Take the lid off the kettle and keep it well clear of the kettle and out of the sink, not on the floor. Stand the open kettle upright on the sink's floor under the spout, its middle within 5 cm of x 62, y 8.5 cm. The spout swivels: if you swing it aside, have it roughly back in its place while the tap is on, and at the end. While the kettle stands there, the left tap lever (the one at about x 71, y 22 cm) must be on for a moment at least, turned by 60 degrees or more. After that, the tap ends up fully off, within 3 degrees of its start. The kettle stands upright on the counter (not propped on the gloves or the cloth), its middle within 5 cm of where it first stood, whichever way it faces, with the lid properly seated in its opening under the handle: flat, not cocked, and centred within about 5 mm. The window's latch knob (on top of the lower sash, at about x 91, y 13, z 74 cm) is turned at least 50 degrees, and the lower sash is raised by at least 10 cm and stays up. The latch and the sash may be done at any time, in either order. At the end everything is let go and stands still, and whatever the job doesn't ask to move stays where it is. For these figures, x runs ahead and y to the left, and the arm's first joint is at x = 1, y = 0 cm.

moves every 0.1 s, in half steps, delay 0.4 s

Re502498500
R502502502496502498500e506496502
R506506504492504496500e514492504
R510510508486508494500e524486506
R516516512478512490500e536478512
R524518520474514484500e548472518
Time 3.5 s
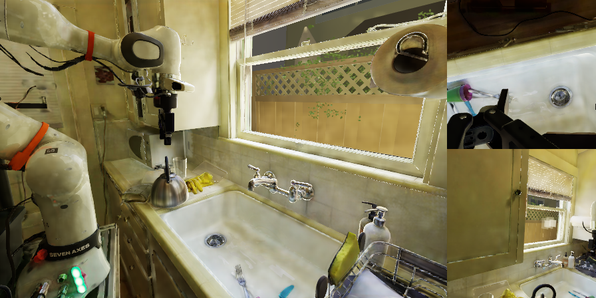C514 R454542428490600498459497591088e365470357

R528518528470516480500e558466524
R532518538468516476500e566464530
R534516550468516472500e574460538
R534518562470516468500e580460546
R532520574472514464500e582462554
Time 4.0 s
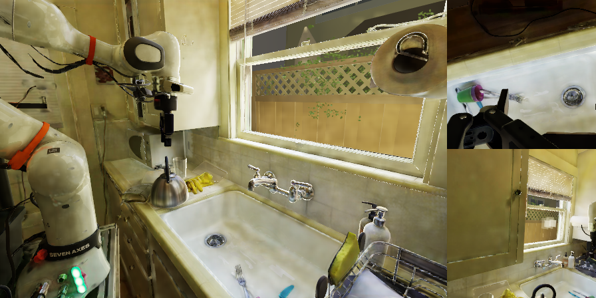C514 R454545429495599490463507593088e368469358

R528522586476514460500e584464560
R522524598480512456500e584468568
R514526612486508454500e584472574
R506528624492506452500e582476580
R494532636500502452500e578482586
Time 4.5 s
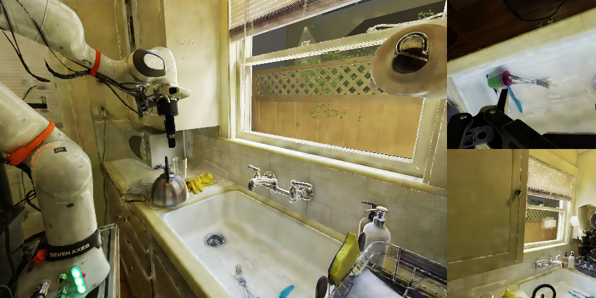C514 R458549437512595472475530592088e378464363

R480536644506500452500e574486592
R466540650512496456500e568492594
R450544654518494460500e562498598
R436548654524492464500e554504598
R422550652528490468500e548508598
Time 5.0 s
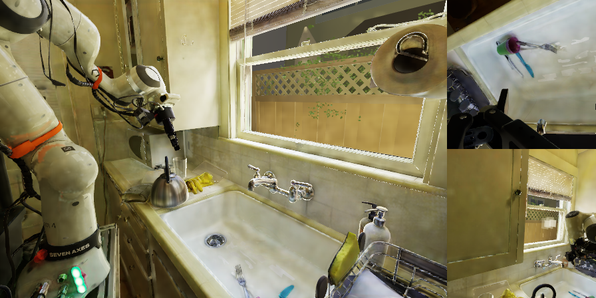C514 R458554456539586466489541590088e390459373

R412552646530488474500e540512596
R402552638532488478500e534516594
R396552628534488484500e528518590
R394550618534488490500e522520584
R394548604532488494500e518522576
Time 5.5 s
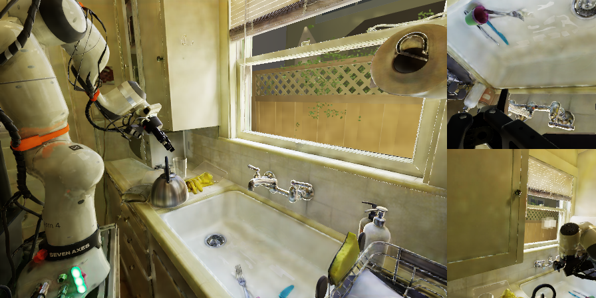C514 R446562481561577480492531595088e398459387

R402542592530490496500e514522570
R410538578526492500500e510520562
R422532566522494502500e508518554
R440524552518494502500e506516544
R460516540512496502500e506512532
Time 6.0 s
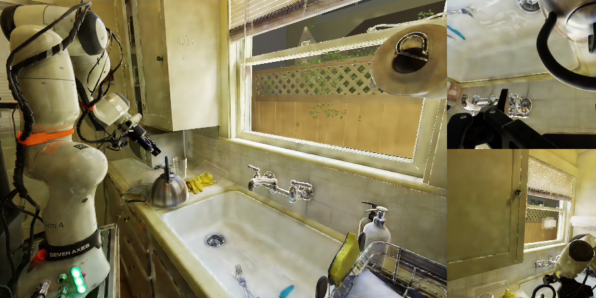C514 R425571501569573501485513598088e402461400

R480510530508498500500e506510524
R492504522
R496502520
R498500516
R498500516
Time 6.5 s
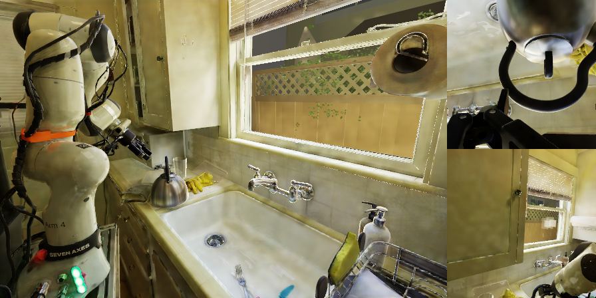C514 R412576509568572512481502598088e402464407

R498500514
R498502512
R498502508
R500500504
hold
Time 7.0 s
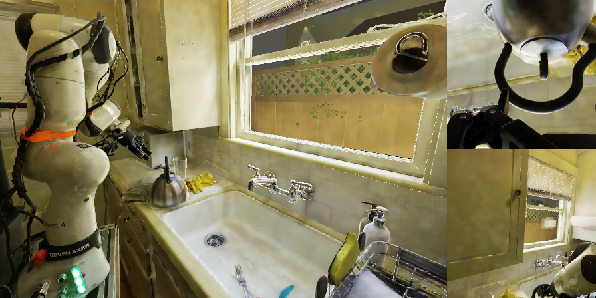C514 R412577510568572513481501598088e402464408

hold
hold
R502498498
R502498498
R502498498
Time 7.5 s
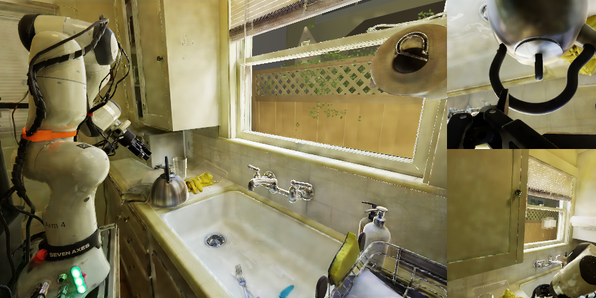C514 R411577512568572513481500598088e403464409

R502498498
R502498498
R502498498
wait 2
R512508500500500500489
R522520502500500500489
R542542506500500500470
R556562508500500502479
R560576510500500504465
R558582512500500506476
R548574510502498508486
R538564510502498508500
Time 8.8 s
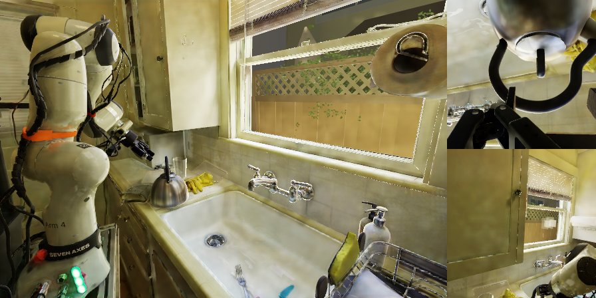C514 R416578512570570513481501598069e404465410

R526550508502498508500
R518540508502498508500
R510532508502498508500
R506524508502498506500
R502518508502498506500
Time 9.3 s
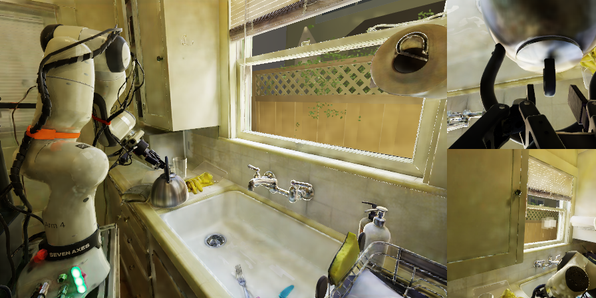C514 R426589514571570512482502598040e408468417

R498514508502498508500
R496512508502498508500
R496512508502498508500
R496512506502498508500
R498510504502498506500
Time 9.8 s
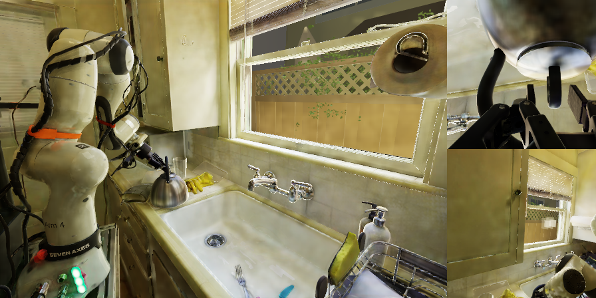C514 R430593514571570512482502598040e410470419

R498508502
R498504500
R496502498
R496500498
hold
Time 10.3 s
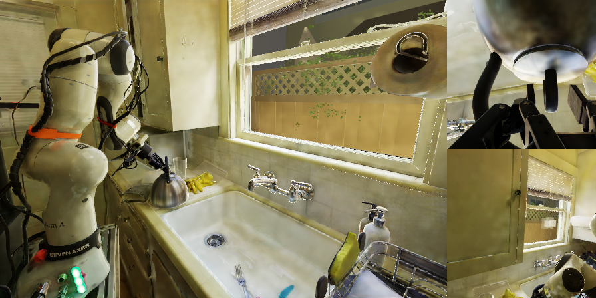C514 R430594515569572513481500598040e411470419

hold
hold
R502498496
R502498496
hold
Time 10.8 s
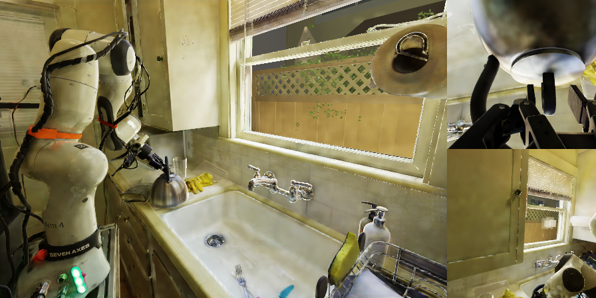C514 R429595515568572513481500598040e411470419

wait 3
R502498498500502500460
R502498498500500500460
R502498498500500500464
R500498498500500500474
R500496500500500500484
R500498500500500500487
R500498500500500500487
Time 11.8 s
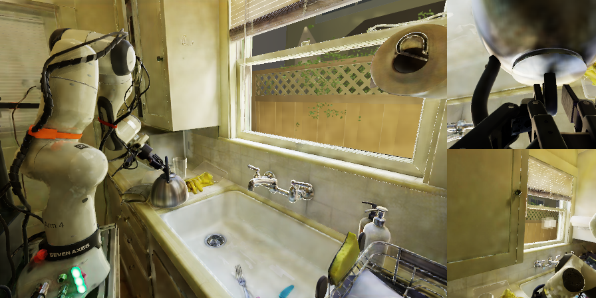C514 R429595515568572513481500598026e411470419

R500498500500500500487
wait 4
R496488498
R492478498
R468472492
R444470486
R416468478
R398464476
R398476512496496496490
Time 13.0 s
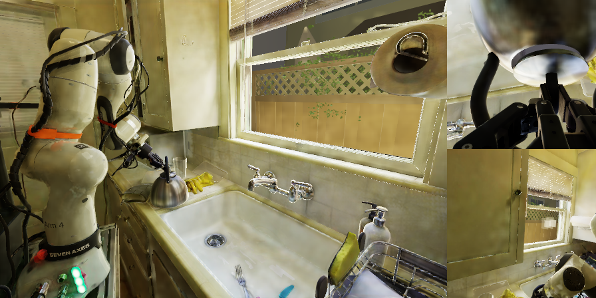C514 R429594515568572514481500598013e411470419

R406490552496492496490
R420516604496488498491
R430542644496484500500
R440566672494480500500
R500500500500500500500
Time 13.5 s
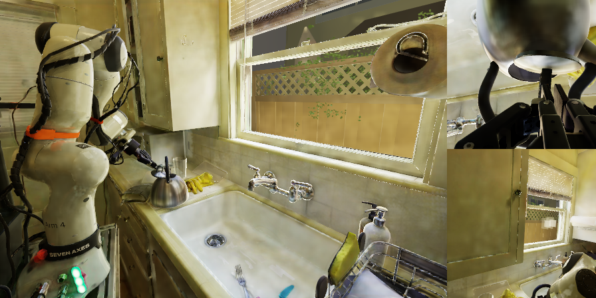C514 R413588515567572517477498597005e406469417

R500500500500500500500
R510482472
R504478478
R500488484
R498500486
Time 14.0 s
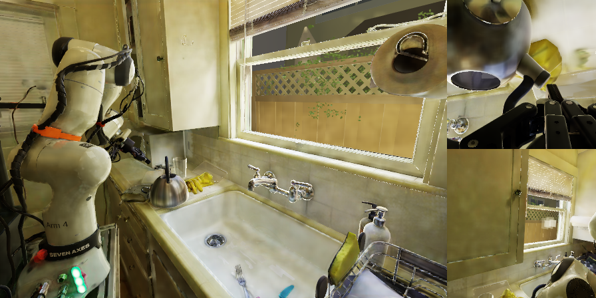C514 R402589532565572525469496595000e406475428

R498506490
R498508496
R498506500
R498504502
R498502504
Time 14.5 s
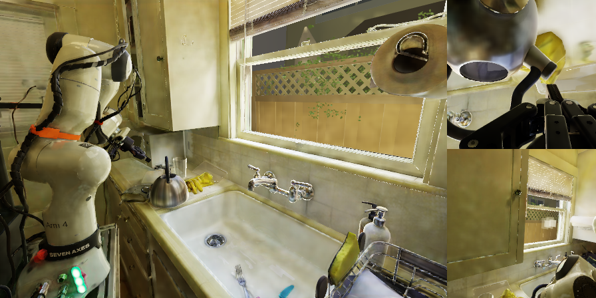C514 R403586529566570526468496595000e406473424

R498502504
R498502504
R490510498496504502514
R480518492494508504505
R456540478484518508517
R436558466476528512509
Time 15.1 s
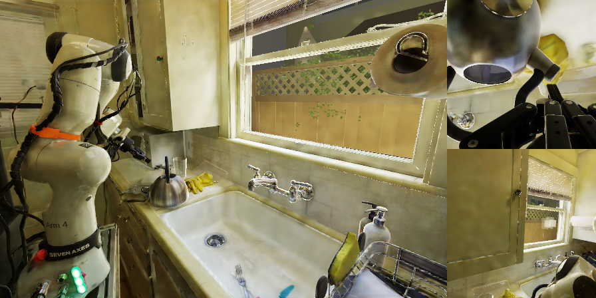C514 R403587528566571525469496595000e405473424

R426566462472532512525
R424570464470534510515
R436562472474528508519
R448552480478524506512
R464538488484520504507
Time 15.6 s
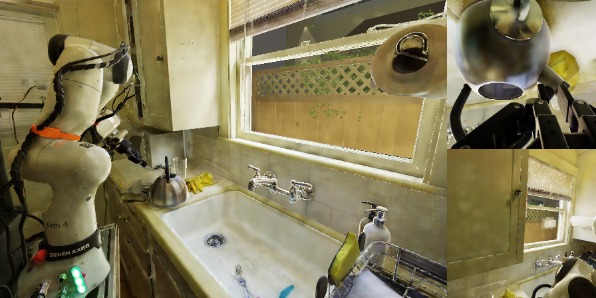C514 R397592523563577514478500598020e405475427

R476526492488516500500
R482516494490512498500
R484512494490510498500
R488506494492506496500
R492504496494504496500
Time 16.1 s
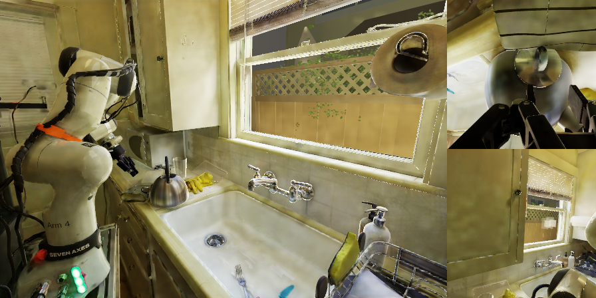C514 R387601518557582495492512599041e404483436

R494502498496504496500
R496500498496504494500
R498500498496504494500
R498500498496502494500
R496502498
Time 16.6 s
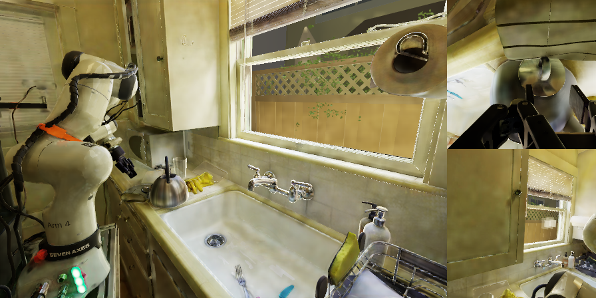C514 R385603517556582491495514599043e404485438

hold
hold
hold
R504498502
R504498502
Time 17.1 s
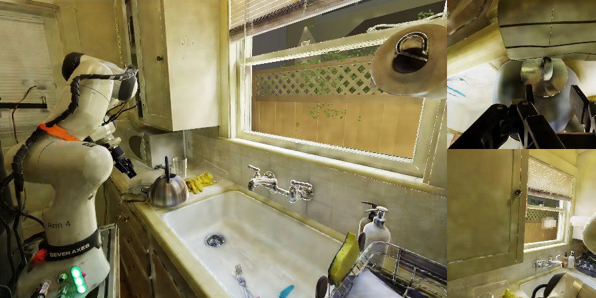C514 R384603516557581489496516599043e403486439

R504498502
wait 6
R508508502
R516520502500500502500
R534546504500500504495
R548570504500498506495
R552584504500498506495
R550588500500496508500
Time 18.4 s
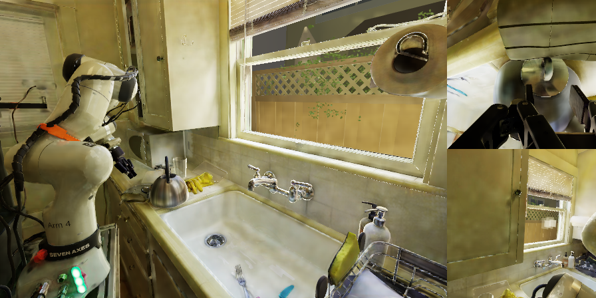C514 R384603517558581488497517599043e403487440

R538576498502496506500
R528564496502496506500
R518548496504496504500
R512538496504498504500
R506528498504498504500
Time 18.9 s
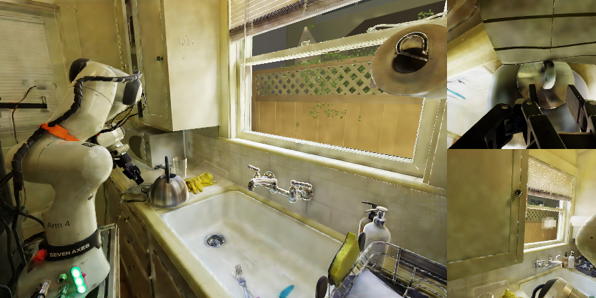C514 R393612517557581487498517598036e406490442

R504524498504498504500
R502520500504498504500
R500516498504498504500
R498514498504500506500
R498514500504500506500
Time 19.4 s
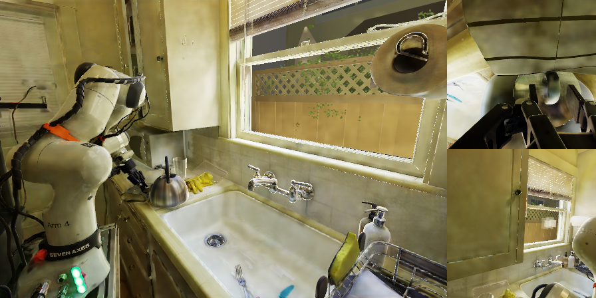C514 R398620516557581487497518598036e408492444

R498514500504500506500
R496512498
R498510498
R498506498
R496502498
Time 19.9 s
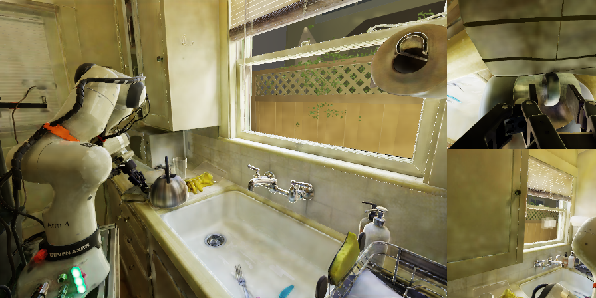C514 R398621516557581487497518598036e408493444

R496498500
hold
hold
hold
hold
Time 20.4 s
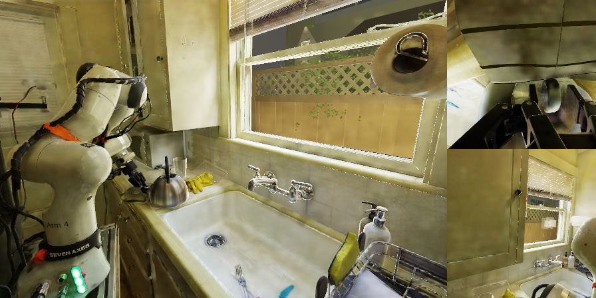C514 R398623516555583488497516599036e409493444

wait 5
R502498500500500498464
R502498500500500498464
R500498500500500498468
R500498498500500498478
R500500498500500498487
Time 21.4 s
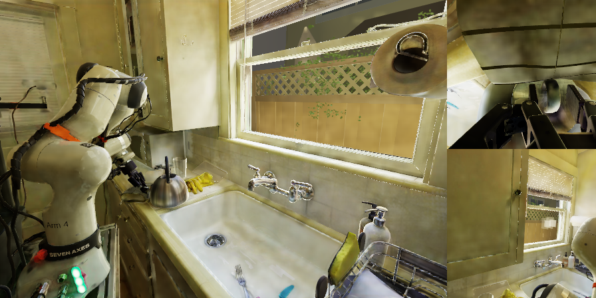C514 R398623516555583488497516599034e409493444

R500500498500500498487
R500500498500500498487
hold
hold
hold
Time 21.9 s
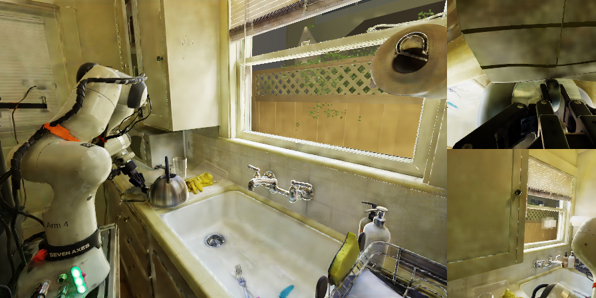C514 R398623516555583489497516599013e409493444

hold
R500486498
R500474500
R494452502496494502490
R490432504492488502490
R480422508482470506490
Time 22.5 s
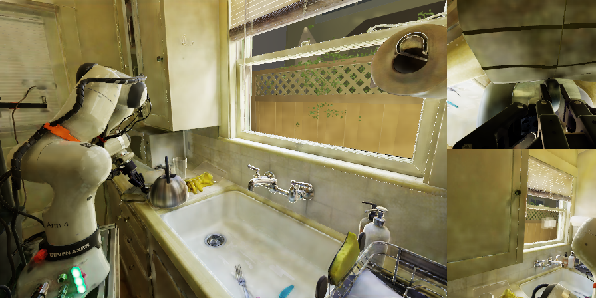C514 R398623516556582489497516599013e409492443

R476422510472454508490
R476432516462438510490
R480444522454426508490
R484458530448418508490
R490466538446412506490
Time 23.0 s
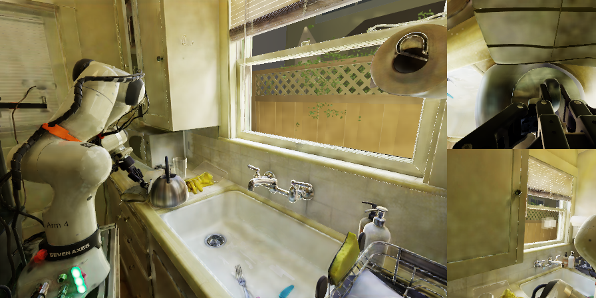C514 R396615518558581492488518598013e408490442

R494472546446408504490
R496478550446406504490
R496484552446408502490
R496490554446408502490
R496496558446408502490
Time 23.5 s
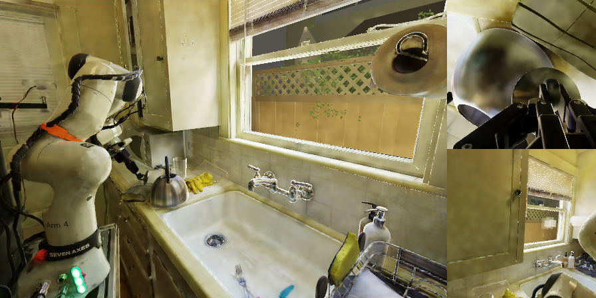C514 R392606522558581497446541573013e407487439

R498498560446408500490
R500502562446410500490
R502506566446410500490
R504510568448410498490
R506512572448410498490
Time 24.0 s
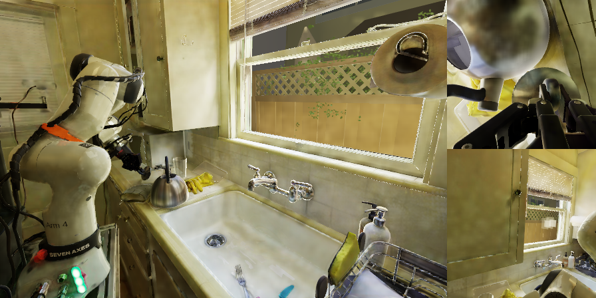C514 R391602529559580505421557523013e408487440

R508516574448410496490
R510520578450410494490
R512522580450410494490
R512524580450410494490
R514524580452410492490
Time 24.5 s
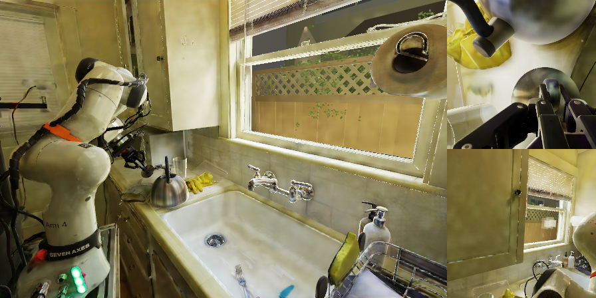C514 R392601538560580511430558460013e410491442

R516526580452410492490
R518530580454412492490
R520536580454412492490
R524546582456416490490
R528556584458418488490
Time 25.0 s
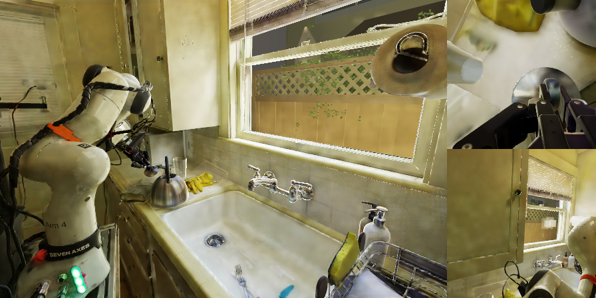C514 R396603549559579518470542414013e412496446

R528564578464428490490
R526568572470438492490
R516566558480456496490
R510562546488470500490
R502550536494480502490
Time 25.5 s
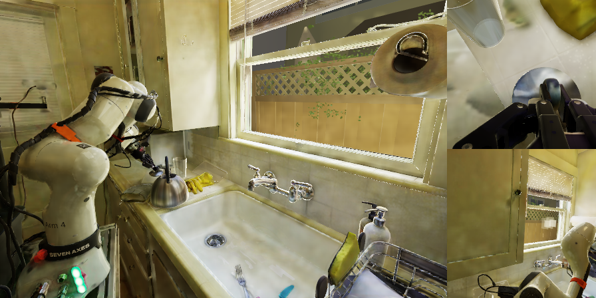C514 R401609560555579525527512404013e416504449

R498540530498488502490
R496528528500490504490
R494522526500492504490
R496514526500494504490
R498510526500494504490
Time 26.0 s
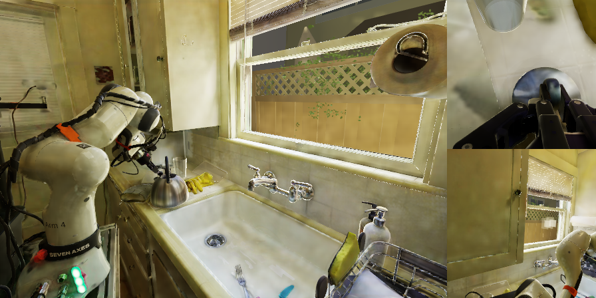C514 R405620565553580527546499411013e417512453

R498506524500494504490
R498506522500494504490
R498506522500494504490
R498506520500494504490
R500506518
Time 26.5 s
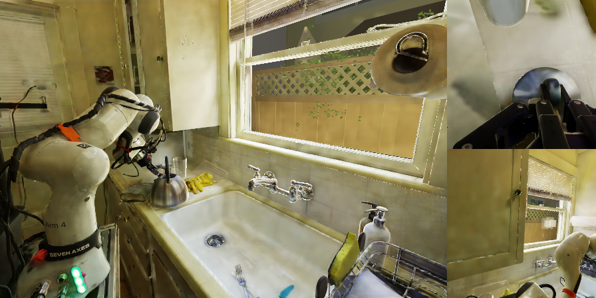C514 R404623566553580527547499412013e417514454

R500506512
R498504506
hold
hold
hold
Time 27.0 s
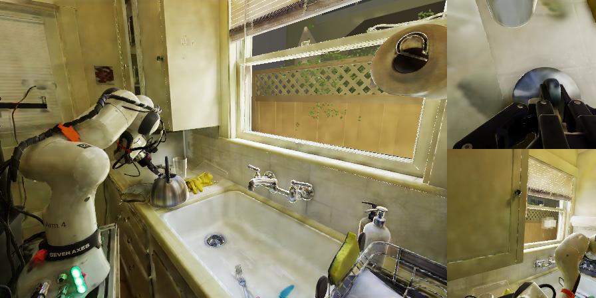C514 R404623568552581529549499413013e417515454

hold
hold
R502498496
R502498496
R502498496
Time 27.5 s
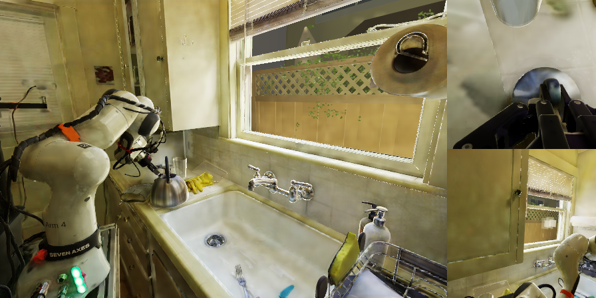C514 R404624569551581529550500413013e417516454

hold
hold
hold
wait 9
R500508498
R500516498
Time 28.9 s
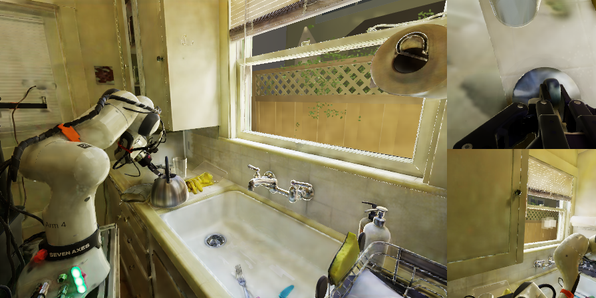C514 R404623569551581529550500413013e417516454

R500522498
R498526498
R494528502
R492530504
R490528506
R490528508
R490522510
R490518512
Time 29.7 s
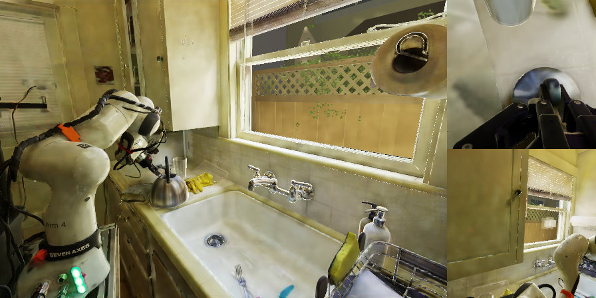C514 R405625568552581528549498413013e417516454

R490514512
R492512514
R492512514
R492512514
R492512512
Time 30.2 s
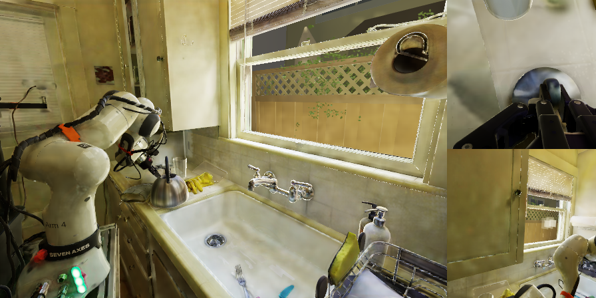C514 R405627567551581527550498413013e417517454

R494510512
R496510508
R498510504
R500508500
R502508498
R502508498
R502508496
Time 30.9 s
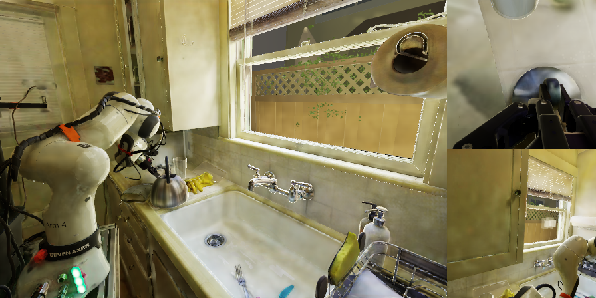C514 R404628569551581529550499413013e416518455

R502508496500500500532
R500508496500500500532
R500506496500500500531
R502496500500500500522
R502486502502500500512
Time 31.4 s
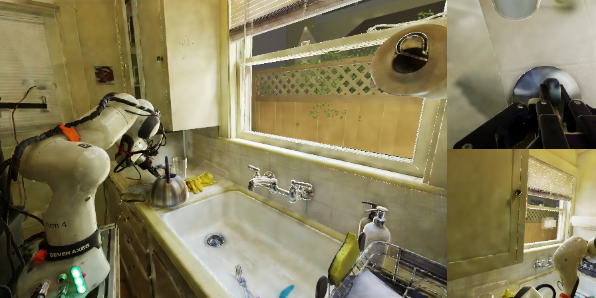C514 R404628569551581529550500413014e416519455

R502482504
R500484502
R500488498
R500490496
R500494496
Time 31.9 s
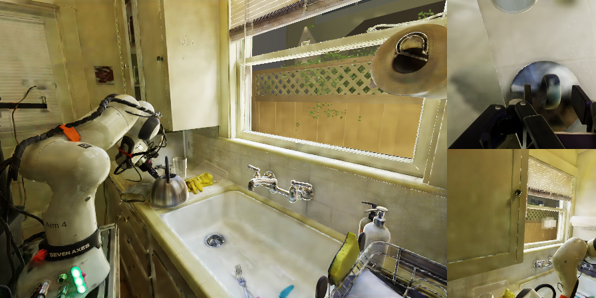C514 R404631569551581529550500413045e416520455

R500496494
R500500492
R500500492
R494488488
R488476486
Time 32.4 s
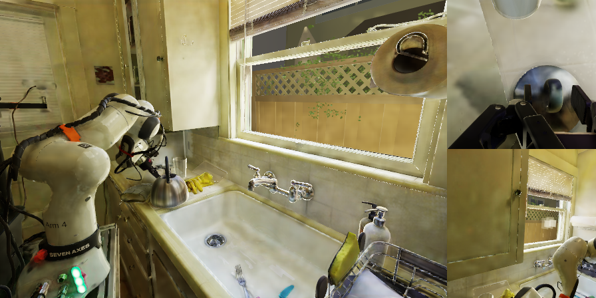C514 R404629570551581530550501413045e416520455

R470442474
R456414460500504500500
R456380432500516506500
R464358404502526510500
R480346386502534514500
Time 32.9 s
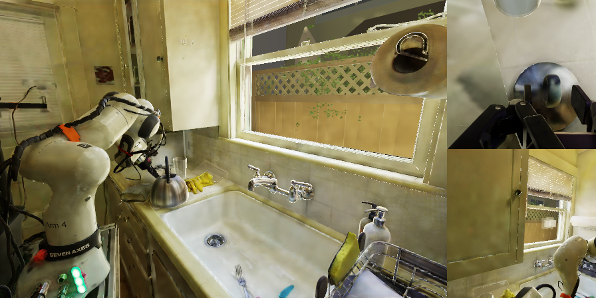C514 R402627569550581530550501414045e416517454

R494344374504538516500
R504358374504540516500
R508372378504540516500
R514390386506542518500
R518400394506544520500
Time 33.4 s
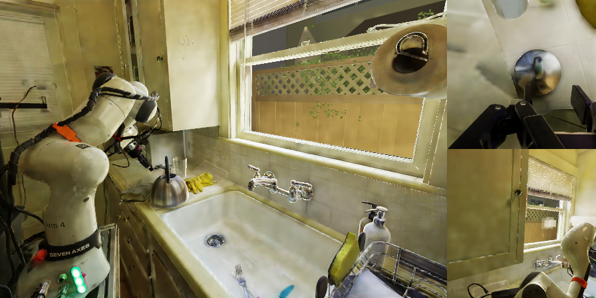C514 R393605560547583528541508409045e417501447

R526412404508548524500
R530418412512552528500
R540428420516558532500
R546434426518564536500
R556444432520570538506
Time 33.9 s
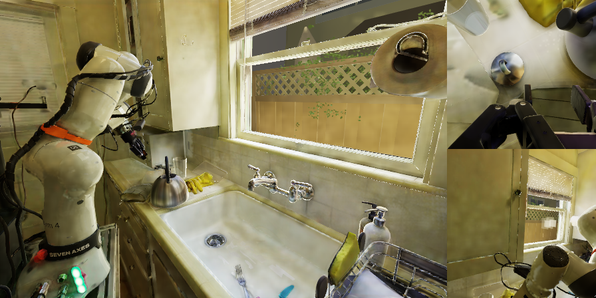C514 R393584543543588522518515403045e419481432

R562450438522572538506
R566458446522572536506
R566464452522572534500
R568470458522570534500
R570470464524570532500
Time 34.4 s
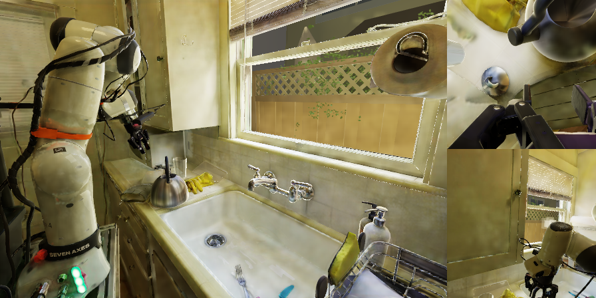C514 R401572527528595514472522407049e416467412

R574470468524568532500
R578468470526568532500
R570468476524562532506
R558470480522556530506
R538474488520542524505
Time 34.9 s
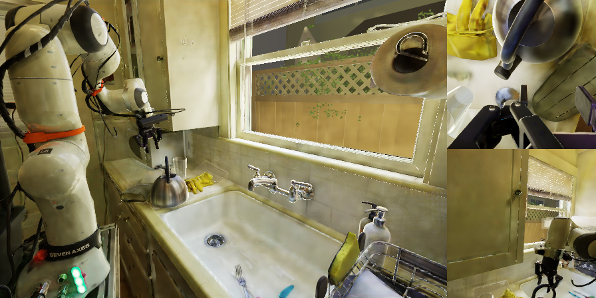C514 R414569517509598515426517435053e402461398

R524476496518532520500
R510478502514520516500
R500480508512514512500
R496480512510508510500
R492482514510506508500
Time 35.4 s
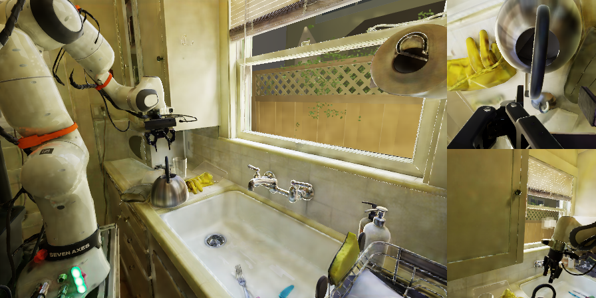C514 R428567511500597524405507470059e393460391

R490482516508502506500
R488482518508500504500
R486482520506498504500
R484482520506496504500
R484482520506496504500
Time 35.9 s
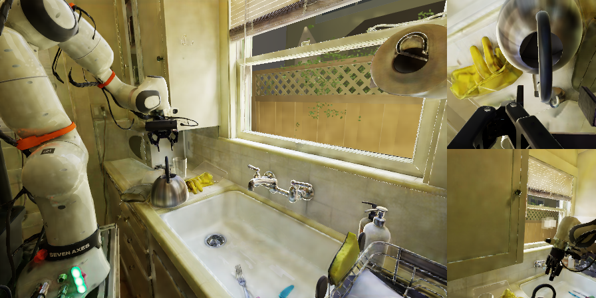C514 R431567508497596528401502484059e392460389

R486484520506496504500
R492486516504496502500
R496490512
R500496506
hold
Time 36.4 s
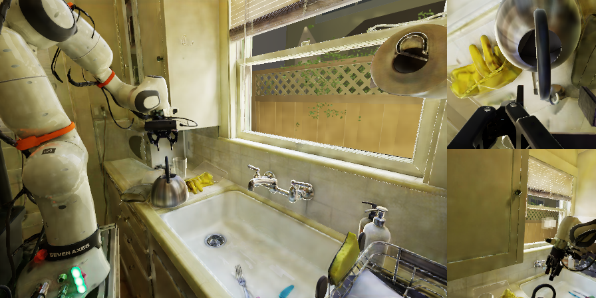C514 R431566508496596529401501485059e391460389

hold
hold
R498504500
R498504500
hold
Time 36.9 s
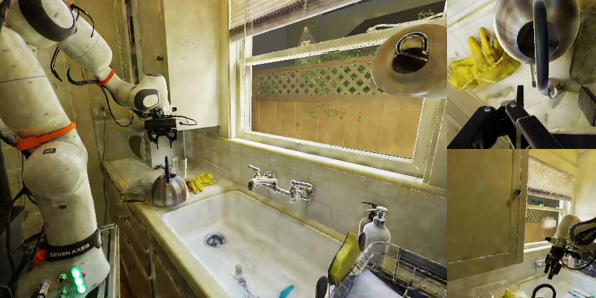C514 R430564510496595531401501484059e391460388

hold
hold
hold
hold
hold
hold
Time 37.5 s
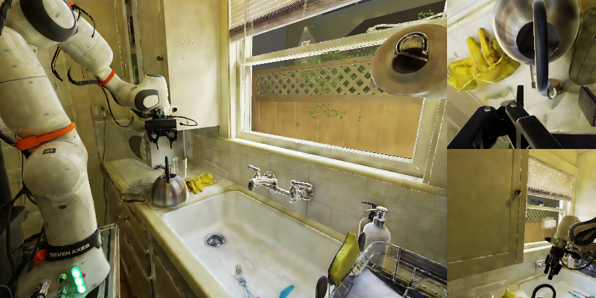C514 R430565510495595531401500483059e392460389

R500514502500498500494
R500528504500496500494
R500554510500494500487
R502574516500494498492
R504578520500494496492
R504576520
R504562520
R502548518
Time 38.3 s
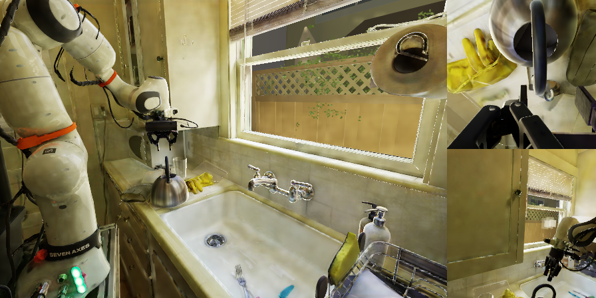C514 R429567511493595530402499482053e394460390

R502534514504506498500
R502522512504506498500
R504512508504506496500
R504506506502506496500
R504504504502506496500
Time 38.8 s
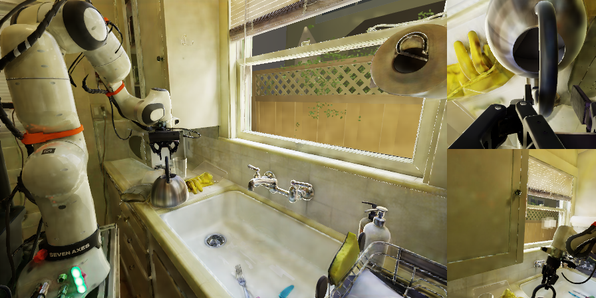C514 R429579514492595529403499477045e405460397

R504502504502504496500
R504502504502504494500
R502502502502504496500
hold
R502504496
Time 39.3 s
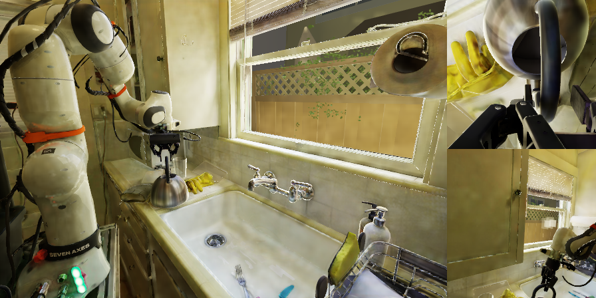C514 R429581514491595530403498478045e408461398

R502504496
R502502496
hold
hold
hold
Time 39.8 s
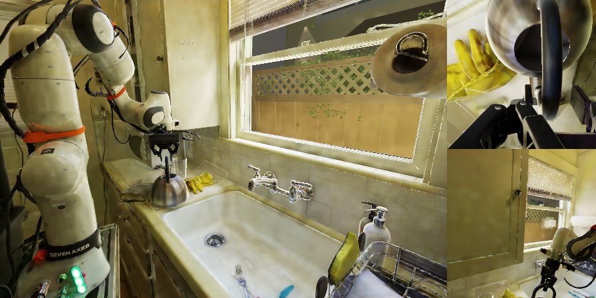C514 R429581515493595531402500480045e408461399

hold
R500498500500500500460
R500498500500500500460
R500498500500500500460
R500498500500500500469
R500498500500500500479
R500500500500500500481
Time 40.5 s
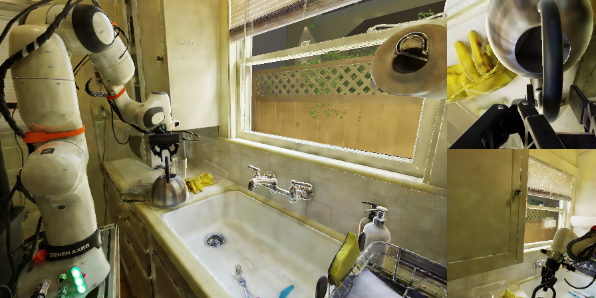C514 R429582515494595531402500480036e408461399

R500500500500500500481
R500500500500500500481
R500500500
R500500500
R500500500
hold
R500486500500502500490
R500472500500504500490
R504442496500514500490
R510412492500524500490
R544406476500540498490
R574410462502554496490
R608430444502568496490
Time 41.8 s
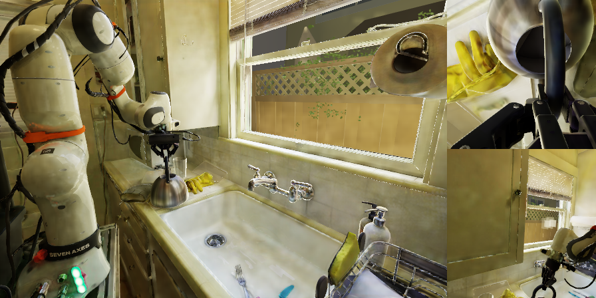C514 R429582515494595531402500480019e408461399

R628450426502578498490
R640466414500584498490
R644470412500586498490
R642472416502588498490
R642474420502588496490
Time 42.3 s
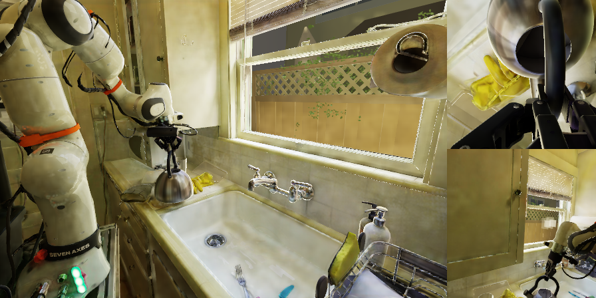C514 R440573509502595531400500509019e398460393

R636488428502586496490
R628504436502584494490
R610524454502576494490
R594540470504570496490
R576546490506558498490
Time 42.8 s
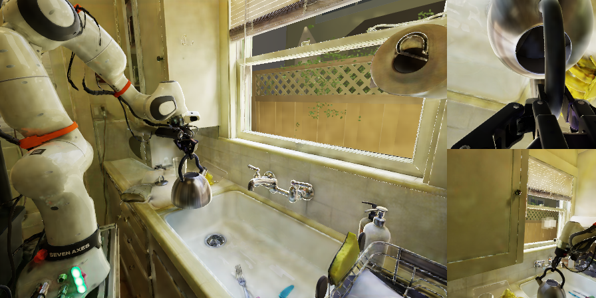C514 R466573492517596524420499560019e395460391

R564546500508550498490
R558540510508542500490
R554532516510538500490
R558530520510538502490
R562534520510540502490
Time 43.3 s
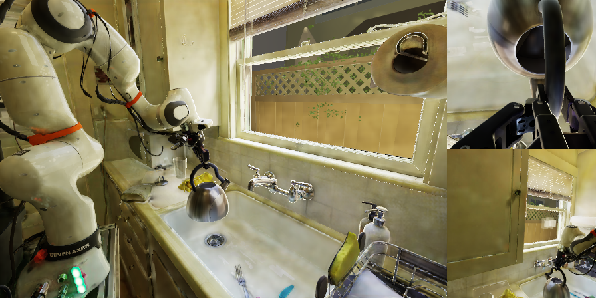C514 R484581480528595511455503589019e402460396

R580554510508552504490
R596572502506562504490
R612588494504568504490
R618596492502570504490
R622592492502568502490
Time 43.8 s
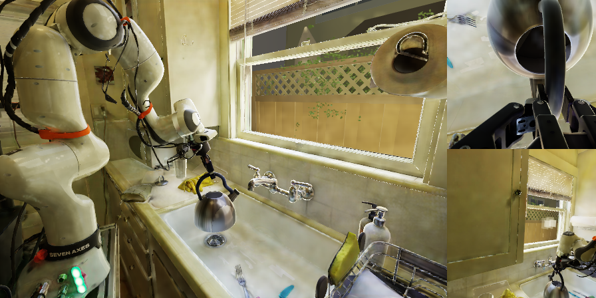C514 R490591477532595505476503597019e420462393

R624584492500564500490
R614568492498552498490
R604552490498542496490
R586534492496530496490
R570522490496520496490
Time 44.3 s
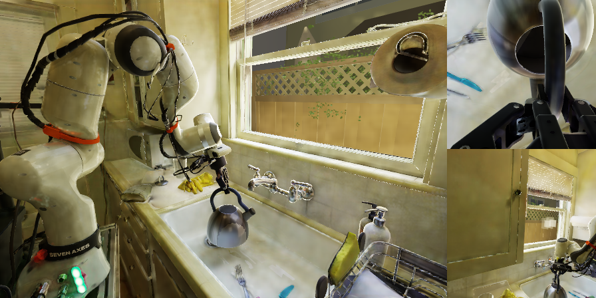C514 R508608471529596495520499598019e448474392

R554510494496514496490
R544502496496510494490
R536496498494506494490
R532494498494504494490
R526492500494504494490
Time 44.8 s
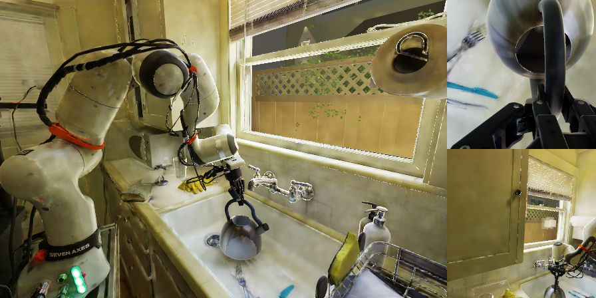C514 R522619467526596489542499591019e460484393

R522490502494502494490
R520488502494502494490
R518488502494502496490
R518488500494502496490
R518488500494500496490
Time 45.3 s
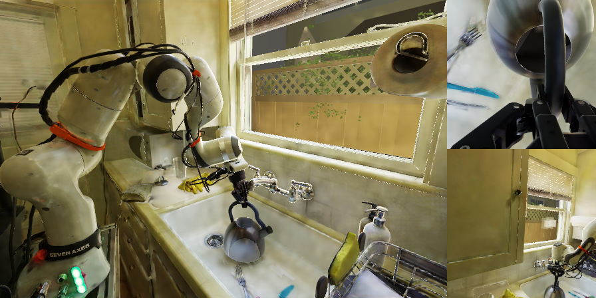C514 R526621467525596489545498589019e462486393

R516490502494500496490
R510492502
R504496500
hold
hold
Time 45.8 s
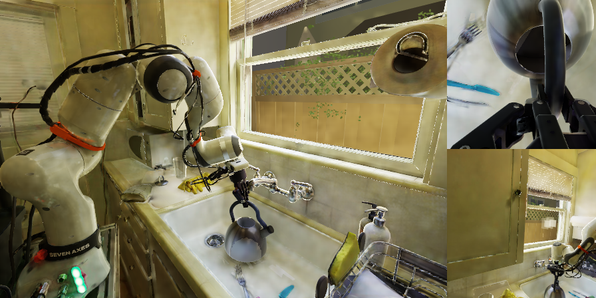C514 R527620467526596487546499589019e462486394

R500506496
R500510496
R498516496
R498518498
R498520500
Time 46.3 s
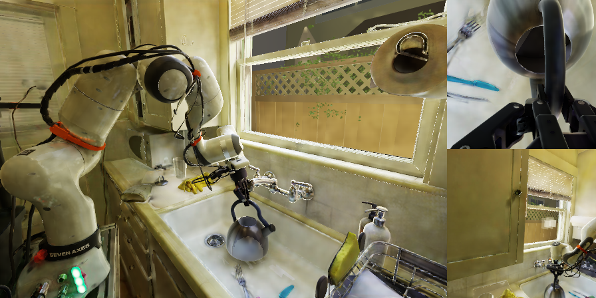C514 R528619467528595486546500589019e462487395

R500520502
R500520504
R502522504
R502522506
R500522506
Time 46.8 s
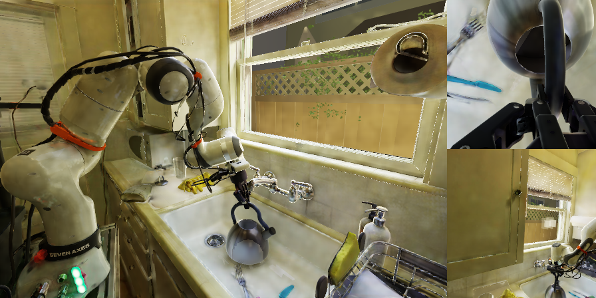C514 R528622465527595485546501589019e463488395

R500520508
R500518508
R500512510506500500490
R500510510506500500490
R498508508506500500490
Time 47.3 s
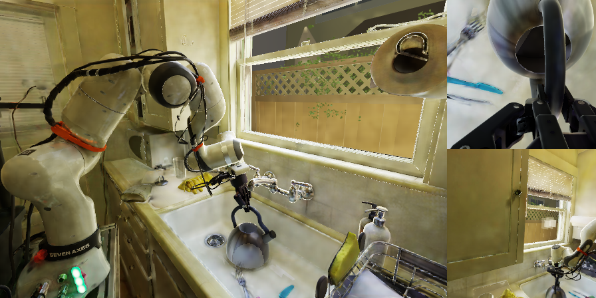C514 R528626464527595483546502589019e465490396

R496508508506498500490
R496508508506498500490
R496508508506498502490
R494508506
R494506504
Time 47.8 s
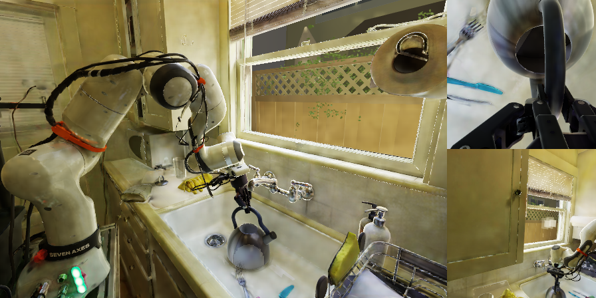C514 R529626464528595483546502589019e465490396

R494506502
R494506500
R494506500
R494506498
R494506498
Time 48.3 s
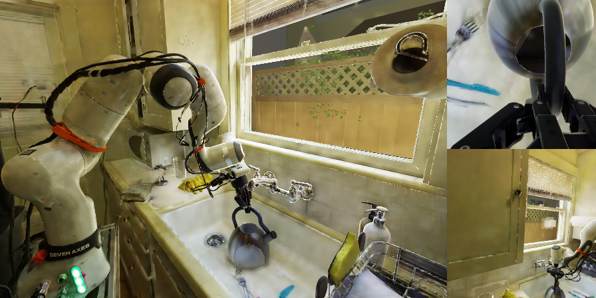C514 R529627465528595485546500589019e465490396

R496504498
R496504496
R496504496
R496504496500500502531
R496504496500500502531
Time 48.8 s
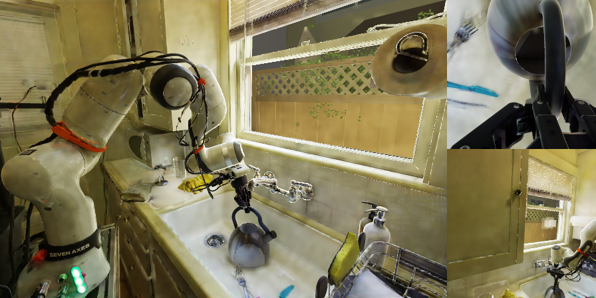C514 R529627466528595486546500589019e465491396

R496504496500500502531
R498502496500500500522
R498500498500500500512
hold
hold
hold
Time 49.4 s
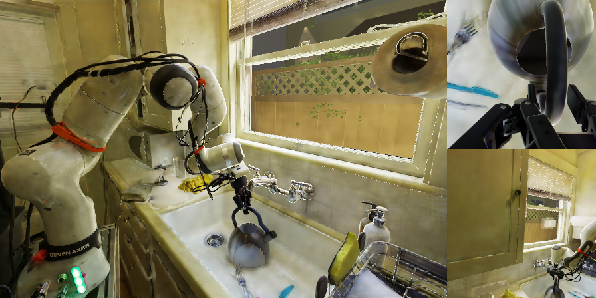C514 R528627466528595486546500589043e465491396

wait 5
R496484502
R492470504
R482430510
R470396512
R460358524
R456334530494500500500
R456326546492502500500
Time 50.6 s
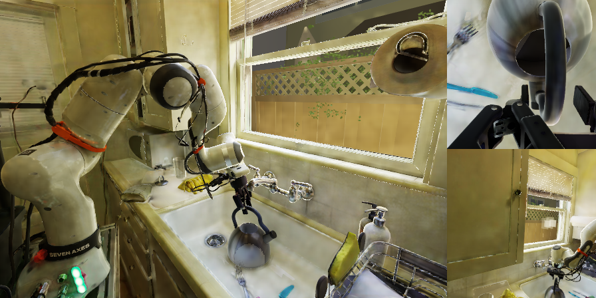C514 R528626467528595487545499589051e464489396

R458330556492502500500
R474352566498506498500
R490372576506512496500
R514408584520524494500
R532436590532534492500
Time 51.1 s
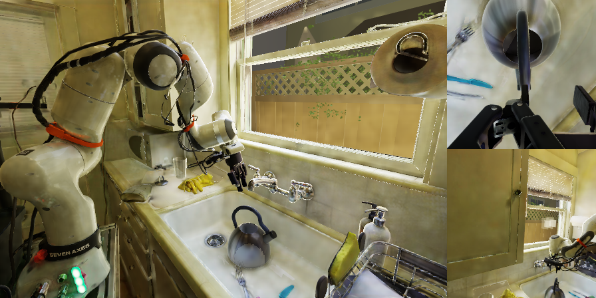C514 R523605475528595490546496589051e455479395

R540466584538540490500
R546486584540540490500
R542502570536536492500
R540506562530530492500
R532508548522522494500
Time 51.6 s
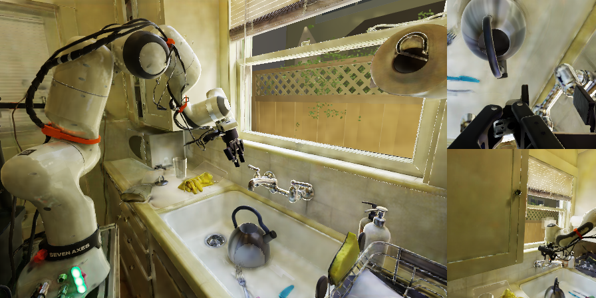C514 R522580491534594497554484583051e446474397

R526504540516516496500
R522502532512514496500
R520502530510512496500
R516502524508510496500
R514504520506506498500
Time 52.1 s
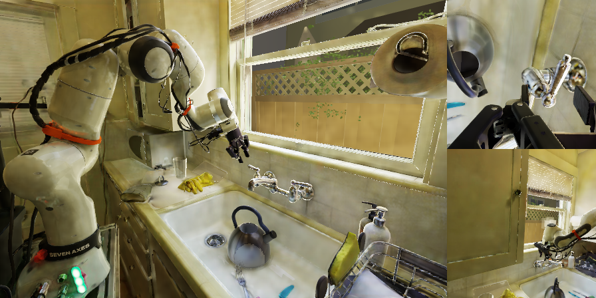C514 R528578500539592508565467568051e448476399

R512504516504504498500
R512502514
R510502514
R510502514
R508504512
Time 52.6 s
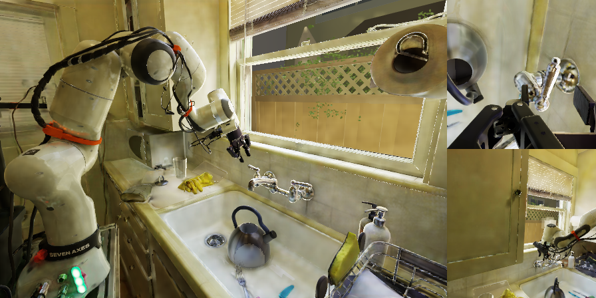C514 R529578503540591510568463563050e449477400

R506504510
R504502504
hold
hold
hold
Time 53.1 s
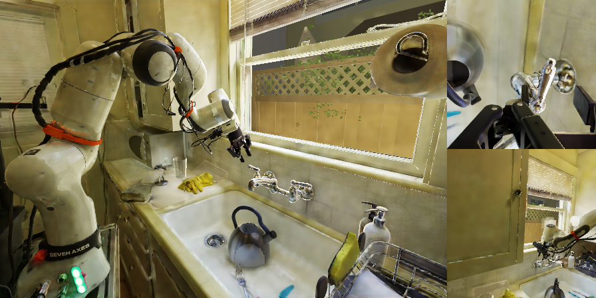C514 R530578504541590511568461562050e450477401

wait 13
R504510498
R510522500
R518540500
R526556504
R528564510
R530564518
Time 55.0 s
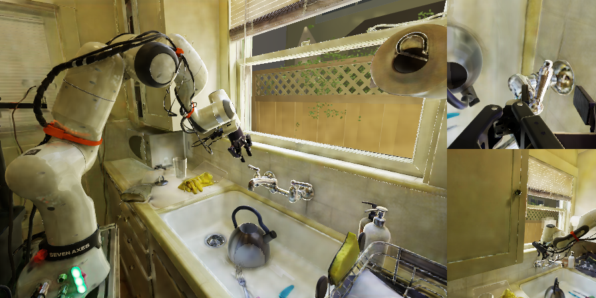C514 R531579505541590511568461561050e451478401

R530554526506500502500
R528546528506500502500
R522536528506498502494
R518530526506496502494
R510522520502490500492
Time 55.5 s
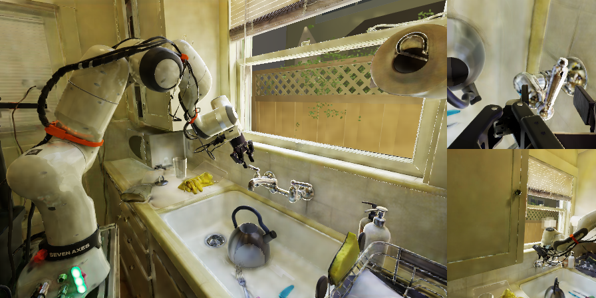C514 R534586503542590508568463563050e454481403

R506516516500486498500
R500512510496476498488
R494512504492468498492
R486512494488458498489
R478514484484452498495
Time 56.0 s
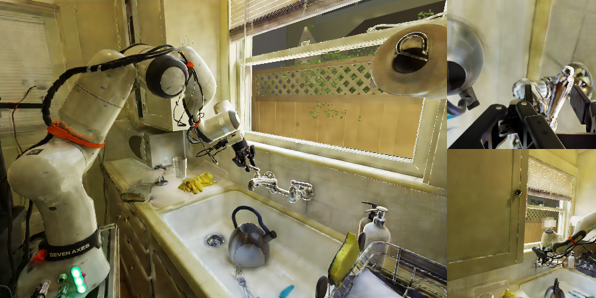C514 R536591503541591508568463563044e457484404

R472514472480444498500
R468516462476440498500
R470516454472434498500
R474516448470432496500
R480516446470434496500
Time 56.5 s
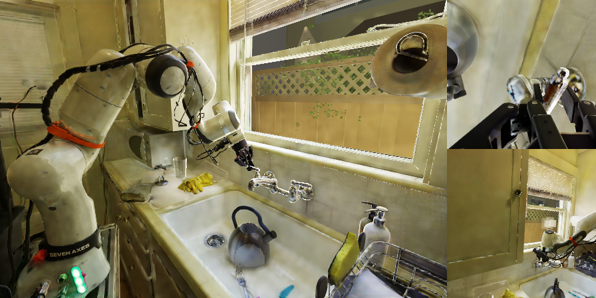C514 R536590504543590510555466576027e457484404

R486514446472436496500
R490512454476446498500
R494510460482454498500
R494510468486466498500
R496510474490472500500
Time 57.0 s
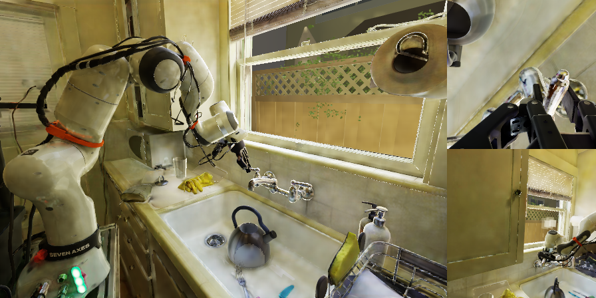C514 R533591498542590510518481596028e455481399

R496508478492478500500
R496508480494482500500
R496508482496488502500
R494508484498492502500
R494508486498494502500
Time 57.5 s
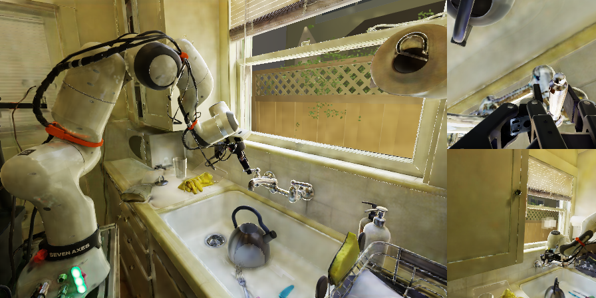C514 R533591493542590510496491599028e454479396

R494508486498494502500
R494508486498494502500
R496508488
R496506490
R498504494
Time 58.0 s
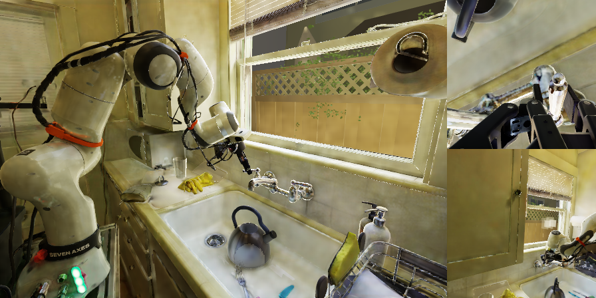C514 R533591493542590510491493599028e454479396

hold
hold
hold
hold
hold
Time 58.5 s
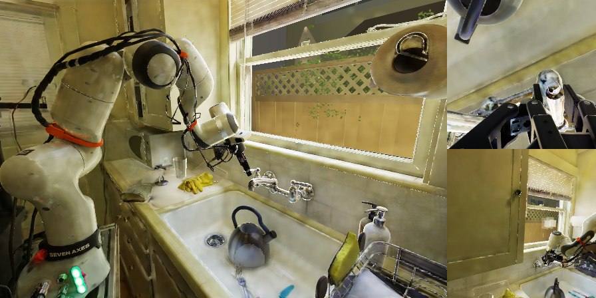C514 R532592491541591510489494599028e454479395

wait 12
R500498506506508500500
R500498512508516502500
R498498524516536504500
R496500536524552506500
R498502546528562506500
R498506554528564508500
R504506558528566508500
R512506562530568508500
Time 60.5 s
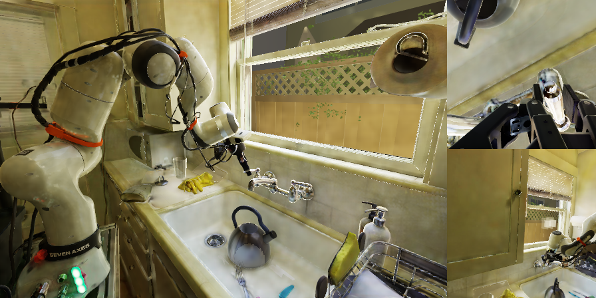C514 R532592491541591511494491599028e454479395

R520508562530566508500
R526508562528564508500
R530510554524556506500
R530512548520550506500
R528514542518542504500
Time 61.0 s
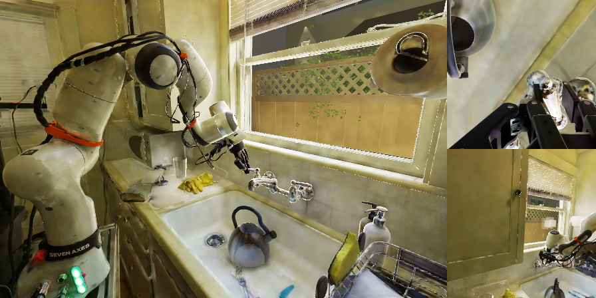C514 R531591497541591511535473590028e454480399

R528514536514536504500
R528514530512532504500
R526514528510528504500
R524514526508524504500
R522514524506522502500
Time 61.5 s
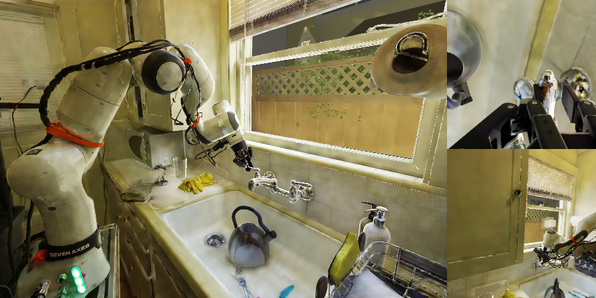C514 R535591503541590512561463571028e455483403

R520514522506520502500
R518514522504516502500
R516514518502514502500
R514514518502510500500
R512514516500508500500
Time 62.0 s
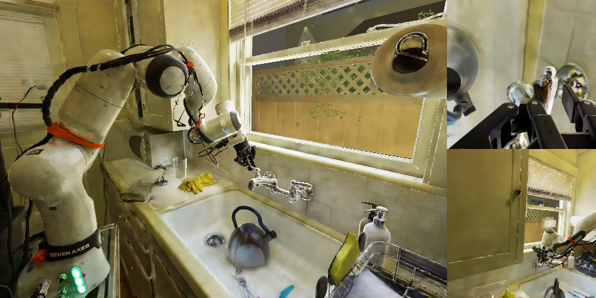C514 R537591505541591512570461560028e457485404

R510514516500508500500
R510514516500506500500
R510514516500506500500
R508514514
R506512512
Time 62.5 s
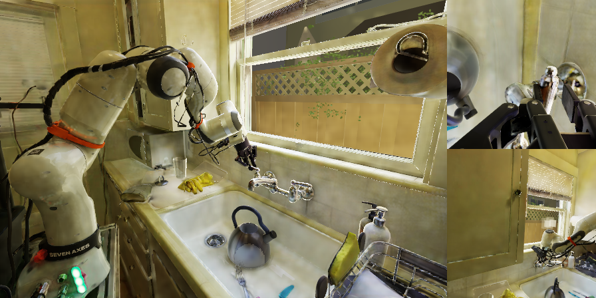C514 R538591505541591512572460557028e457485405

R506508510
R506504508
R506502506
R506502506
R506500506
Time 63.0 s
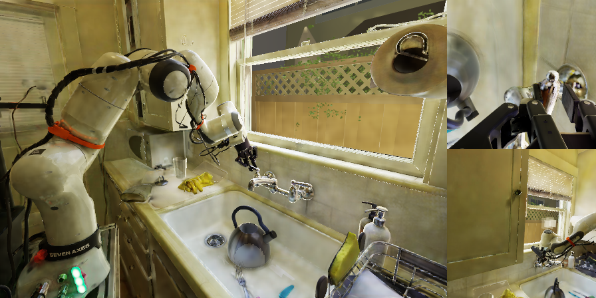C514 R539592506540591510574461555028e458487406

R506500506502500498519
R506500506502500498519
R504502506500500498515
R494506502500498500506
R490506498
R490502496
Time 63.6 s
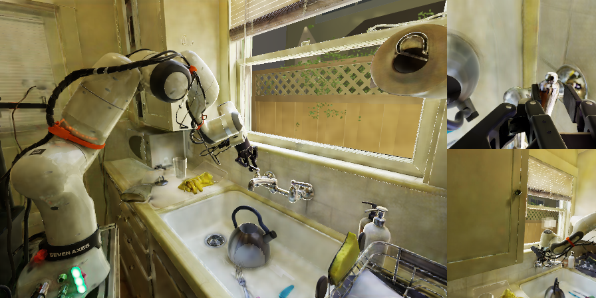C514 R539592507540591510574461555031e458487406

R492500496
R492498496
R492498496
R492498496
R494498496
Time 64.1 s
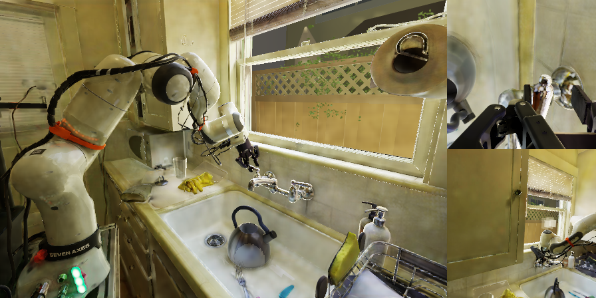C514 R540593508541591511574460555046e459488407

R488486494
R484472492
R466448480496500500500
R448428470494498502500
R428440438474488510500
R414460410456476518500
R412488390442466522500
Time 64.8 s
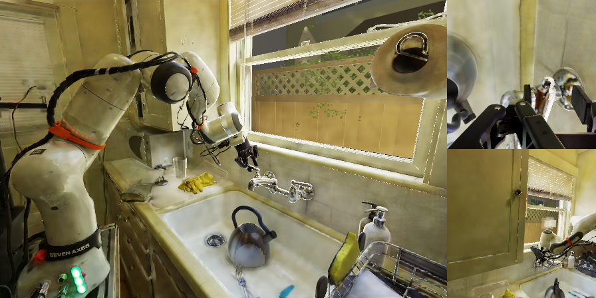C514 R539591508541590511573460556046e458487407

R416510384440462524500
R436538382448462522500
R454558382456462522500
R478578386470468518500
R496590392482472516500
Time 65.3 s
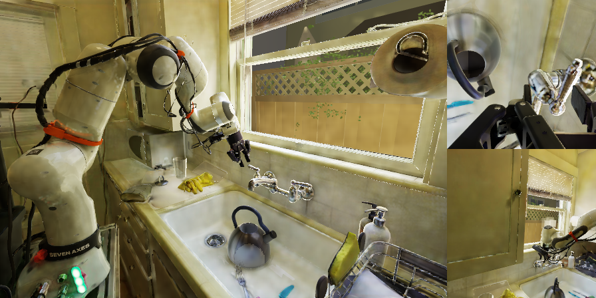C514 R527584498536593498568475569046e451479403

R510586408490476510500
R516580426496480508500
R514566448500482506500
R512554464500484506500
R510538478500488504500
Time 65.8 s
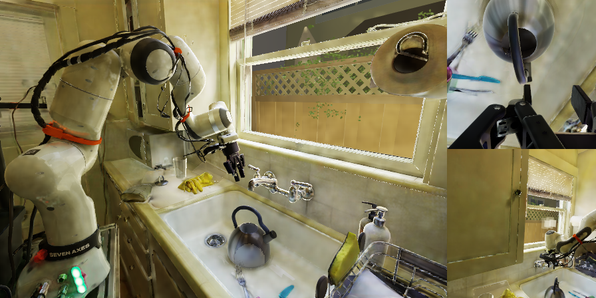C514 R521597479529594483555498583046e450477400

R510526486500490504500
R510520492500490504500
R510518494502490504500
R510514496502492504500
R508512496500494502500
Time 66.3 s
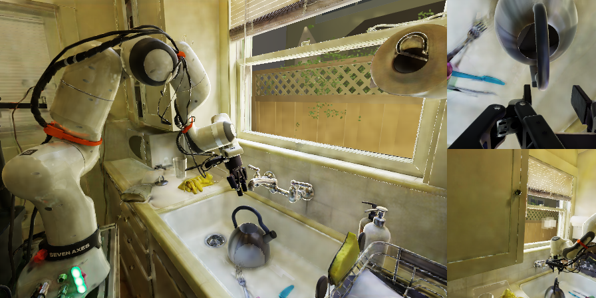C514 R523607469528595484550499587046e453478397

R508508498500494502500
R506508502500494502500
R506506502500494502500
R508506502500494502500
R508506502
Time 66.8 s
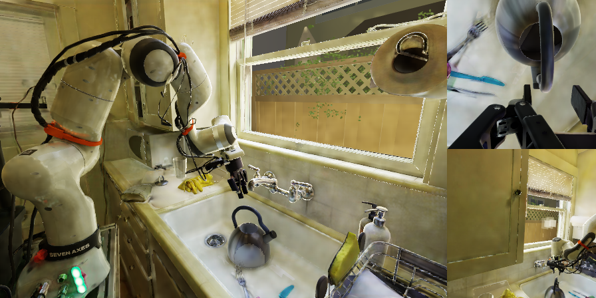C514 R523609467528595485548499588046e453478396

R506504502
R506502502
R506500504
R504500504
R504500504
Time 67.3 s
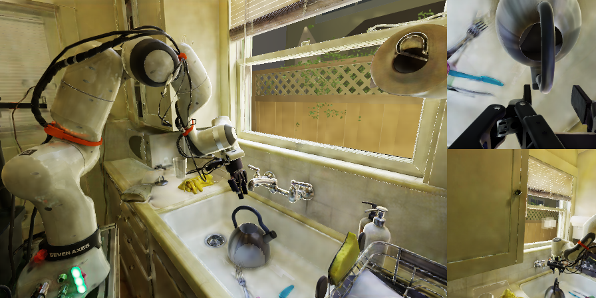C514 R524610467528595486547500589046e454479396

hold
hold
hold
hold
hold
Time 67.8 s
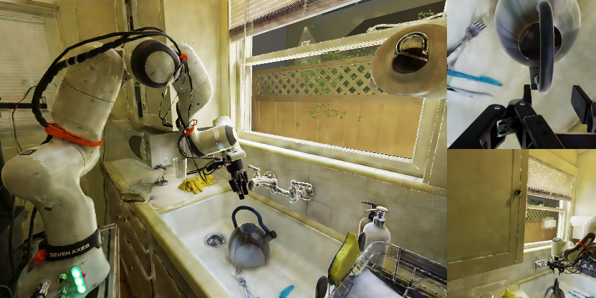C514 R524610467528595486545500589046e454479396

R502512498
R506526496
R512550494
R518570494
R520574498
R518570500502506500500
R516556504502506500500
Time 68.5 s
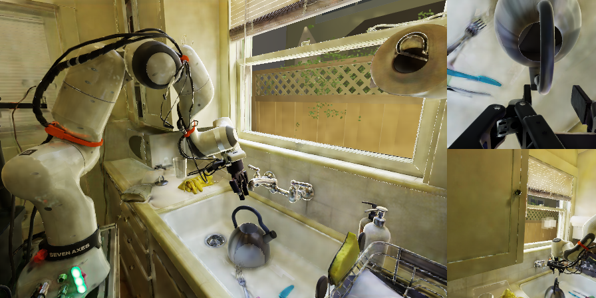C514 R525612467528595486545500589046e456480396

R514542506504506498500
R512528506504506498500
R508518506502506496500
R506508506502506496500
R504502506502506496500
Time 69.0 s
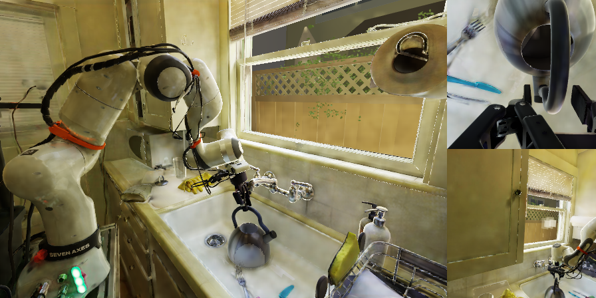C514 R527623465527595485544502590046e462486397

R502500506502506496500
R502498504502506496500
R500500504
hold
hold
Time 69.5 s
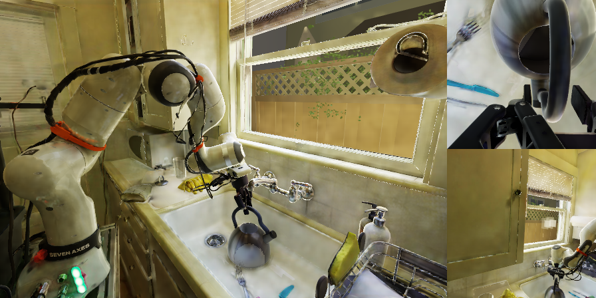C514 R529627465527595486544501590046e464489398

hold
hold
R502496498
hold
hold
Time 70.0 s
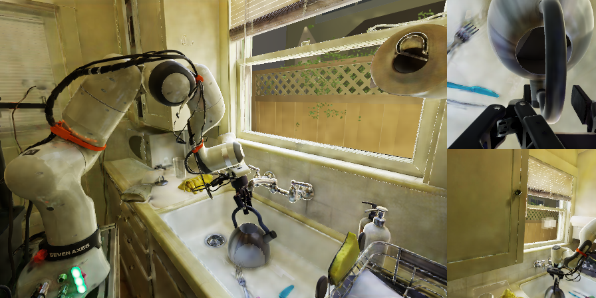C514 R529627466528595486546500589046e464489399

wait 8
R496500498
R496500498
R496500498
R496500498
R496500498
R496500498500498502460
R498500498500498502460
R498500498500498502460
R500500500500498502468
R500500500500500502478
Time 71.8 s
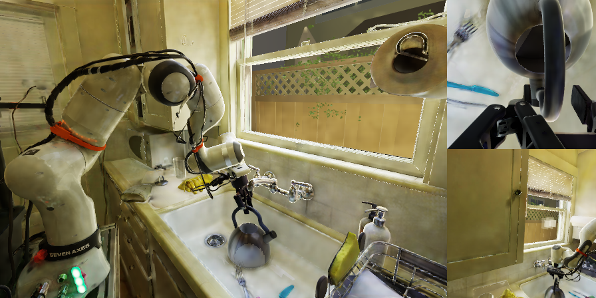C514 R529627466528595486547499589046e463489399

R500500498500500502481
R500500498500500502481
R500500500500500502481
hold
hold
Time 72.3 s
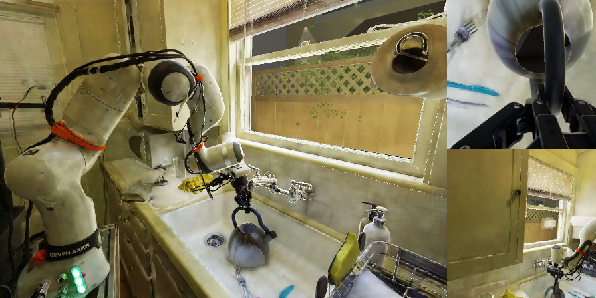C514 R529627466528595486546500589019e463489399

hold
hold
R500488502
R500474502
R480450516500494498490
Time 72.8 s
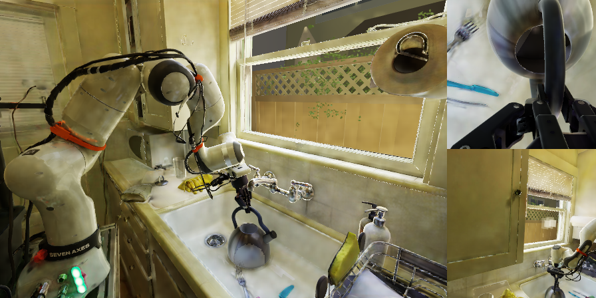C514 R529627465528595486546500589019e463489399

R460428528498488498490
R430402542498474496490
R408384548498462494490
R392372542496450492490
R386370532496440490490
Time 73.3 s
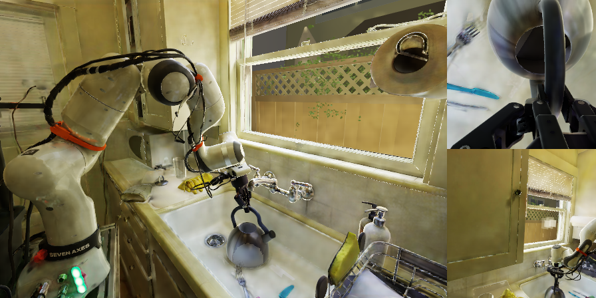C514 R527626466525596487545500589019e462488398

R392370522498434490490
R402370514500432490490
R420376506500436488490
R436382504500440486490
R452394502500448486490
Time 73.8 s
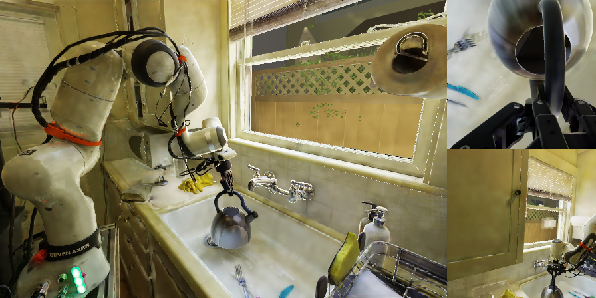C514 R508610478526596495519500598019e451477397

R462402504500452484490
R472408506500458484490
R478410510500460484490
R476408514500460484490
R472404522502458484490
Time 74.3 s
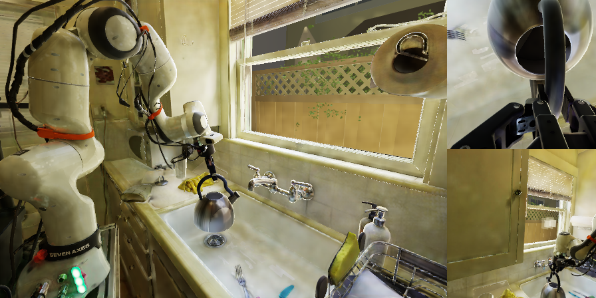C514 R491593482524597507480498598019e429464394

R458400534504450484490
R446396542504442484490
R424404554504432486490
R406412564504424490490
R390432574504420492490
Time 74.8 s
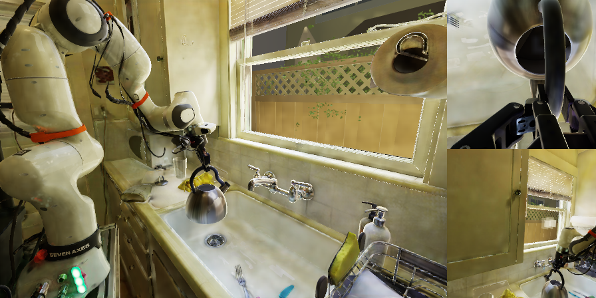C514 R482583483522597513454498589019e408460395

R380450582504418494490
R376464588504416494490
R374472592504416496490
R380474594504418498490
R384476598504422500490
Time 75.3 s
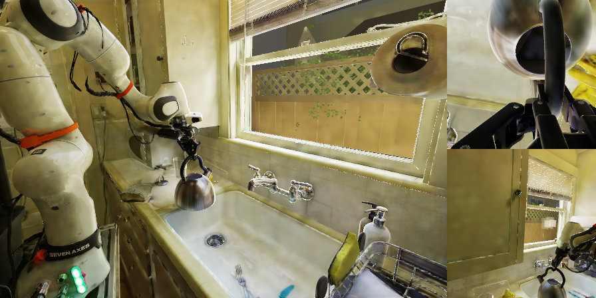C514 R465573493516596524419499559019e396459391

R400476596504430502490
R414478590504438502490
R440492576504452502490
R462504562504462504490
R482510548504474502490
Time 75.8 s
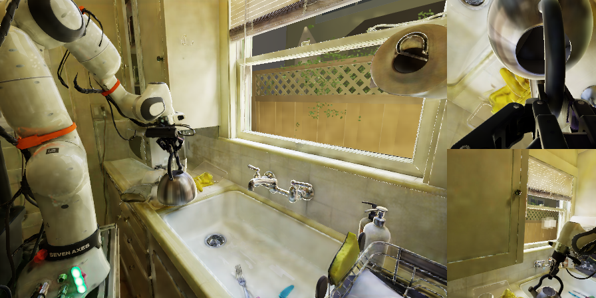C514 R442573504506596529401501515019e396459389

R496512542506482502490
R504506540506490500490
R506500538508494498490
R506494538508498498490
R508492536508498496490
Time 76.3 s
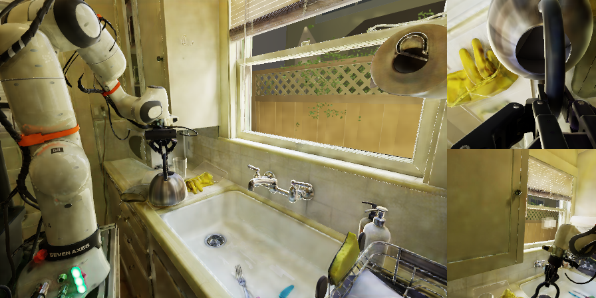C514 R429578511495596528401499483019e403460394

R508494534508500496490
R506498530506500496490
R506502528506500496490
R506504524
R506504522
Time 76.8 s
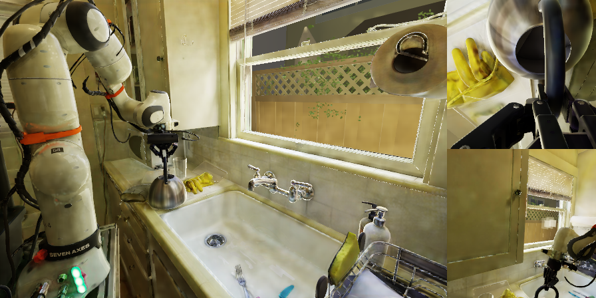C514 R428582512493596528402498480019e406461397

R506504520
R504504520
R504504520
R504504520
R504504520
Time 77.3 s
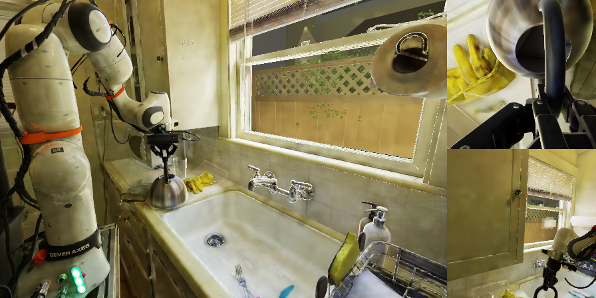C514 R429582513493595529402499480019e407461397

R504504518
R500504514
R498504508
R498504506
R496504504
R496504502
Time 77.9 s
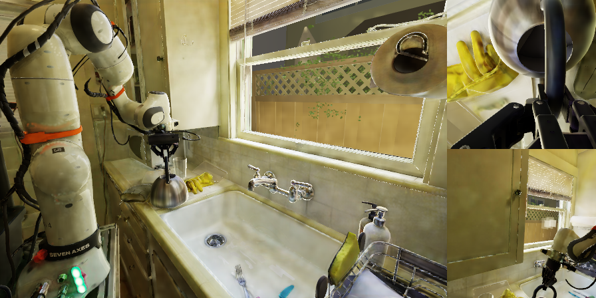C514 R429582515495595531402501479019e408461398

R496504500
R498504500
R498504498
R498504498
R498504498498500502531
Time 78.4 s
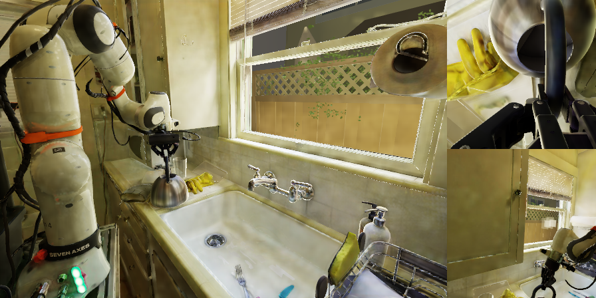C514 R430582516495595531402501480019e409461399

R498504498498500502531
R498504498498500502531
R500498498500500500522
R500492500500500500512
R500488500
R500490498
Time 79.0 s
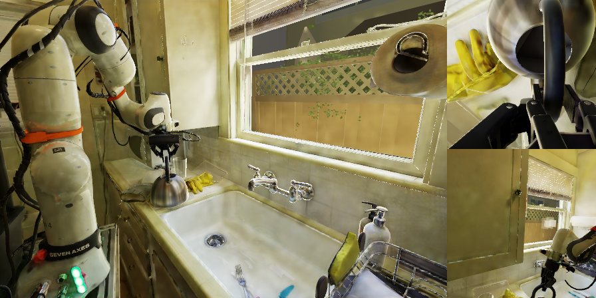C514 R429583516494595531402500480033e409461399

R500492496
R500494494
R500496492
R500496492
R498498492
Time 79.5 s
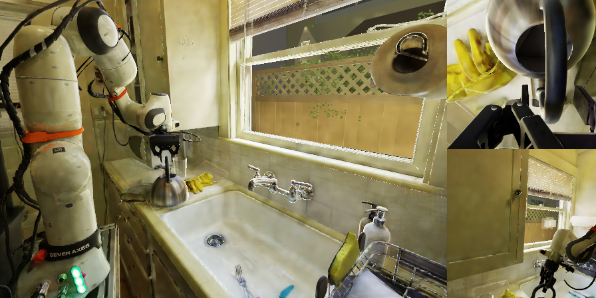C514 R429583516493595531402500480050e410462400

R498500492
R500488490
R500476486
R496446484498504500500
R492422480498508500500
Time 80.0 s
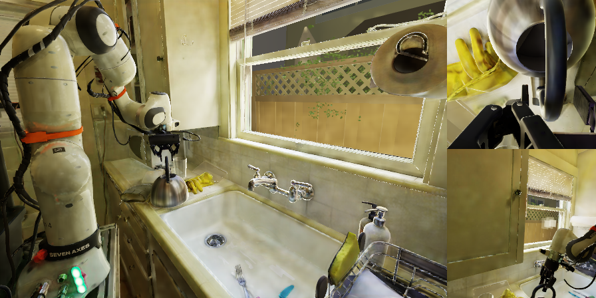C514 R429582516494595531402500480050e410461400

R474426496496520500500
R456440512492530500500
R440464528490540502500
R434484538488544502500
R436494546488546502500
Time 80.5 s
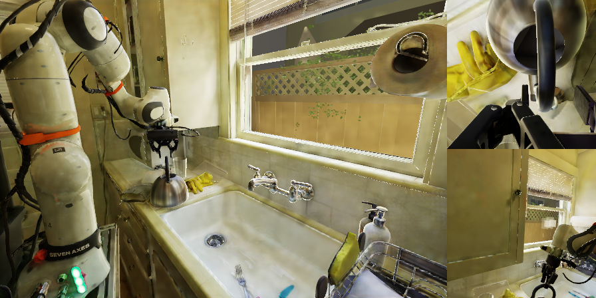C514 R429577514494595530402499482050e405460396

R438498550488546504500
R440502558488546506500
R438504564490548508500
R438510570492548506500
R434518572494548506500
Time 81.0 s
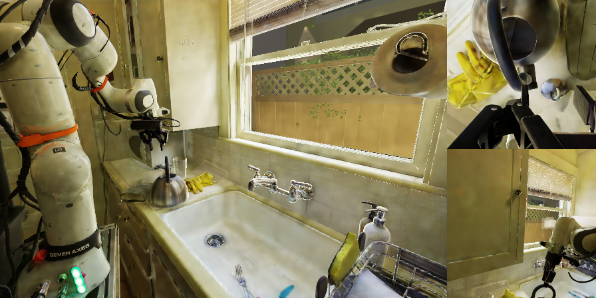C514 R418568516501597525400500505050e399460393

R434530576498548504500
R434538580502548502500
R440552584508546496500
R444564586510546494500
R450578588516544488500
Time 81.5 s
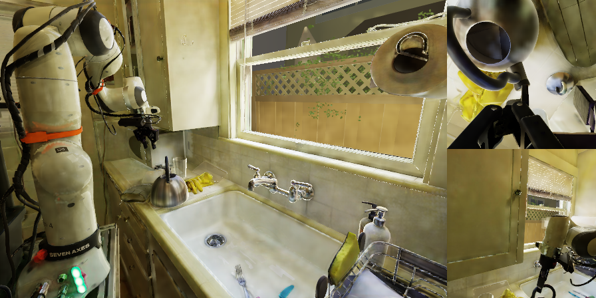C514 R406568524509598517407502537050e406462402

R454590590518542484500
R460604592524538480500
R464612592528534476500
R468622594530532472504
R470626594532532470500
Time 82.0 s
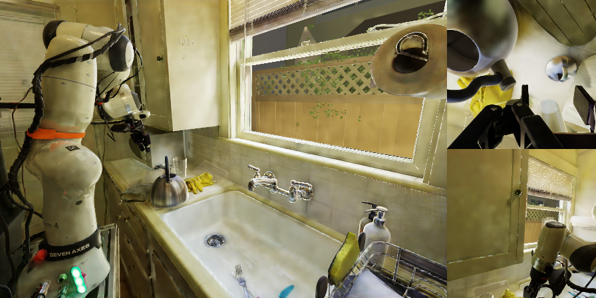C514 R397575535521596520422504562050e412469416

R470620590530528472500
R470612584528524474500
R474594572522520480500
R478580562518516484500
R484562550514510490500
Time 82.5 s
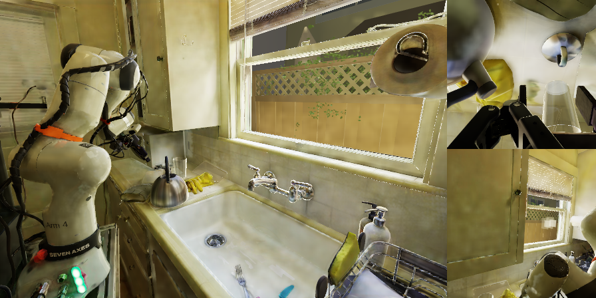C514 R393591547542586528437505577055e409479432

R486550540510506492500
R488544532508504494500
R486540526506502496500
R486538520
R486534516
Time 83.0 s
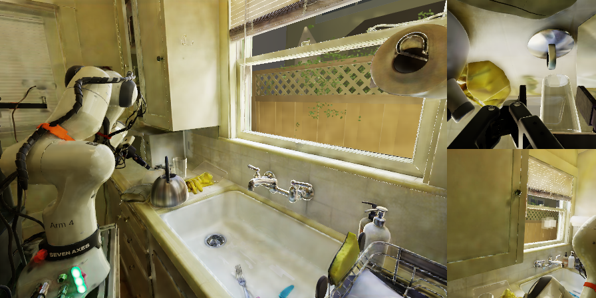C514 R390604557558574533449502586055e400493445

R486532512
R488528510
R486528508
R486528508
R488528506
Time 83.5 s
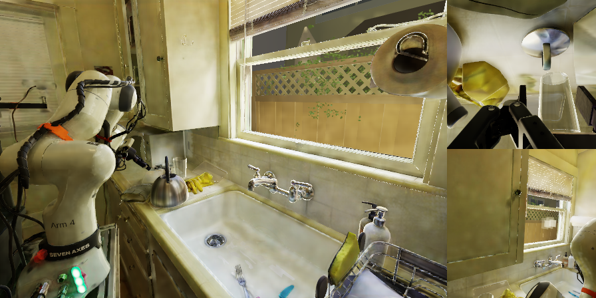C514 R390606559561572534451500587055e398497447

R492520506
R496510504
hold
R500496502
R500494500
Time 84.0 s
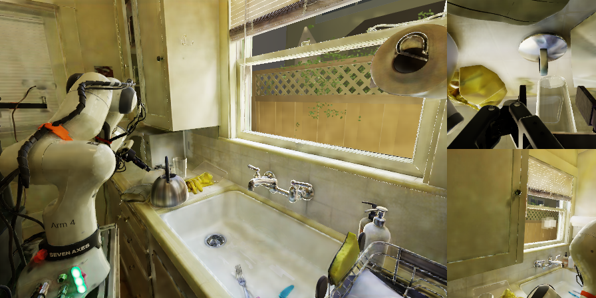C514 R389609560561572534450500587055e397499448

hold
hold
hold
hold
hold
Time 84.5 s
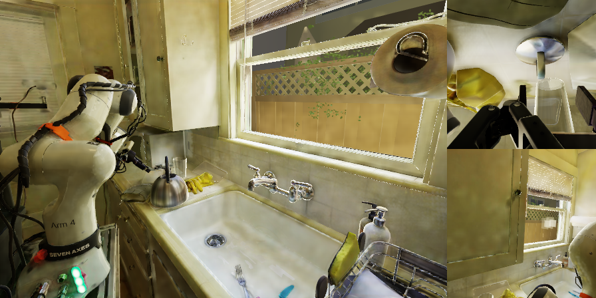C514 R389610561560572535450500587055e397500449

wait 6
R500500496
R500500496
hold
hold
hold
hold
hold
R508512506
R518522510
R538546524500500500493
R552570538500500500493
R556582546500500502492
R554586552
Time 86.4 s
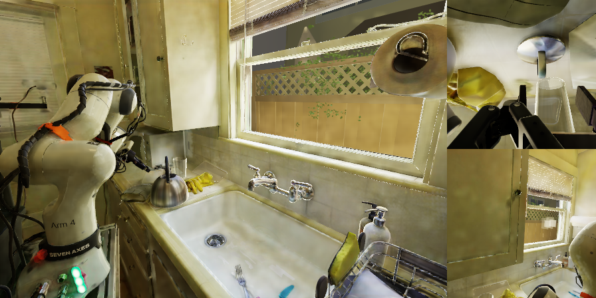C514 R389610560561572534450500587055e397500449

R544576552
R534564548
R524550544
R516540540
R512532534
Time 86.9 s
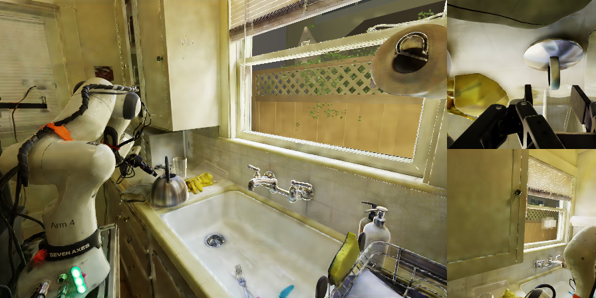C514 R399619563561572533451501587044e400505451

R508526530
R506522526
R504518524
R502516522
R502516522
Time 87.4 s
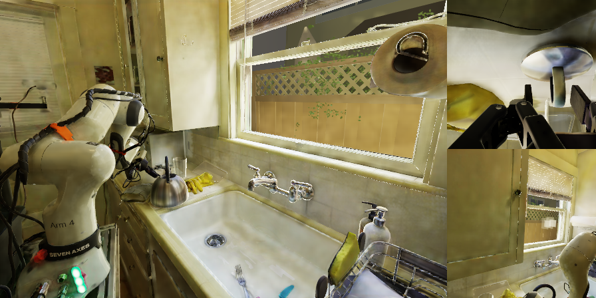C514 R403625566561572533452501587044e401511454

R502514518
R500512512
R498506506
R498500502
R496496500
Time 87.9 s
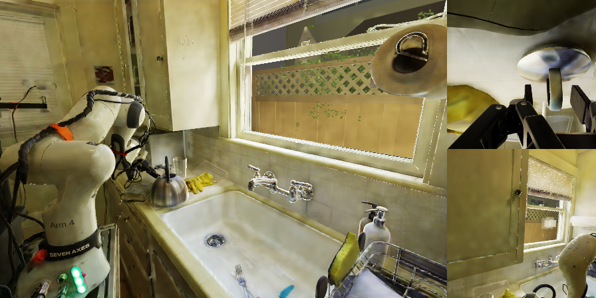C514 R404627568561572534451500587044e401514455

R496496498
R496496496
R500498496
R502498496
R502498496
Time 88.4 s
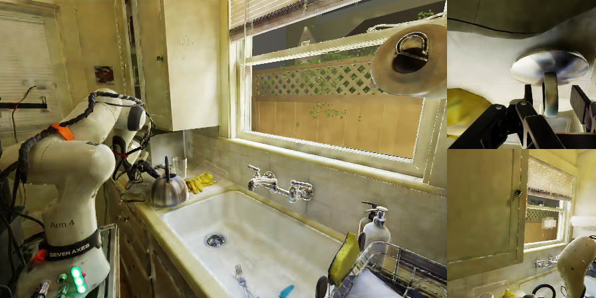C514 R404628570560572534451500587044e401516455

R502498496
R502498496
R502498496
R502498496
R500498496
R500498496
R500498496
R502498496
R502498496
R502498496
R502498496
R502498496
R502496498
R502496498
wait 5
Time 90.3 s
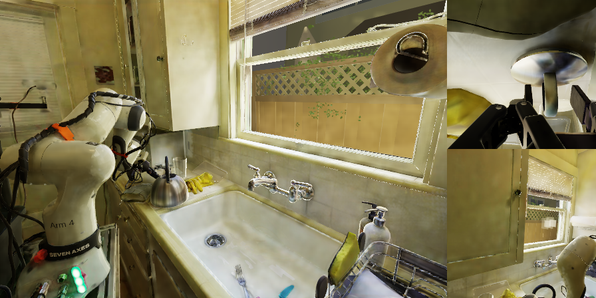C514 R404628570560572534450500587044e402516455

R500500500500500500460
R500500500500500500460
R500500500500500500460
R500500500500500500469
R500500500500500500479
R498500500500500500487
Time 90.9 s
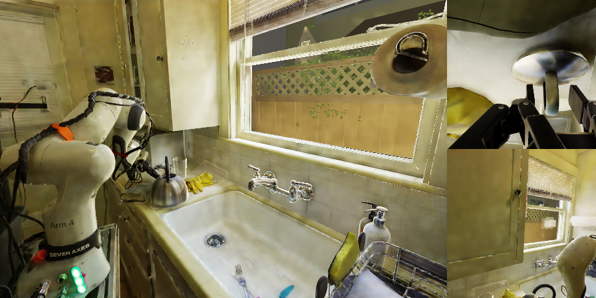C514 R404628570560572534450500587036e402515455

R498500500500500500487
R500500500500500500487
R500500500
R498500500
R498500500
R500500500
R500486500
R500472500
R490434486500504500490
R482402470500506500490
R470378440500512500490
R464364416498516502490
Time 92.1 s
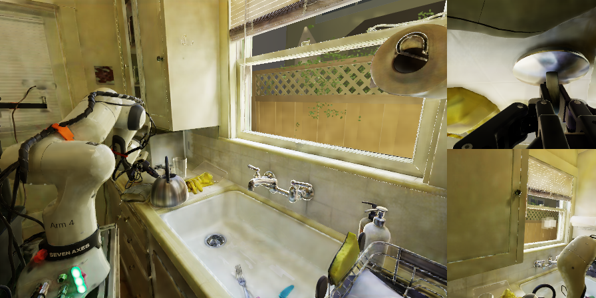C514 R404628570560572534450500587013e402515455

R474372386498520502490
R488382368500524502490
R518404342500528502490
R540418324500530502490
R558434312502530502490
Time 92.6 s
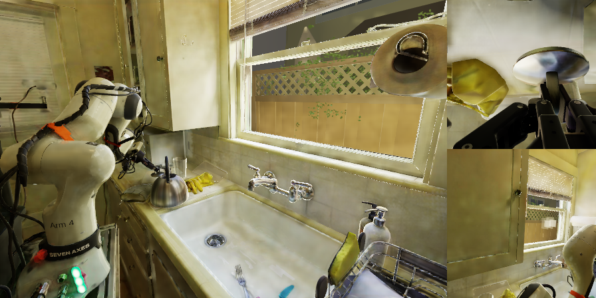C514 R400612566562571533453500589013e401504451

R568440308502530502490
R570448320504528504490
R566454334504526504490
R566476380506520504490
R568498422506514506490
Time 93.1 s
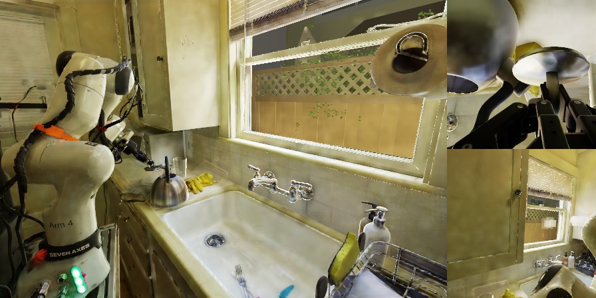C514 R402593538567571521468502595013e402482434

R568518466506508508490
R570532496506506510490
R564530514506504508490
R556526524508502508490
R540522528508500506490
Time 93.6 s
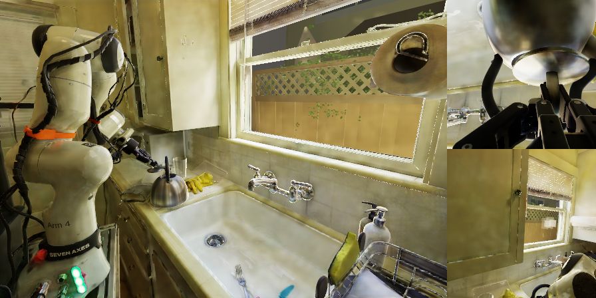C514 R416587513571569512480504598013e403468417

R526520528506498506490
R516518528506498506490
R508516526506498506490
R504514526506498506490
R500512524506500506490
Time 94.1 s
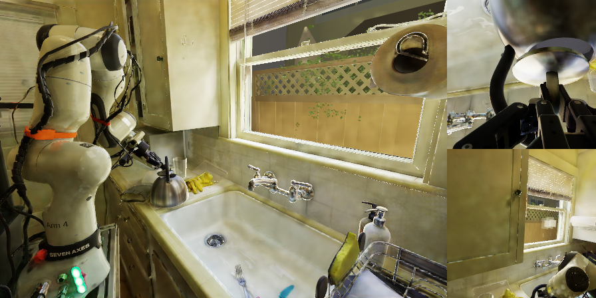C514 R428590511571570510483503598013e406468416

R498512524506500508490
R496512524506500508490
R496512524506500508490
R498510520504500506490
R500506518
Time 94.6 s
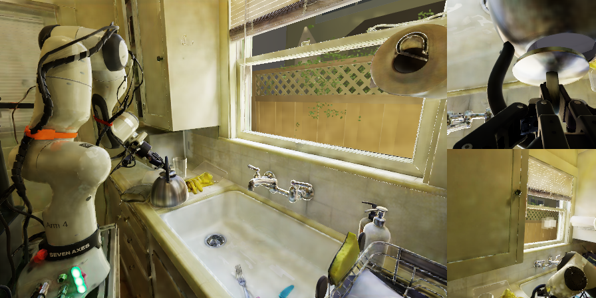C514 R430591512571570511482503598013e407468416

R500504514
R498502510
R498500506
hold
hold
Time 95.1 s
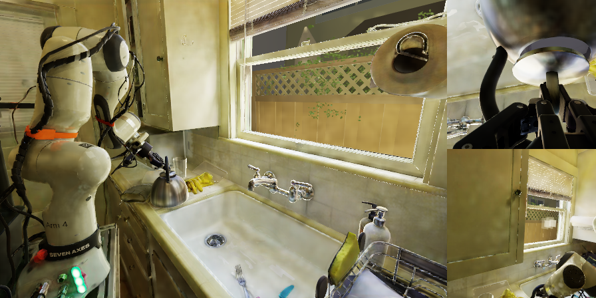C514 R430592514568572512482501598013e408469417

hold
hold
hold
hold
hold
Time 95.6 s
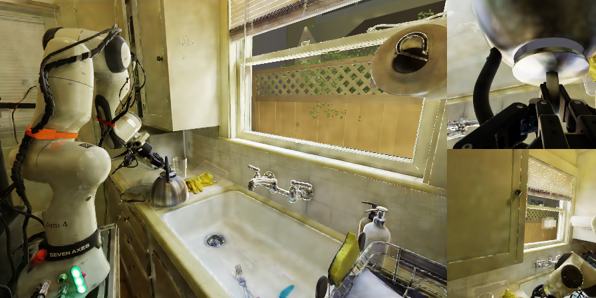C514 R430593515568572513482500598013e408469418

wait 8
R502502496
R504506498
R504512498
R504516496
R504520496
R504522496
R504520498
R504516498
R504512500
R504510500
R504508500
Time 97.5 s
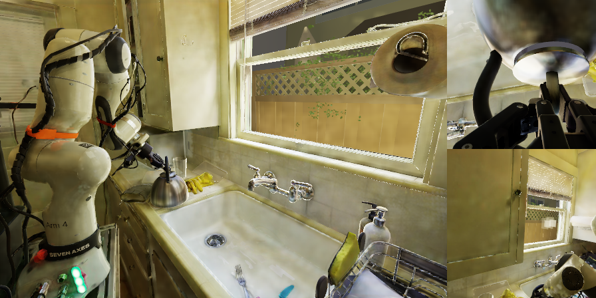C514 R430594515568572513481500598013e408469419

R504508500
R502508500
R502506500
R500506502
R500506502
R500506502
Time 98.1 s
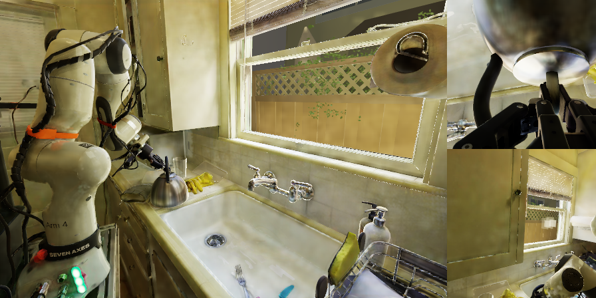C514 R430595515568572513482500598013e408470419

R500506502
R500506502
R498506502
R498506502
R498502502
R496498502
R494498502
R494498502
R494500502
R494504502
R494504502
R494504502
R494504502
R494504502
R494504502
R494504500
R494504500
R496504500
R496504500500500500519
R496504498500500500519
R496504498500500500519
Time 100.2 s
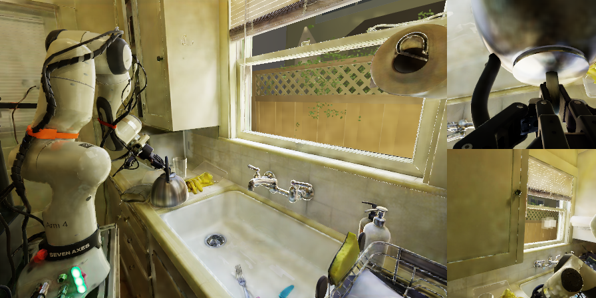C514 R430595515568572513482500598013e408470420

R498496500500500500510
R502488504
R504484504
R504486500
R504488496
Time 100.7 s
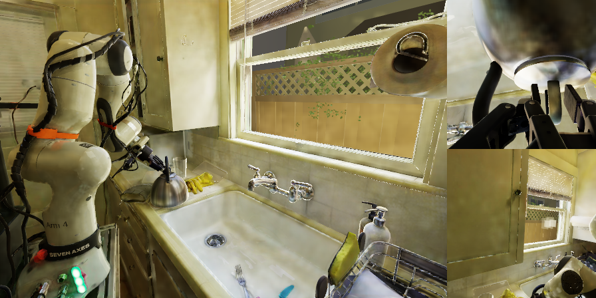C514 R429597515568572512482500598032e409471421

R504490494
R504492494
R504494494
R504496492
R504498492
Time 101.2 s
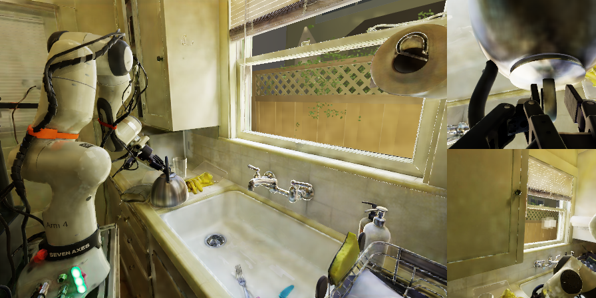C514 R429596516568572513482500598033e409471421

R502500492
R502500494
R502500496
hold
hold
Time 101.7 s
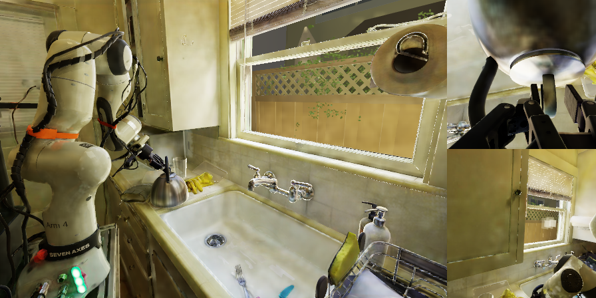C514 R429595516568572513482499598033e408470420

hold
hold
hold
R490492498
R480484496
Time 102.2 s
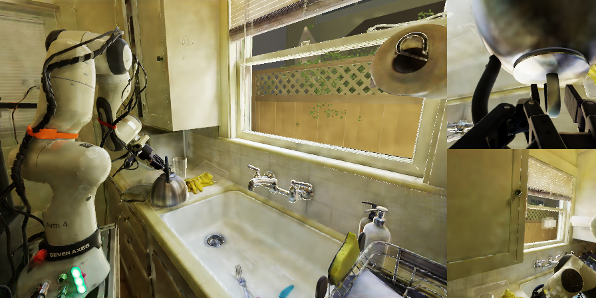C514 R430595515568572513482500598033e408470420

R466466494
R454452490
R440428486
R428408482
R428388476
R434376470
R476376460
R514380450500502498500
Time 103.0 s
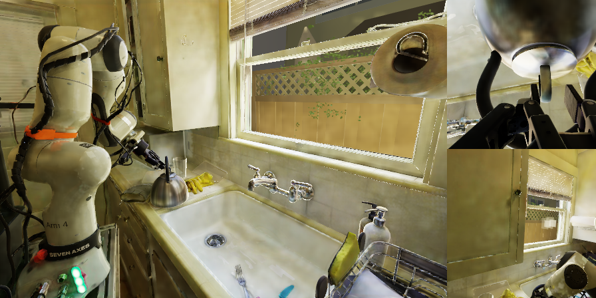C514 R423589515568573513482500598032e406468415

R568392438500504498500
R606400428
R632406422500506498500
R638410422
R634414424
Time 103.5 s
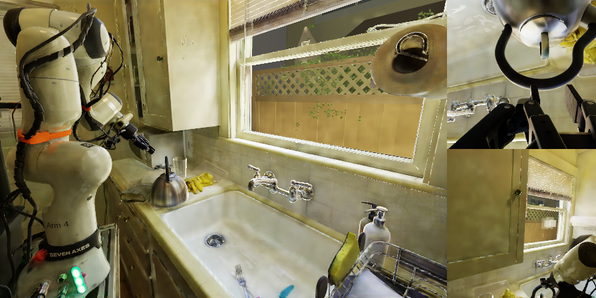C514 R416567510568572513482500598032e400462400

R628416428504500502500
R624416434
R622416440506498500500
R624414448506496498500
R626412456508494494500
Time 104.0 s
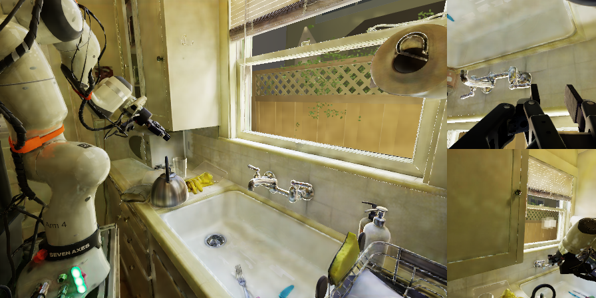C514 R442548497571570509486502599032e397458380

R630408464508492490500
R634406470508490486500
R638402478508488484495
R642400484508486482495
R646392494508484478493
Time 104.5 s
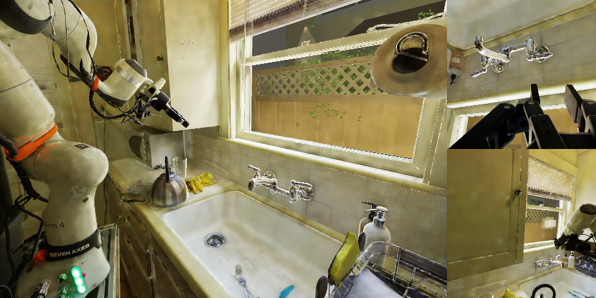C514 R467531485572569510487500599032e395459365

R650388500508484476500
R652386508510482474494
R656384514510482472500
R658386522510480470493
R660388530510478468500
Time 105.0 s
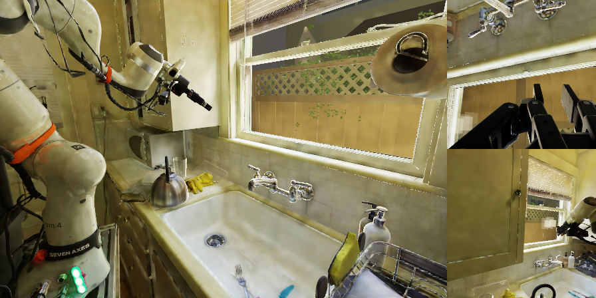C514 R492513478577561518480497598025e394461360

R662390536508478468494
R664392538508478468500
R664392540508478468493
R666390542508478466500
R658398542508480468495
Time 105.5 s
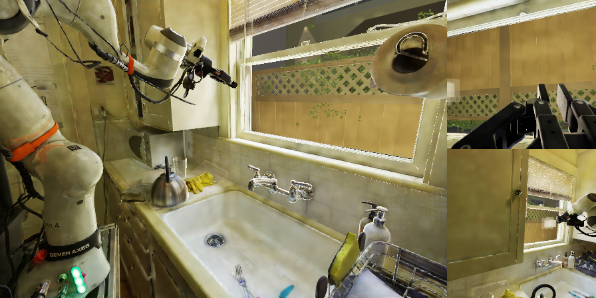C514 R518491476584545531468494595017e398460362

R650404542506480468500
R630420544504482472500
R614432544504484476500
R594444544504486480500
R580452542502488484500
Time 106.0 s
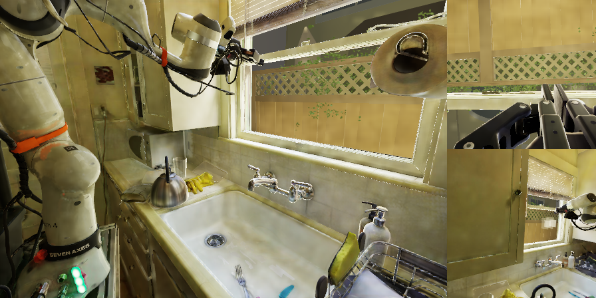C514 R542472476586528543457493590010e408458372

R572458538502488484500
R566462534502490486500
R564464530502490486494
R560470528504492486494
R554474520504490490500
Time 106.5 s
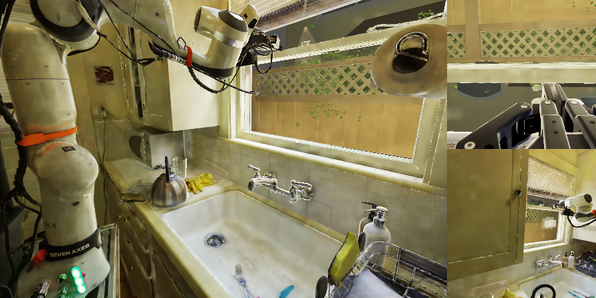C514 R560459478585516551449496586008e420460384

R554476518504490492500
R546478514504490494500
R548472512506490494500e576528478
R546472508506492494499
R546472502506494496499
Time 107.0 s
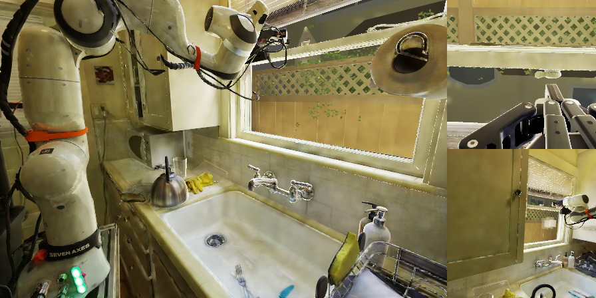C514 R568453481584509553446500584001e428463389

R544476502506496498499
R538482506506496498499
R532486506e538518500
R526492506
R520496508
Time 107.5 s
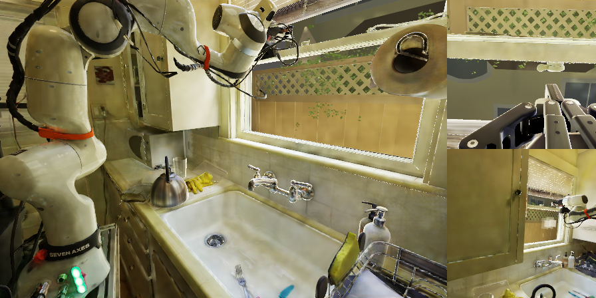C514 R573449482582505557443501582001e435465386

R514498512
R514500510
R516500508
R514500506
R512500504
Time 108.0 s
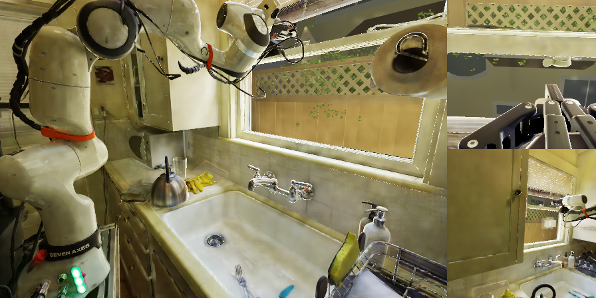C514 R575447482582504558442502582001e438467385

R506500502
hold
hold
hold
hold
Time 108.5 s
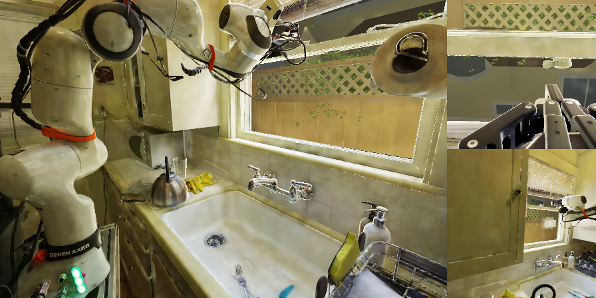C514 R577448483581503558442500581001e440468385

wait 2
R510502506
R522504512
R542506526
R558508536
R566508542
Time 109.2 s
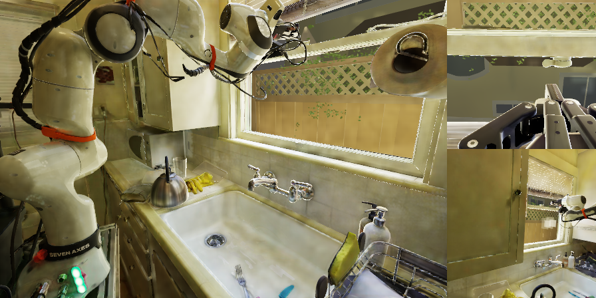C514 R577447483581503559441499581001e442468386

R566506542
R564502538
R562498536
R558494532
R552492530
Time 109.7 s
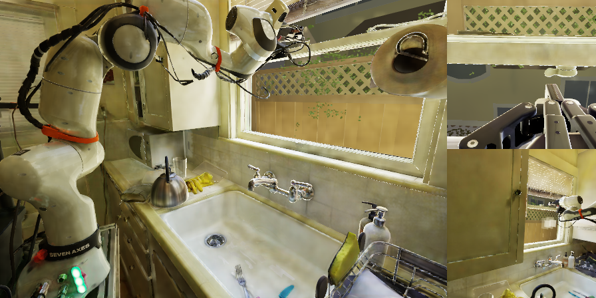C514 R583449487581505558442500581001e447472389

R548490528
R544490526
R540488526
R538488526
R534488526
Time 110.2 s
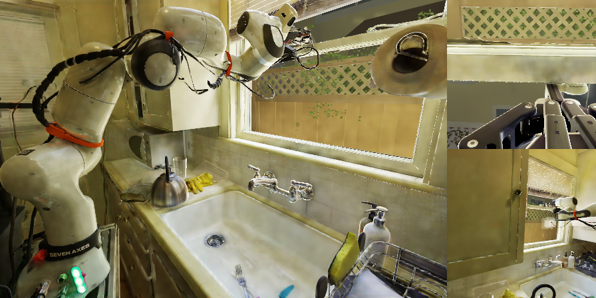C514 R592451494581505558442500581001e458481394

R532494528
R528494522
R522494518
R518494510
R512494504
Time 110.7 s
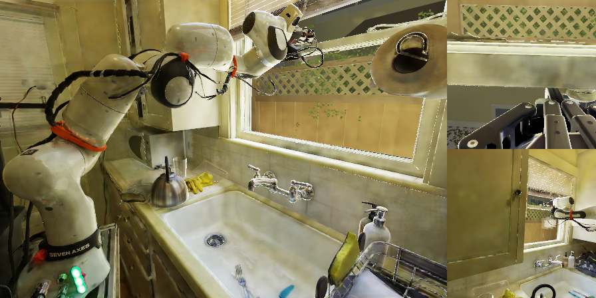C514 R597449498581505558442501581001e463489399

R508494502
R504494500
R502494500
R502494500
R502496500
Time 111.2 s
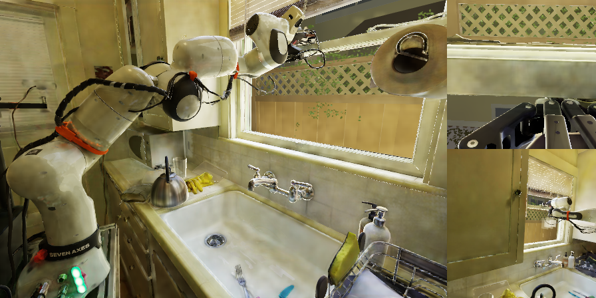C514 R600449501581504558442501581001e467497406

hold
hold
hold
R492498488
R484496474
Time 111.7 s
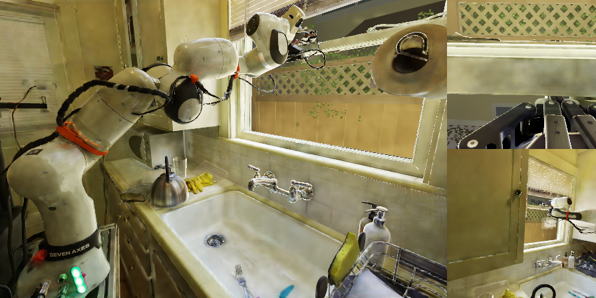C514 R600449501581504558442500581001e467499407

R462496458
R442498446
R432506442
R428520440494502504499
R438532446494504506499
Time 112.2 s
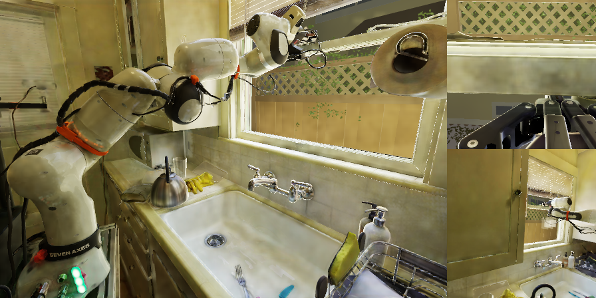C514 R600448500581502558441500581001e467498406

R450538452494504506499
R460540458494504506499
R466536460496502506499
R474530464
R480526470
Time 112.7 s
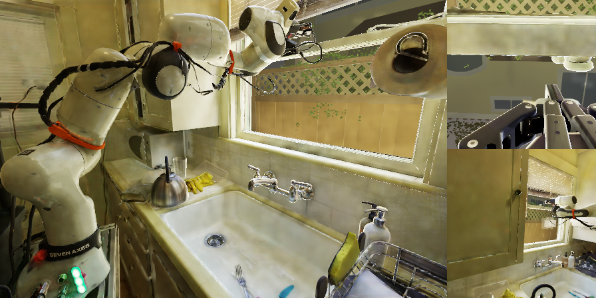C514 R593443495580500560440500580001e460485395

R482524476
R484522482
R484522484
R486520484
R488522486
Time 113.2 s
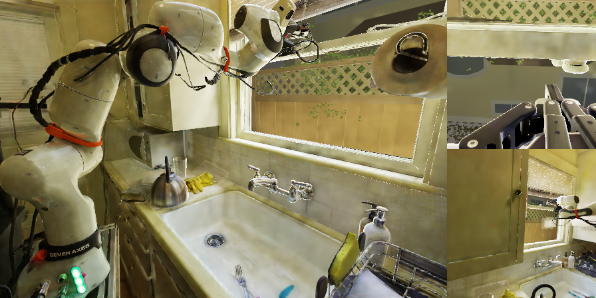C514 R589445491581503559441501581001e455479391

R492528492
R494530500
R498526506
R500516506
R502506504
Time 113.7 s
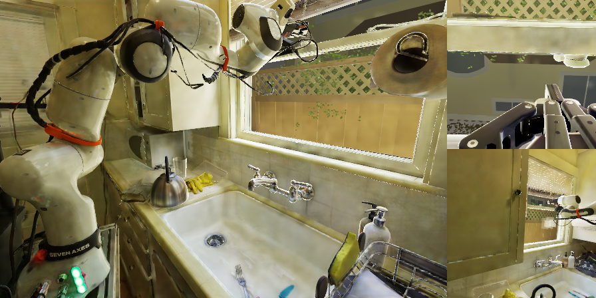C514 R587444489581502558442500581001e453477390

R504498500
R502494500
R502494502
R502494502
R502496502
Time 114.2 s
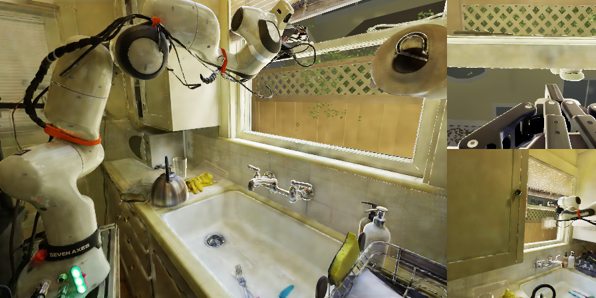C514 R587449489581504559441500581001e452475389

R502496502
R502496502
R502496502
R502496502
R504498502
hold
R504502502
R504502502
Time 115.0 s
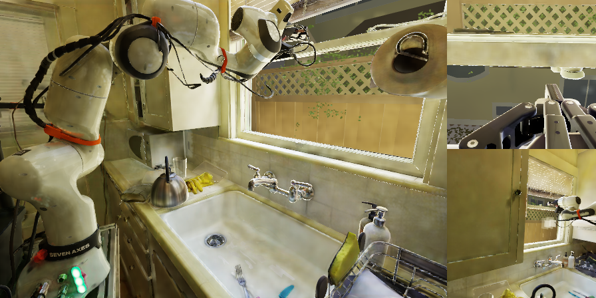C514 R587448489581504558441500581001e452475389

R504502502
R504516502
R504530504502500498499
R502548504
R500562506
R496570504502500498499
R494574500
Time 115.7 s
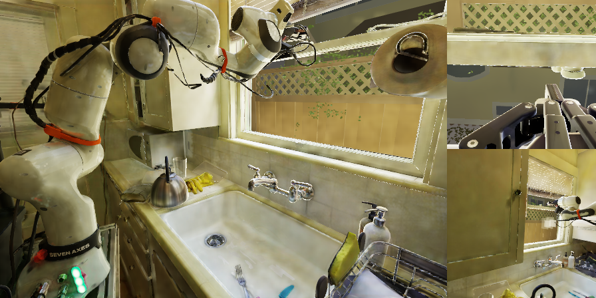C514 R587449489581504558442500581001e452476390

R494570500504500498499
R498566496
R512544500
R528528504
R536510500
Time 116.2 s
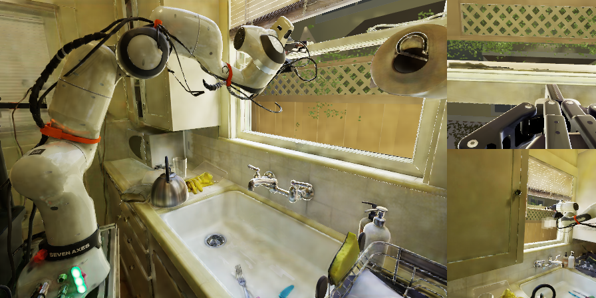C514 R588460492581501559441502581001e452477397

R540498498
R538494496
R534496494
R528496490
R524498488
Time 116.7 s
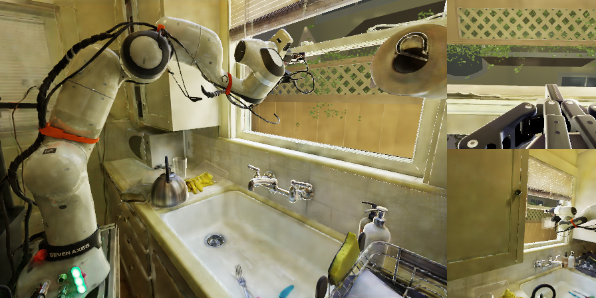C514 R589468496580501559441500580001e451479403

R520498486
R518500484
R516500484
R516500484
R514500486
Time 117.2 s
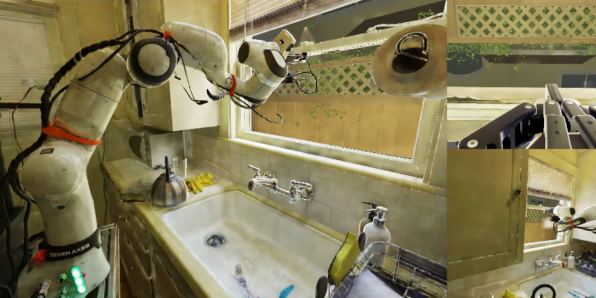C514 R592467497580500560440499580001e455482403

R510500492
R504502498
hold
R498502504
hold
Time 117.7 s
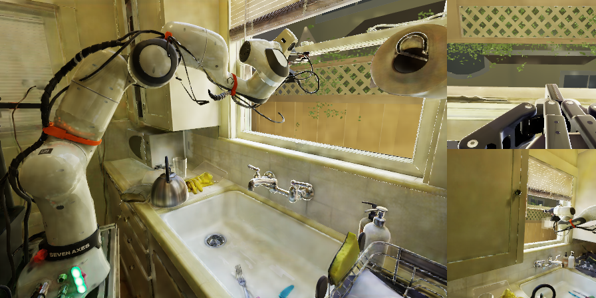C514 R593467496581500559441499581001e456483402

hold
R498492500
R498484500
R496472498502500498499
R496464494
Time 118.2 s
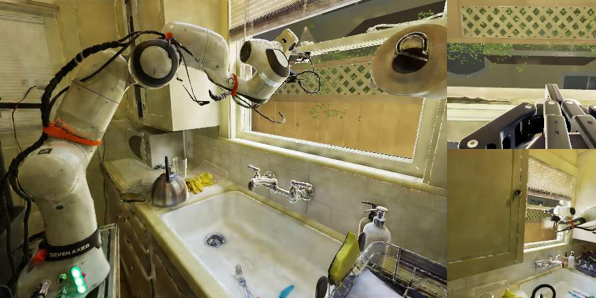C514 R594467495581500558442500581001e456483402

R494462490502500494499
R492458488504500492499
R490444488506500490499
R486430486508500488499
R484412484510500486499
R480394482514500484499
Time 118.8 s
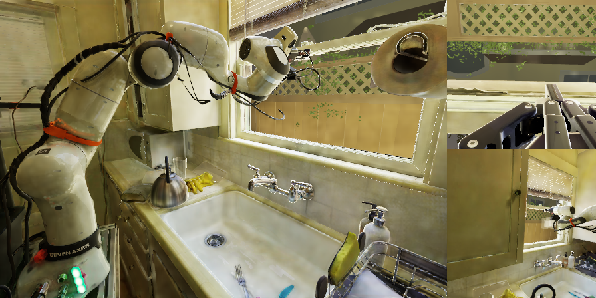C514 R594464496581500559441500581001e456483402

R478378480516500482499
R476362478518500480499
R474346476520498480499
R472332476520498478499
R470316474522498476499
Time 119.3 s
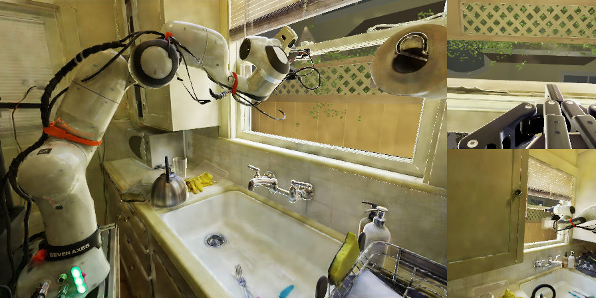C514 R594465496581500558442501581001e456483402

R468302472522500474499
R468288472522500472499
R466278470522500470499
R464270468522498470499
R462268468524498468499
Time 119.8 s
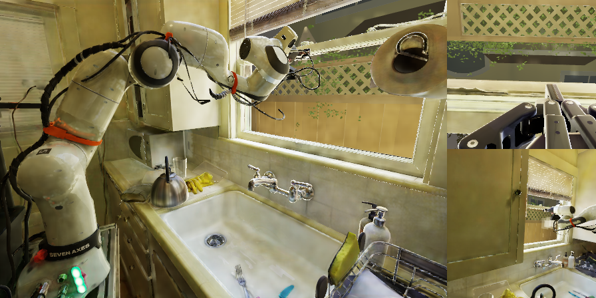C514 R594464496581500558442500581001e456483402

R462266466524498468499
R460268466526498466499
R460270466524498468499
R458272464524498468499
R458276464524498468499
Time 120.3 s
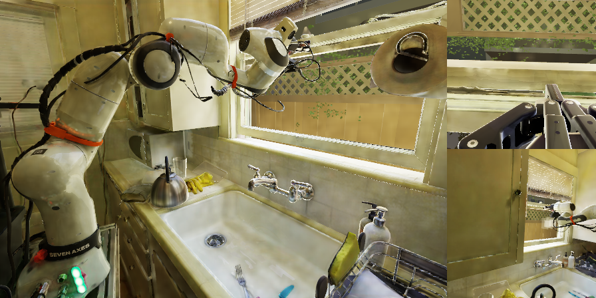C514 R594456496582498557443501582001e457483400

R456280462524498468499
R456290462524498468499
R456298462524498468499
R456312462524498470499
R456322462522498472499
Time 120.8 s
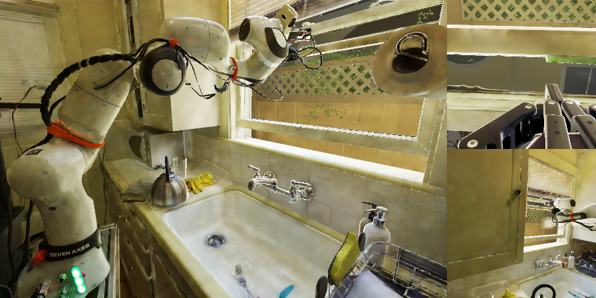C514 R594445495582495557443501582001e460485399

R456334462522498474499
R456344462520498474499
R456350462520498476499
R456352462520500476499
R454354462520500476499
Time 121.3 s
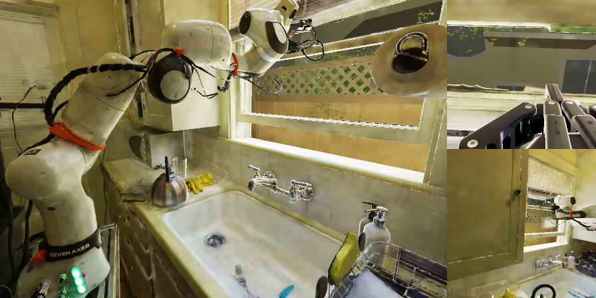C514 R594438495581491558442501582001e462488400

R454354462518500476499
R454354462518500476499
R454354462518500476499
R458368464518500478499
R460380466516500482499
R466412470512500488499
R474446476506500494499
R480480482502500500499
R486512486498500506499
R476524484498498508499
R462538486496498508499
R448538488498496508514
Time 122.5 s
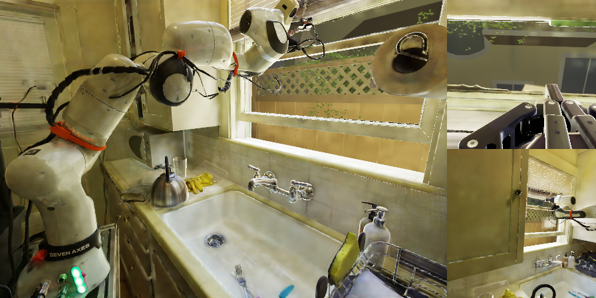C514 R594436495581490558442501581001e463489400

R440536484498496506512
R434532474498498506529
R430532466498498506519
R430532462500500506536
R428530460500500508527
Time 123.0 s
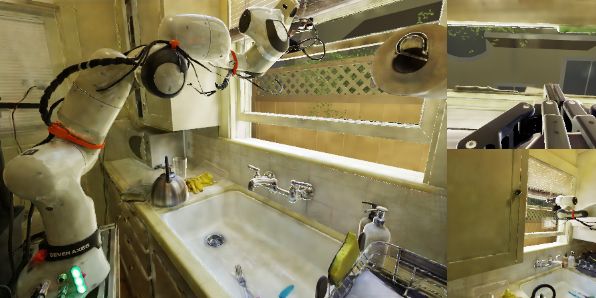C514 R593438492581492557442501582009e459484397

R432530460502498508537
R434526458504498508528
R442524460504498508531
R448524466504500508522
R456520472506500508517
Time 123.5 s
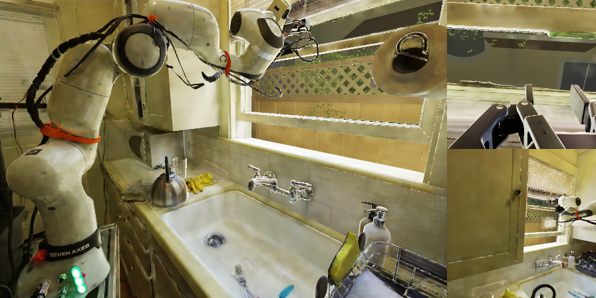C514 R585441488581493558442503582048e450475394

R462518476506498506507
R468514482504498504500
R476512482
R480510484
R482508486
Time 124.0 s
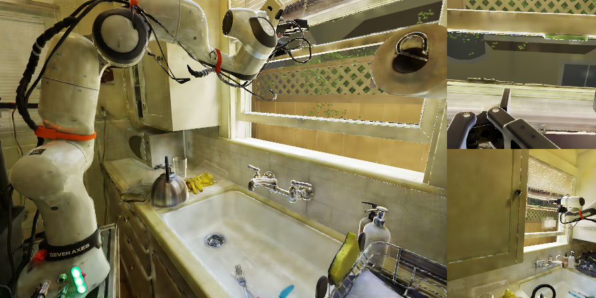C514 R579443484581494558442503582084e442470393

R482506486
R484508488
R488510492
R494512498
R498508502
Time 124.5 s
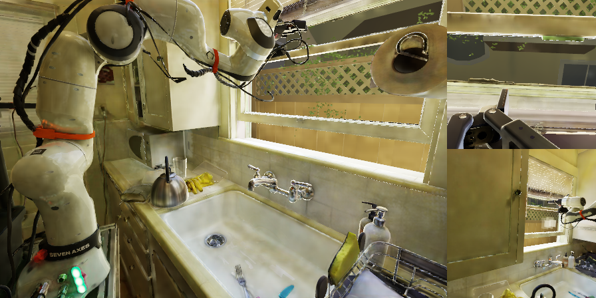C514 R578444483581494558442502581088e440468392

R500506502
R502500502
R504498502
R504496502
R504496502
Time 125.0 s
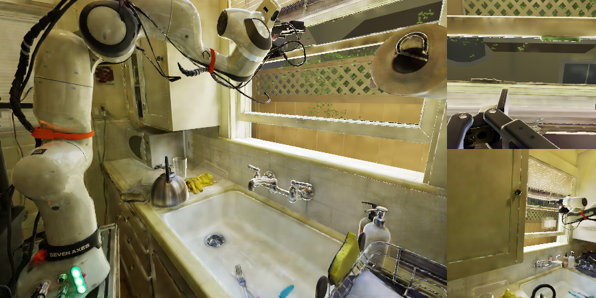C514 R575445481581494558442500581088e437467391

R504496502
R504496502
R504496502
R504496502
R504498502
R504498502
R504500502
R504500502
R504502502
R504502502
hold
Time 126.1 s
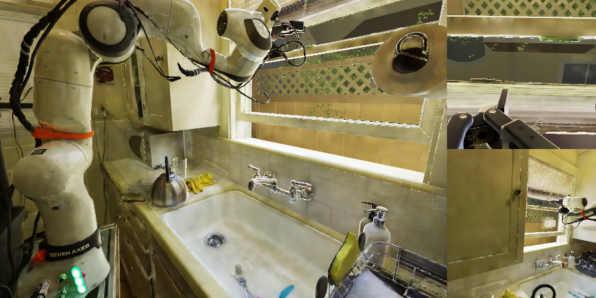C514 R575444481581494558442500581088e437467391

hold
hold
hold
hold
hold
hold
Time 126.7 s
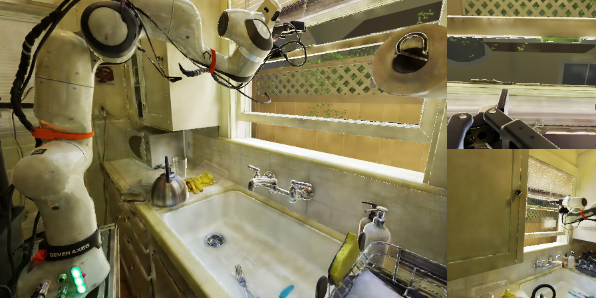C514 R576445482581494558442500581088e438467391

hold
hold
hold
hold
hold
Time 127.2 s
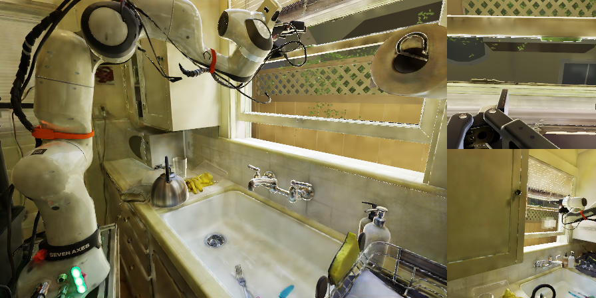C514 R576445482581494558442500581088e438467391

hold
hold
hold
hold
hold
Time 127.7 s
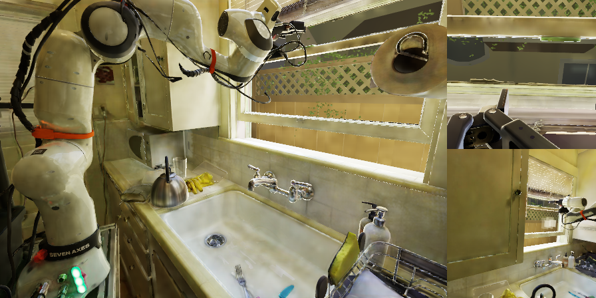C514 R576445482581494558442500581088e438467392

done
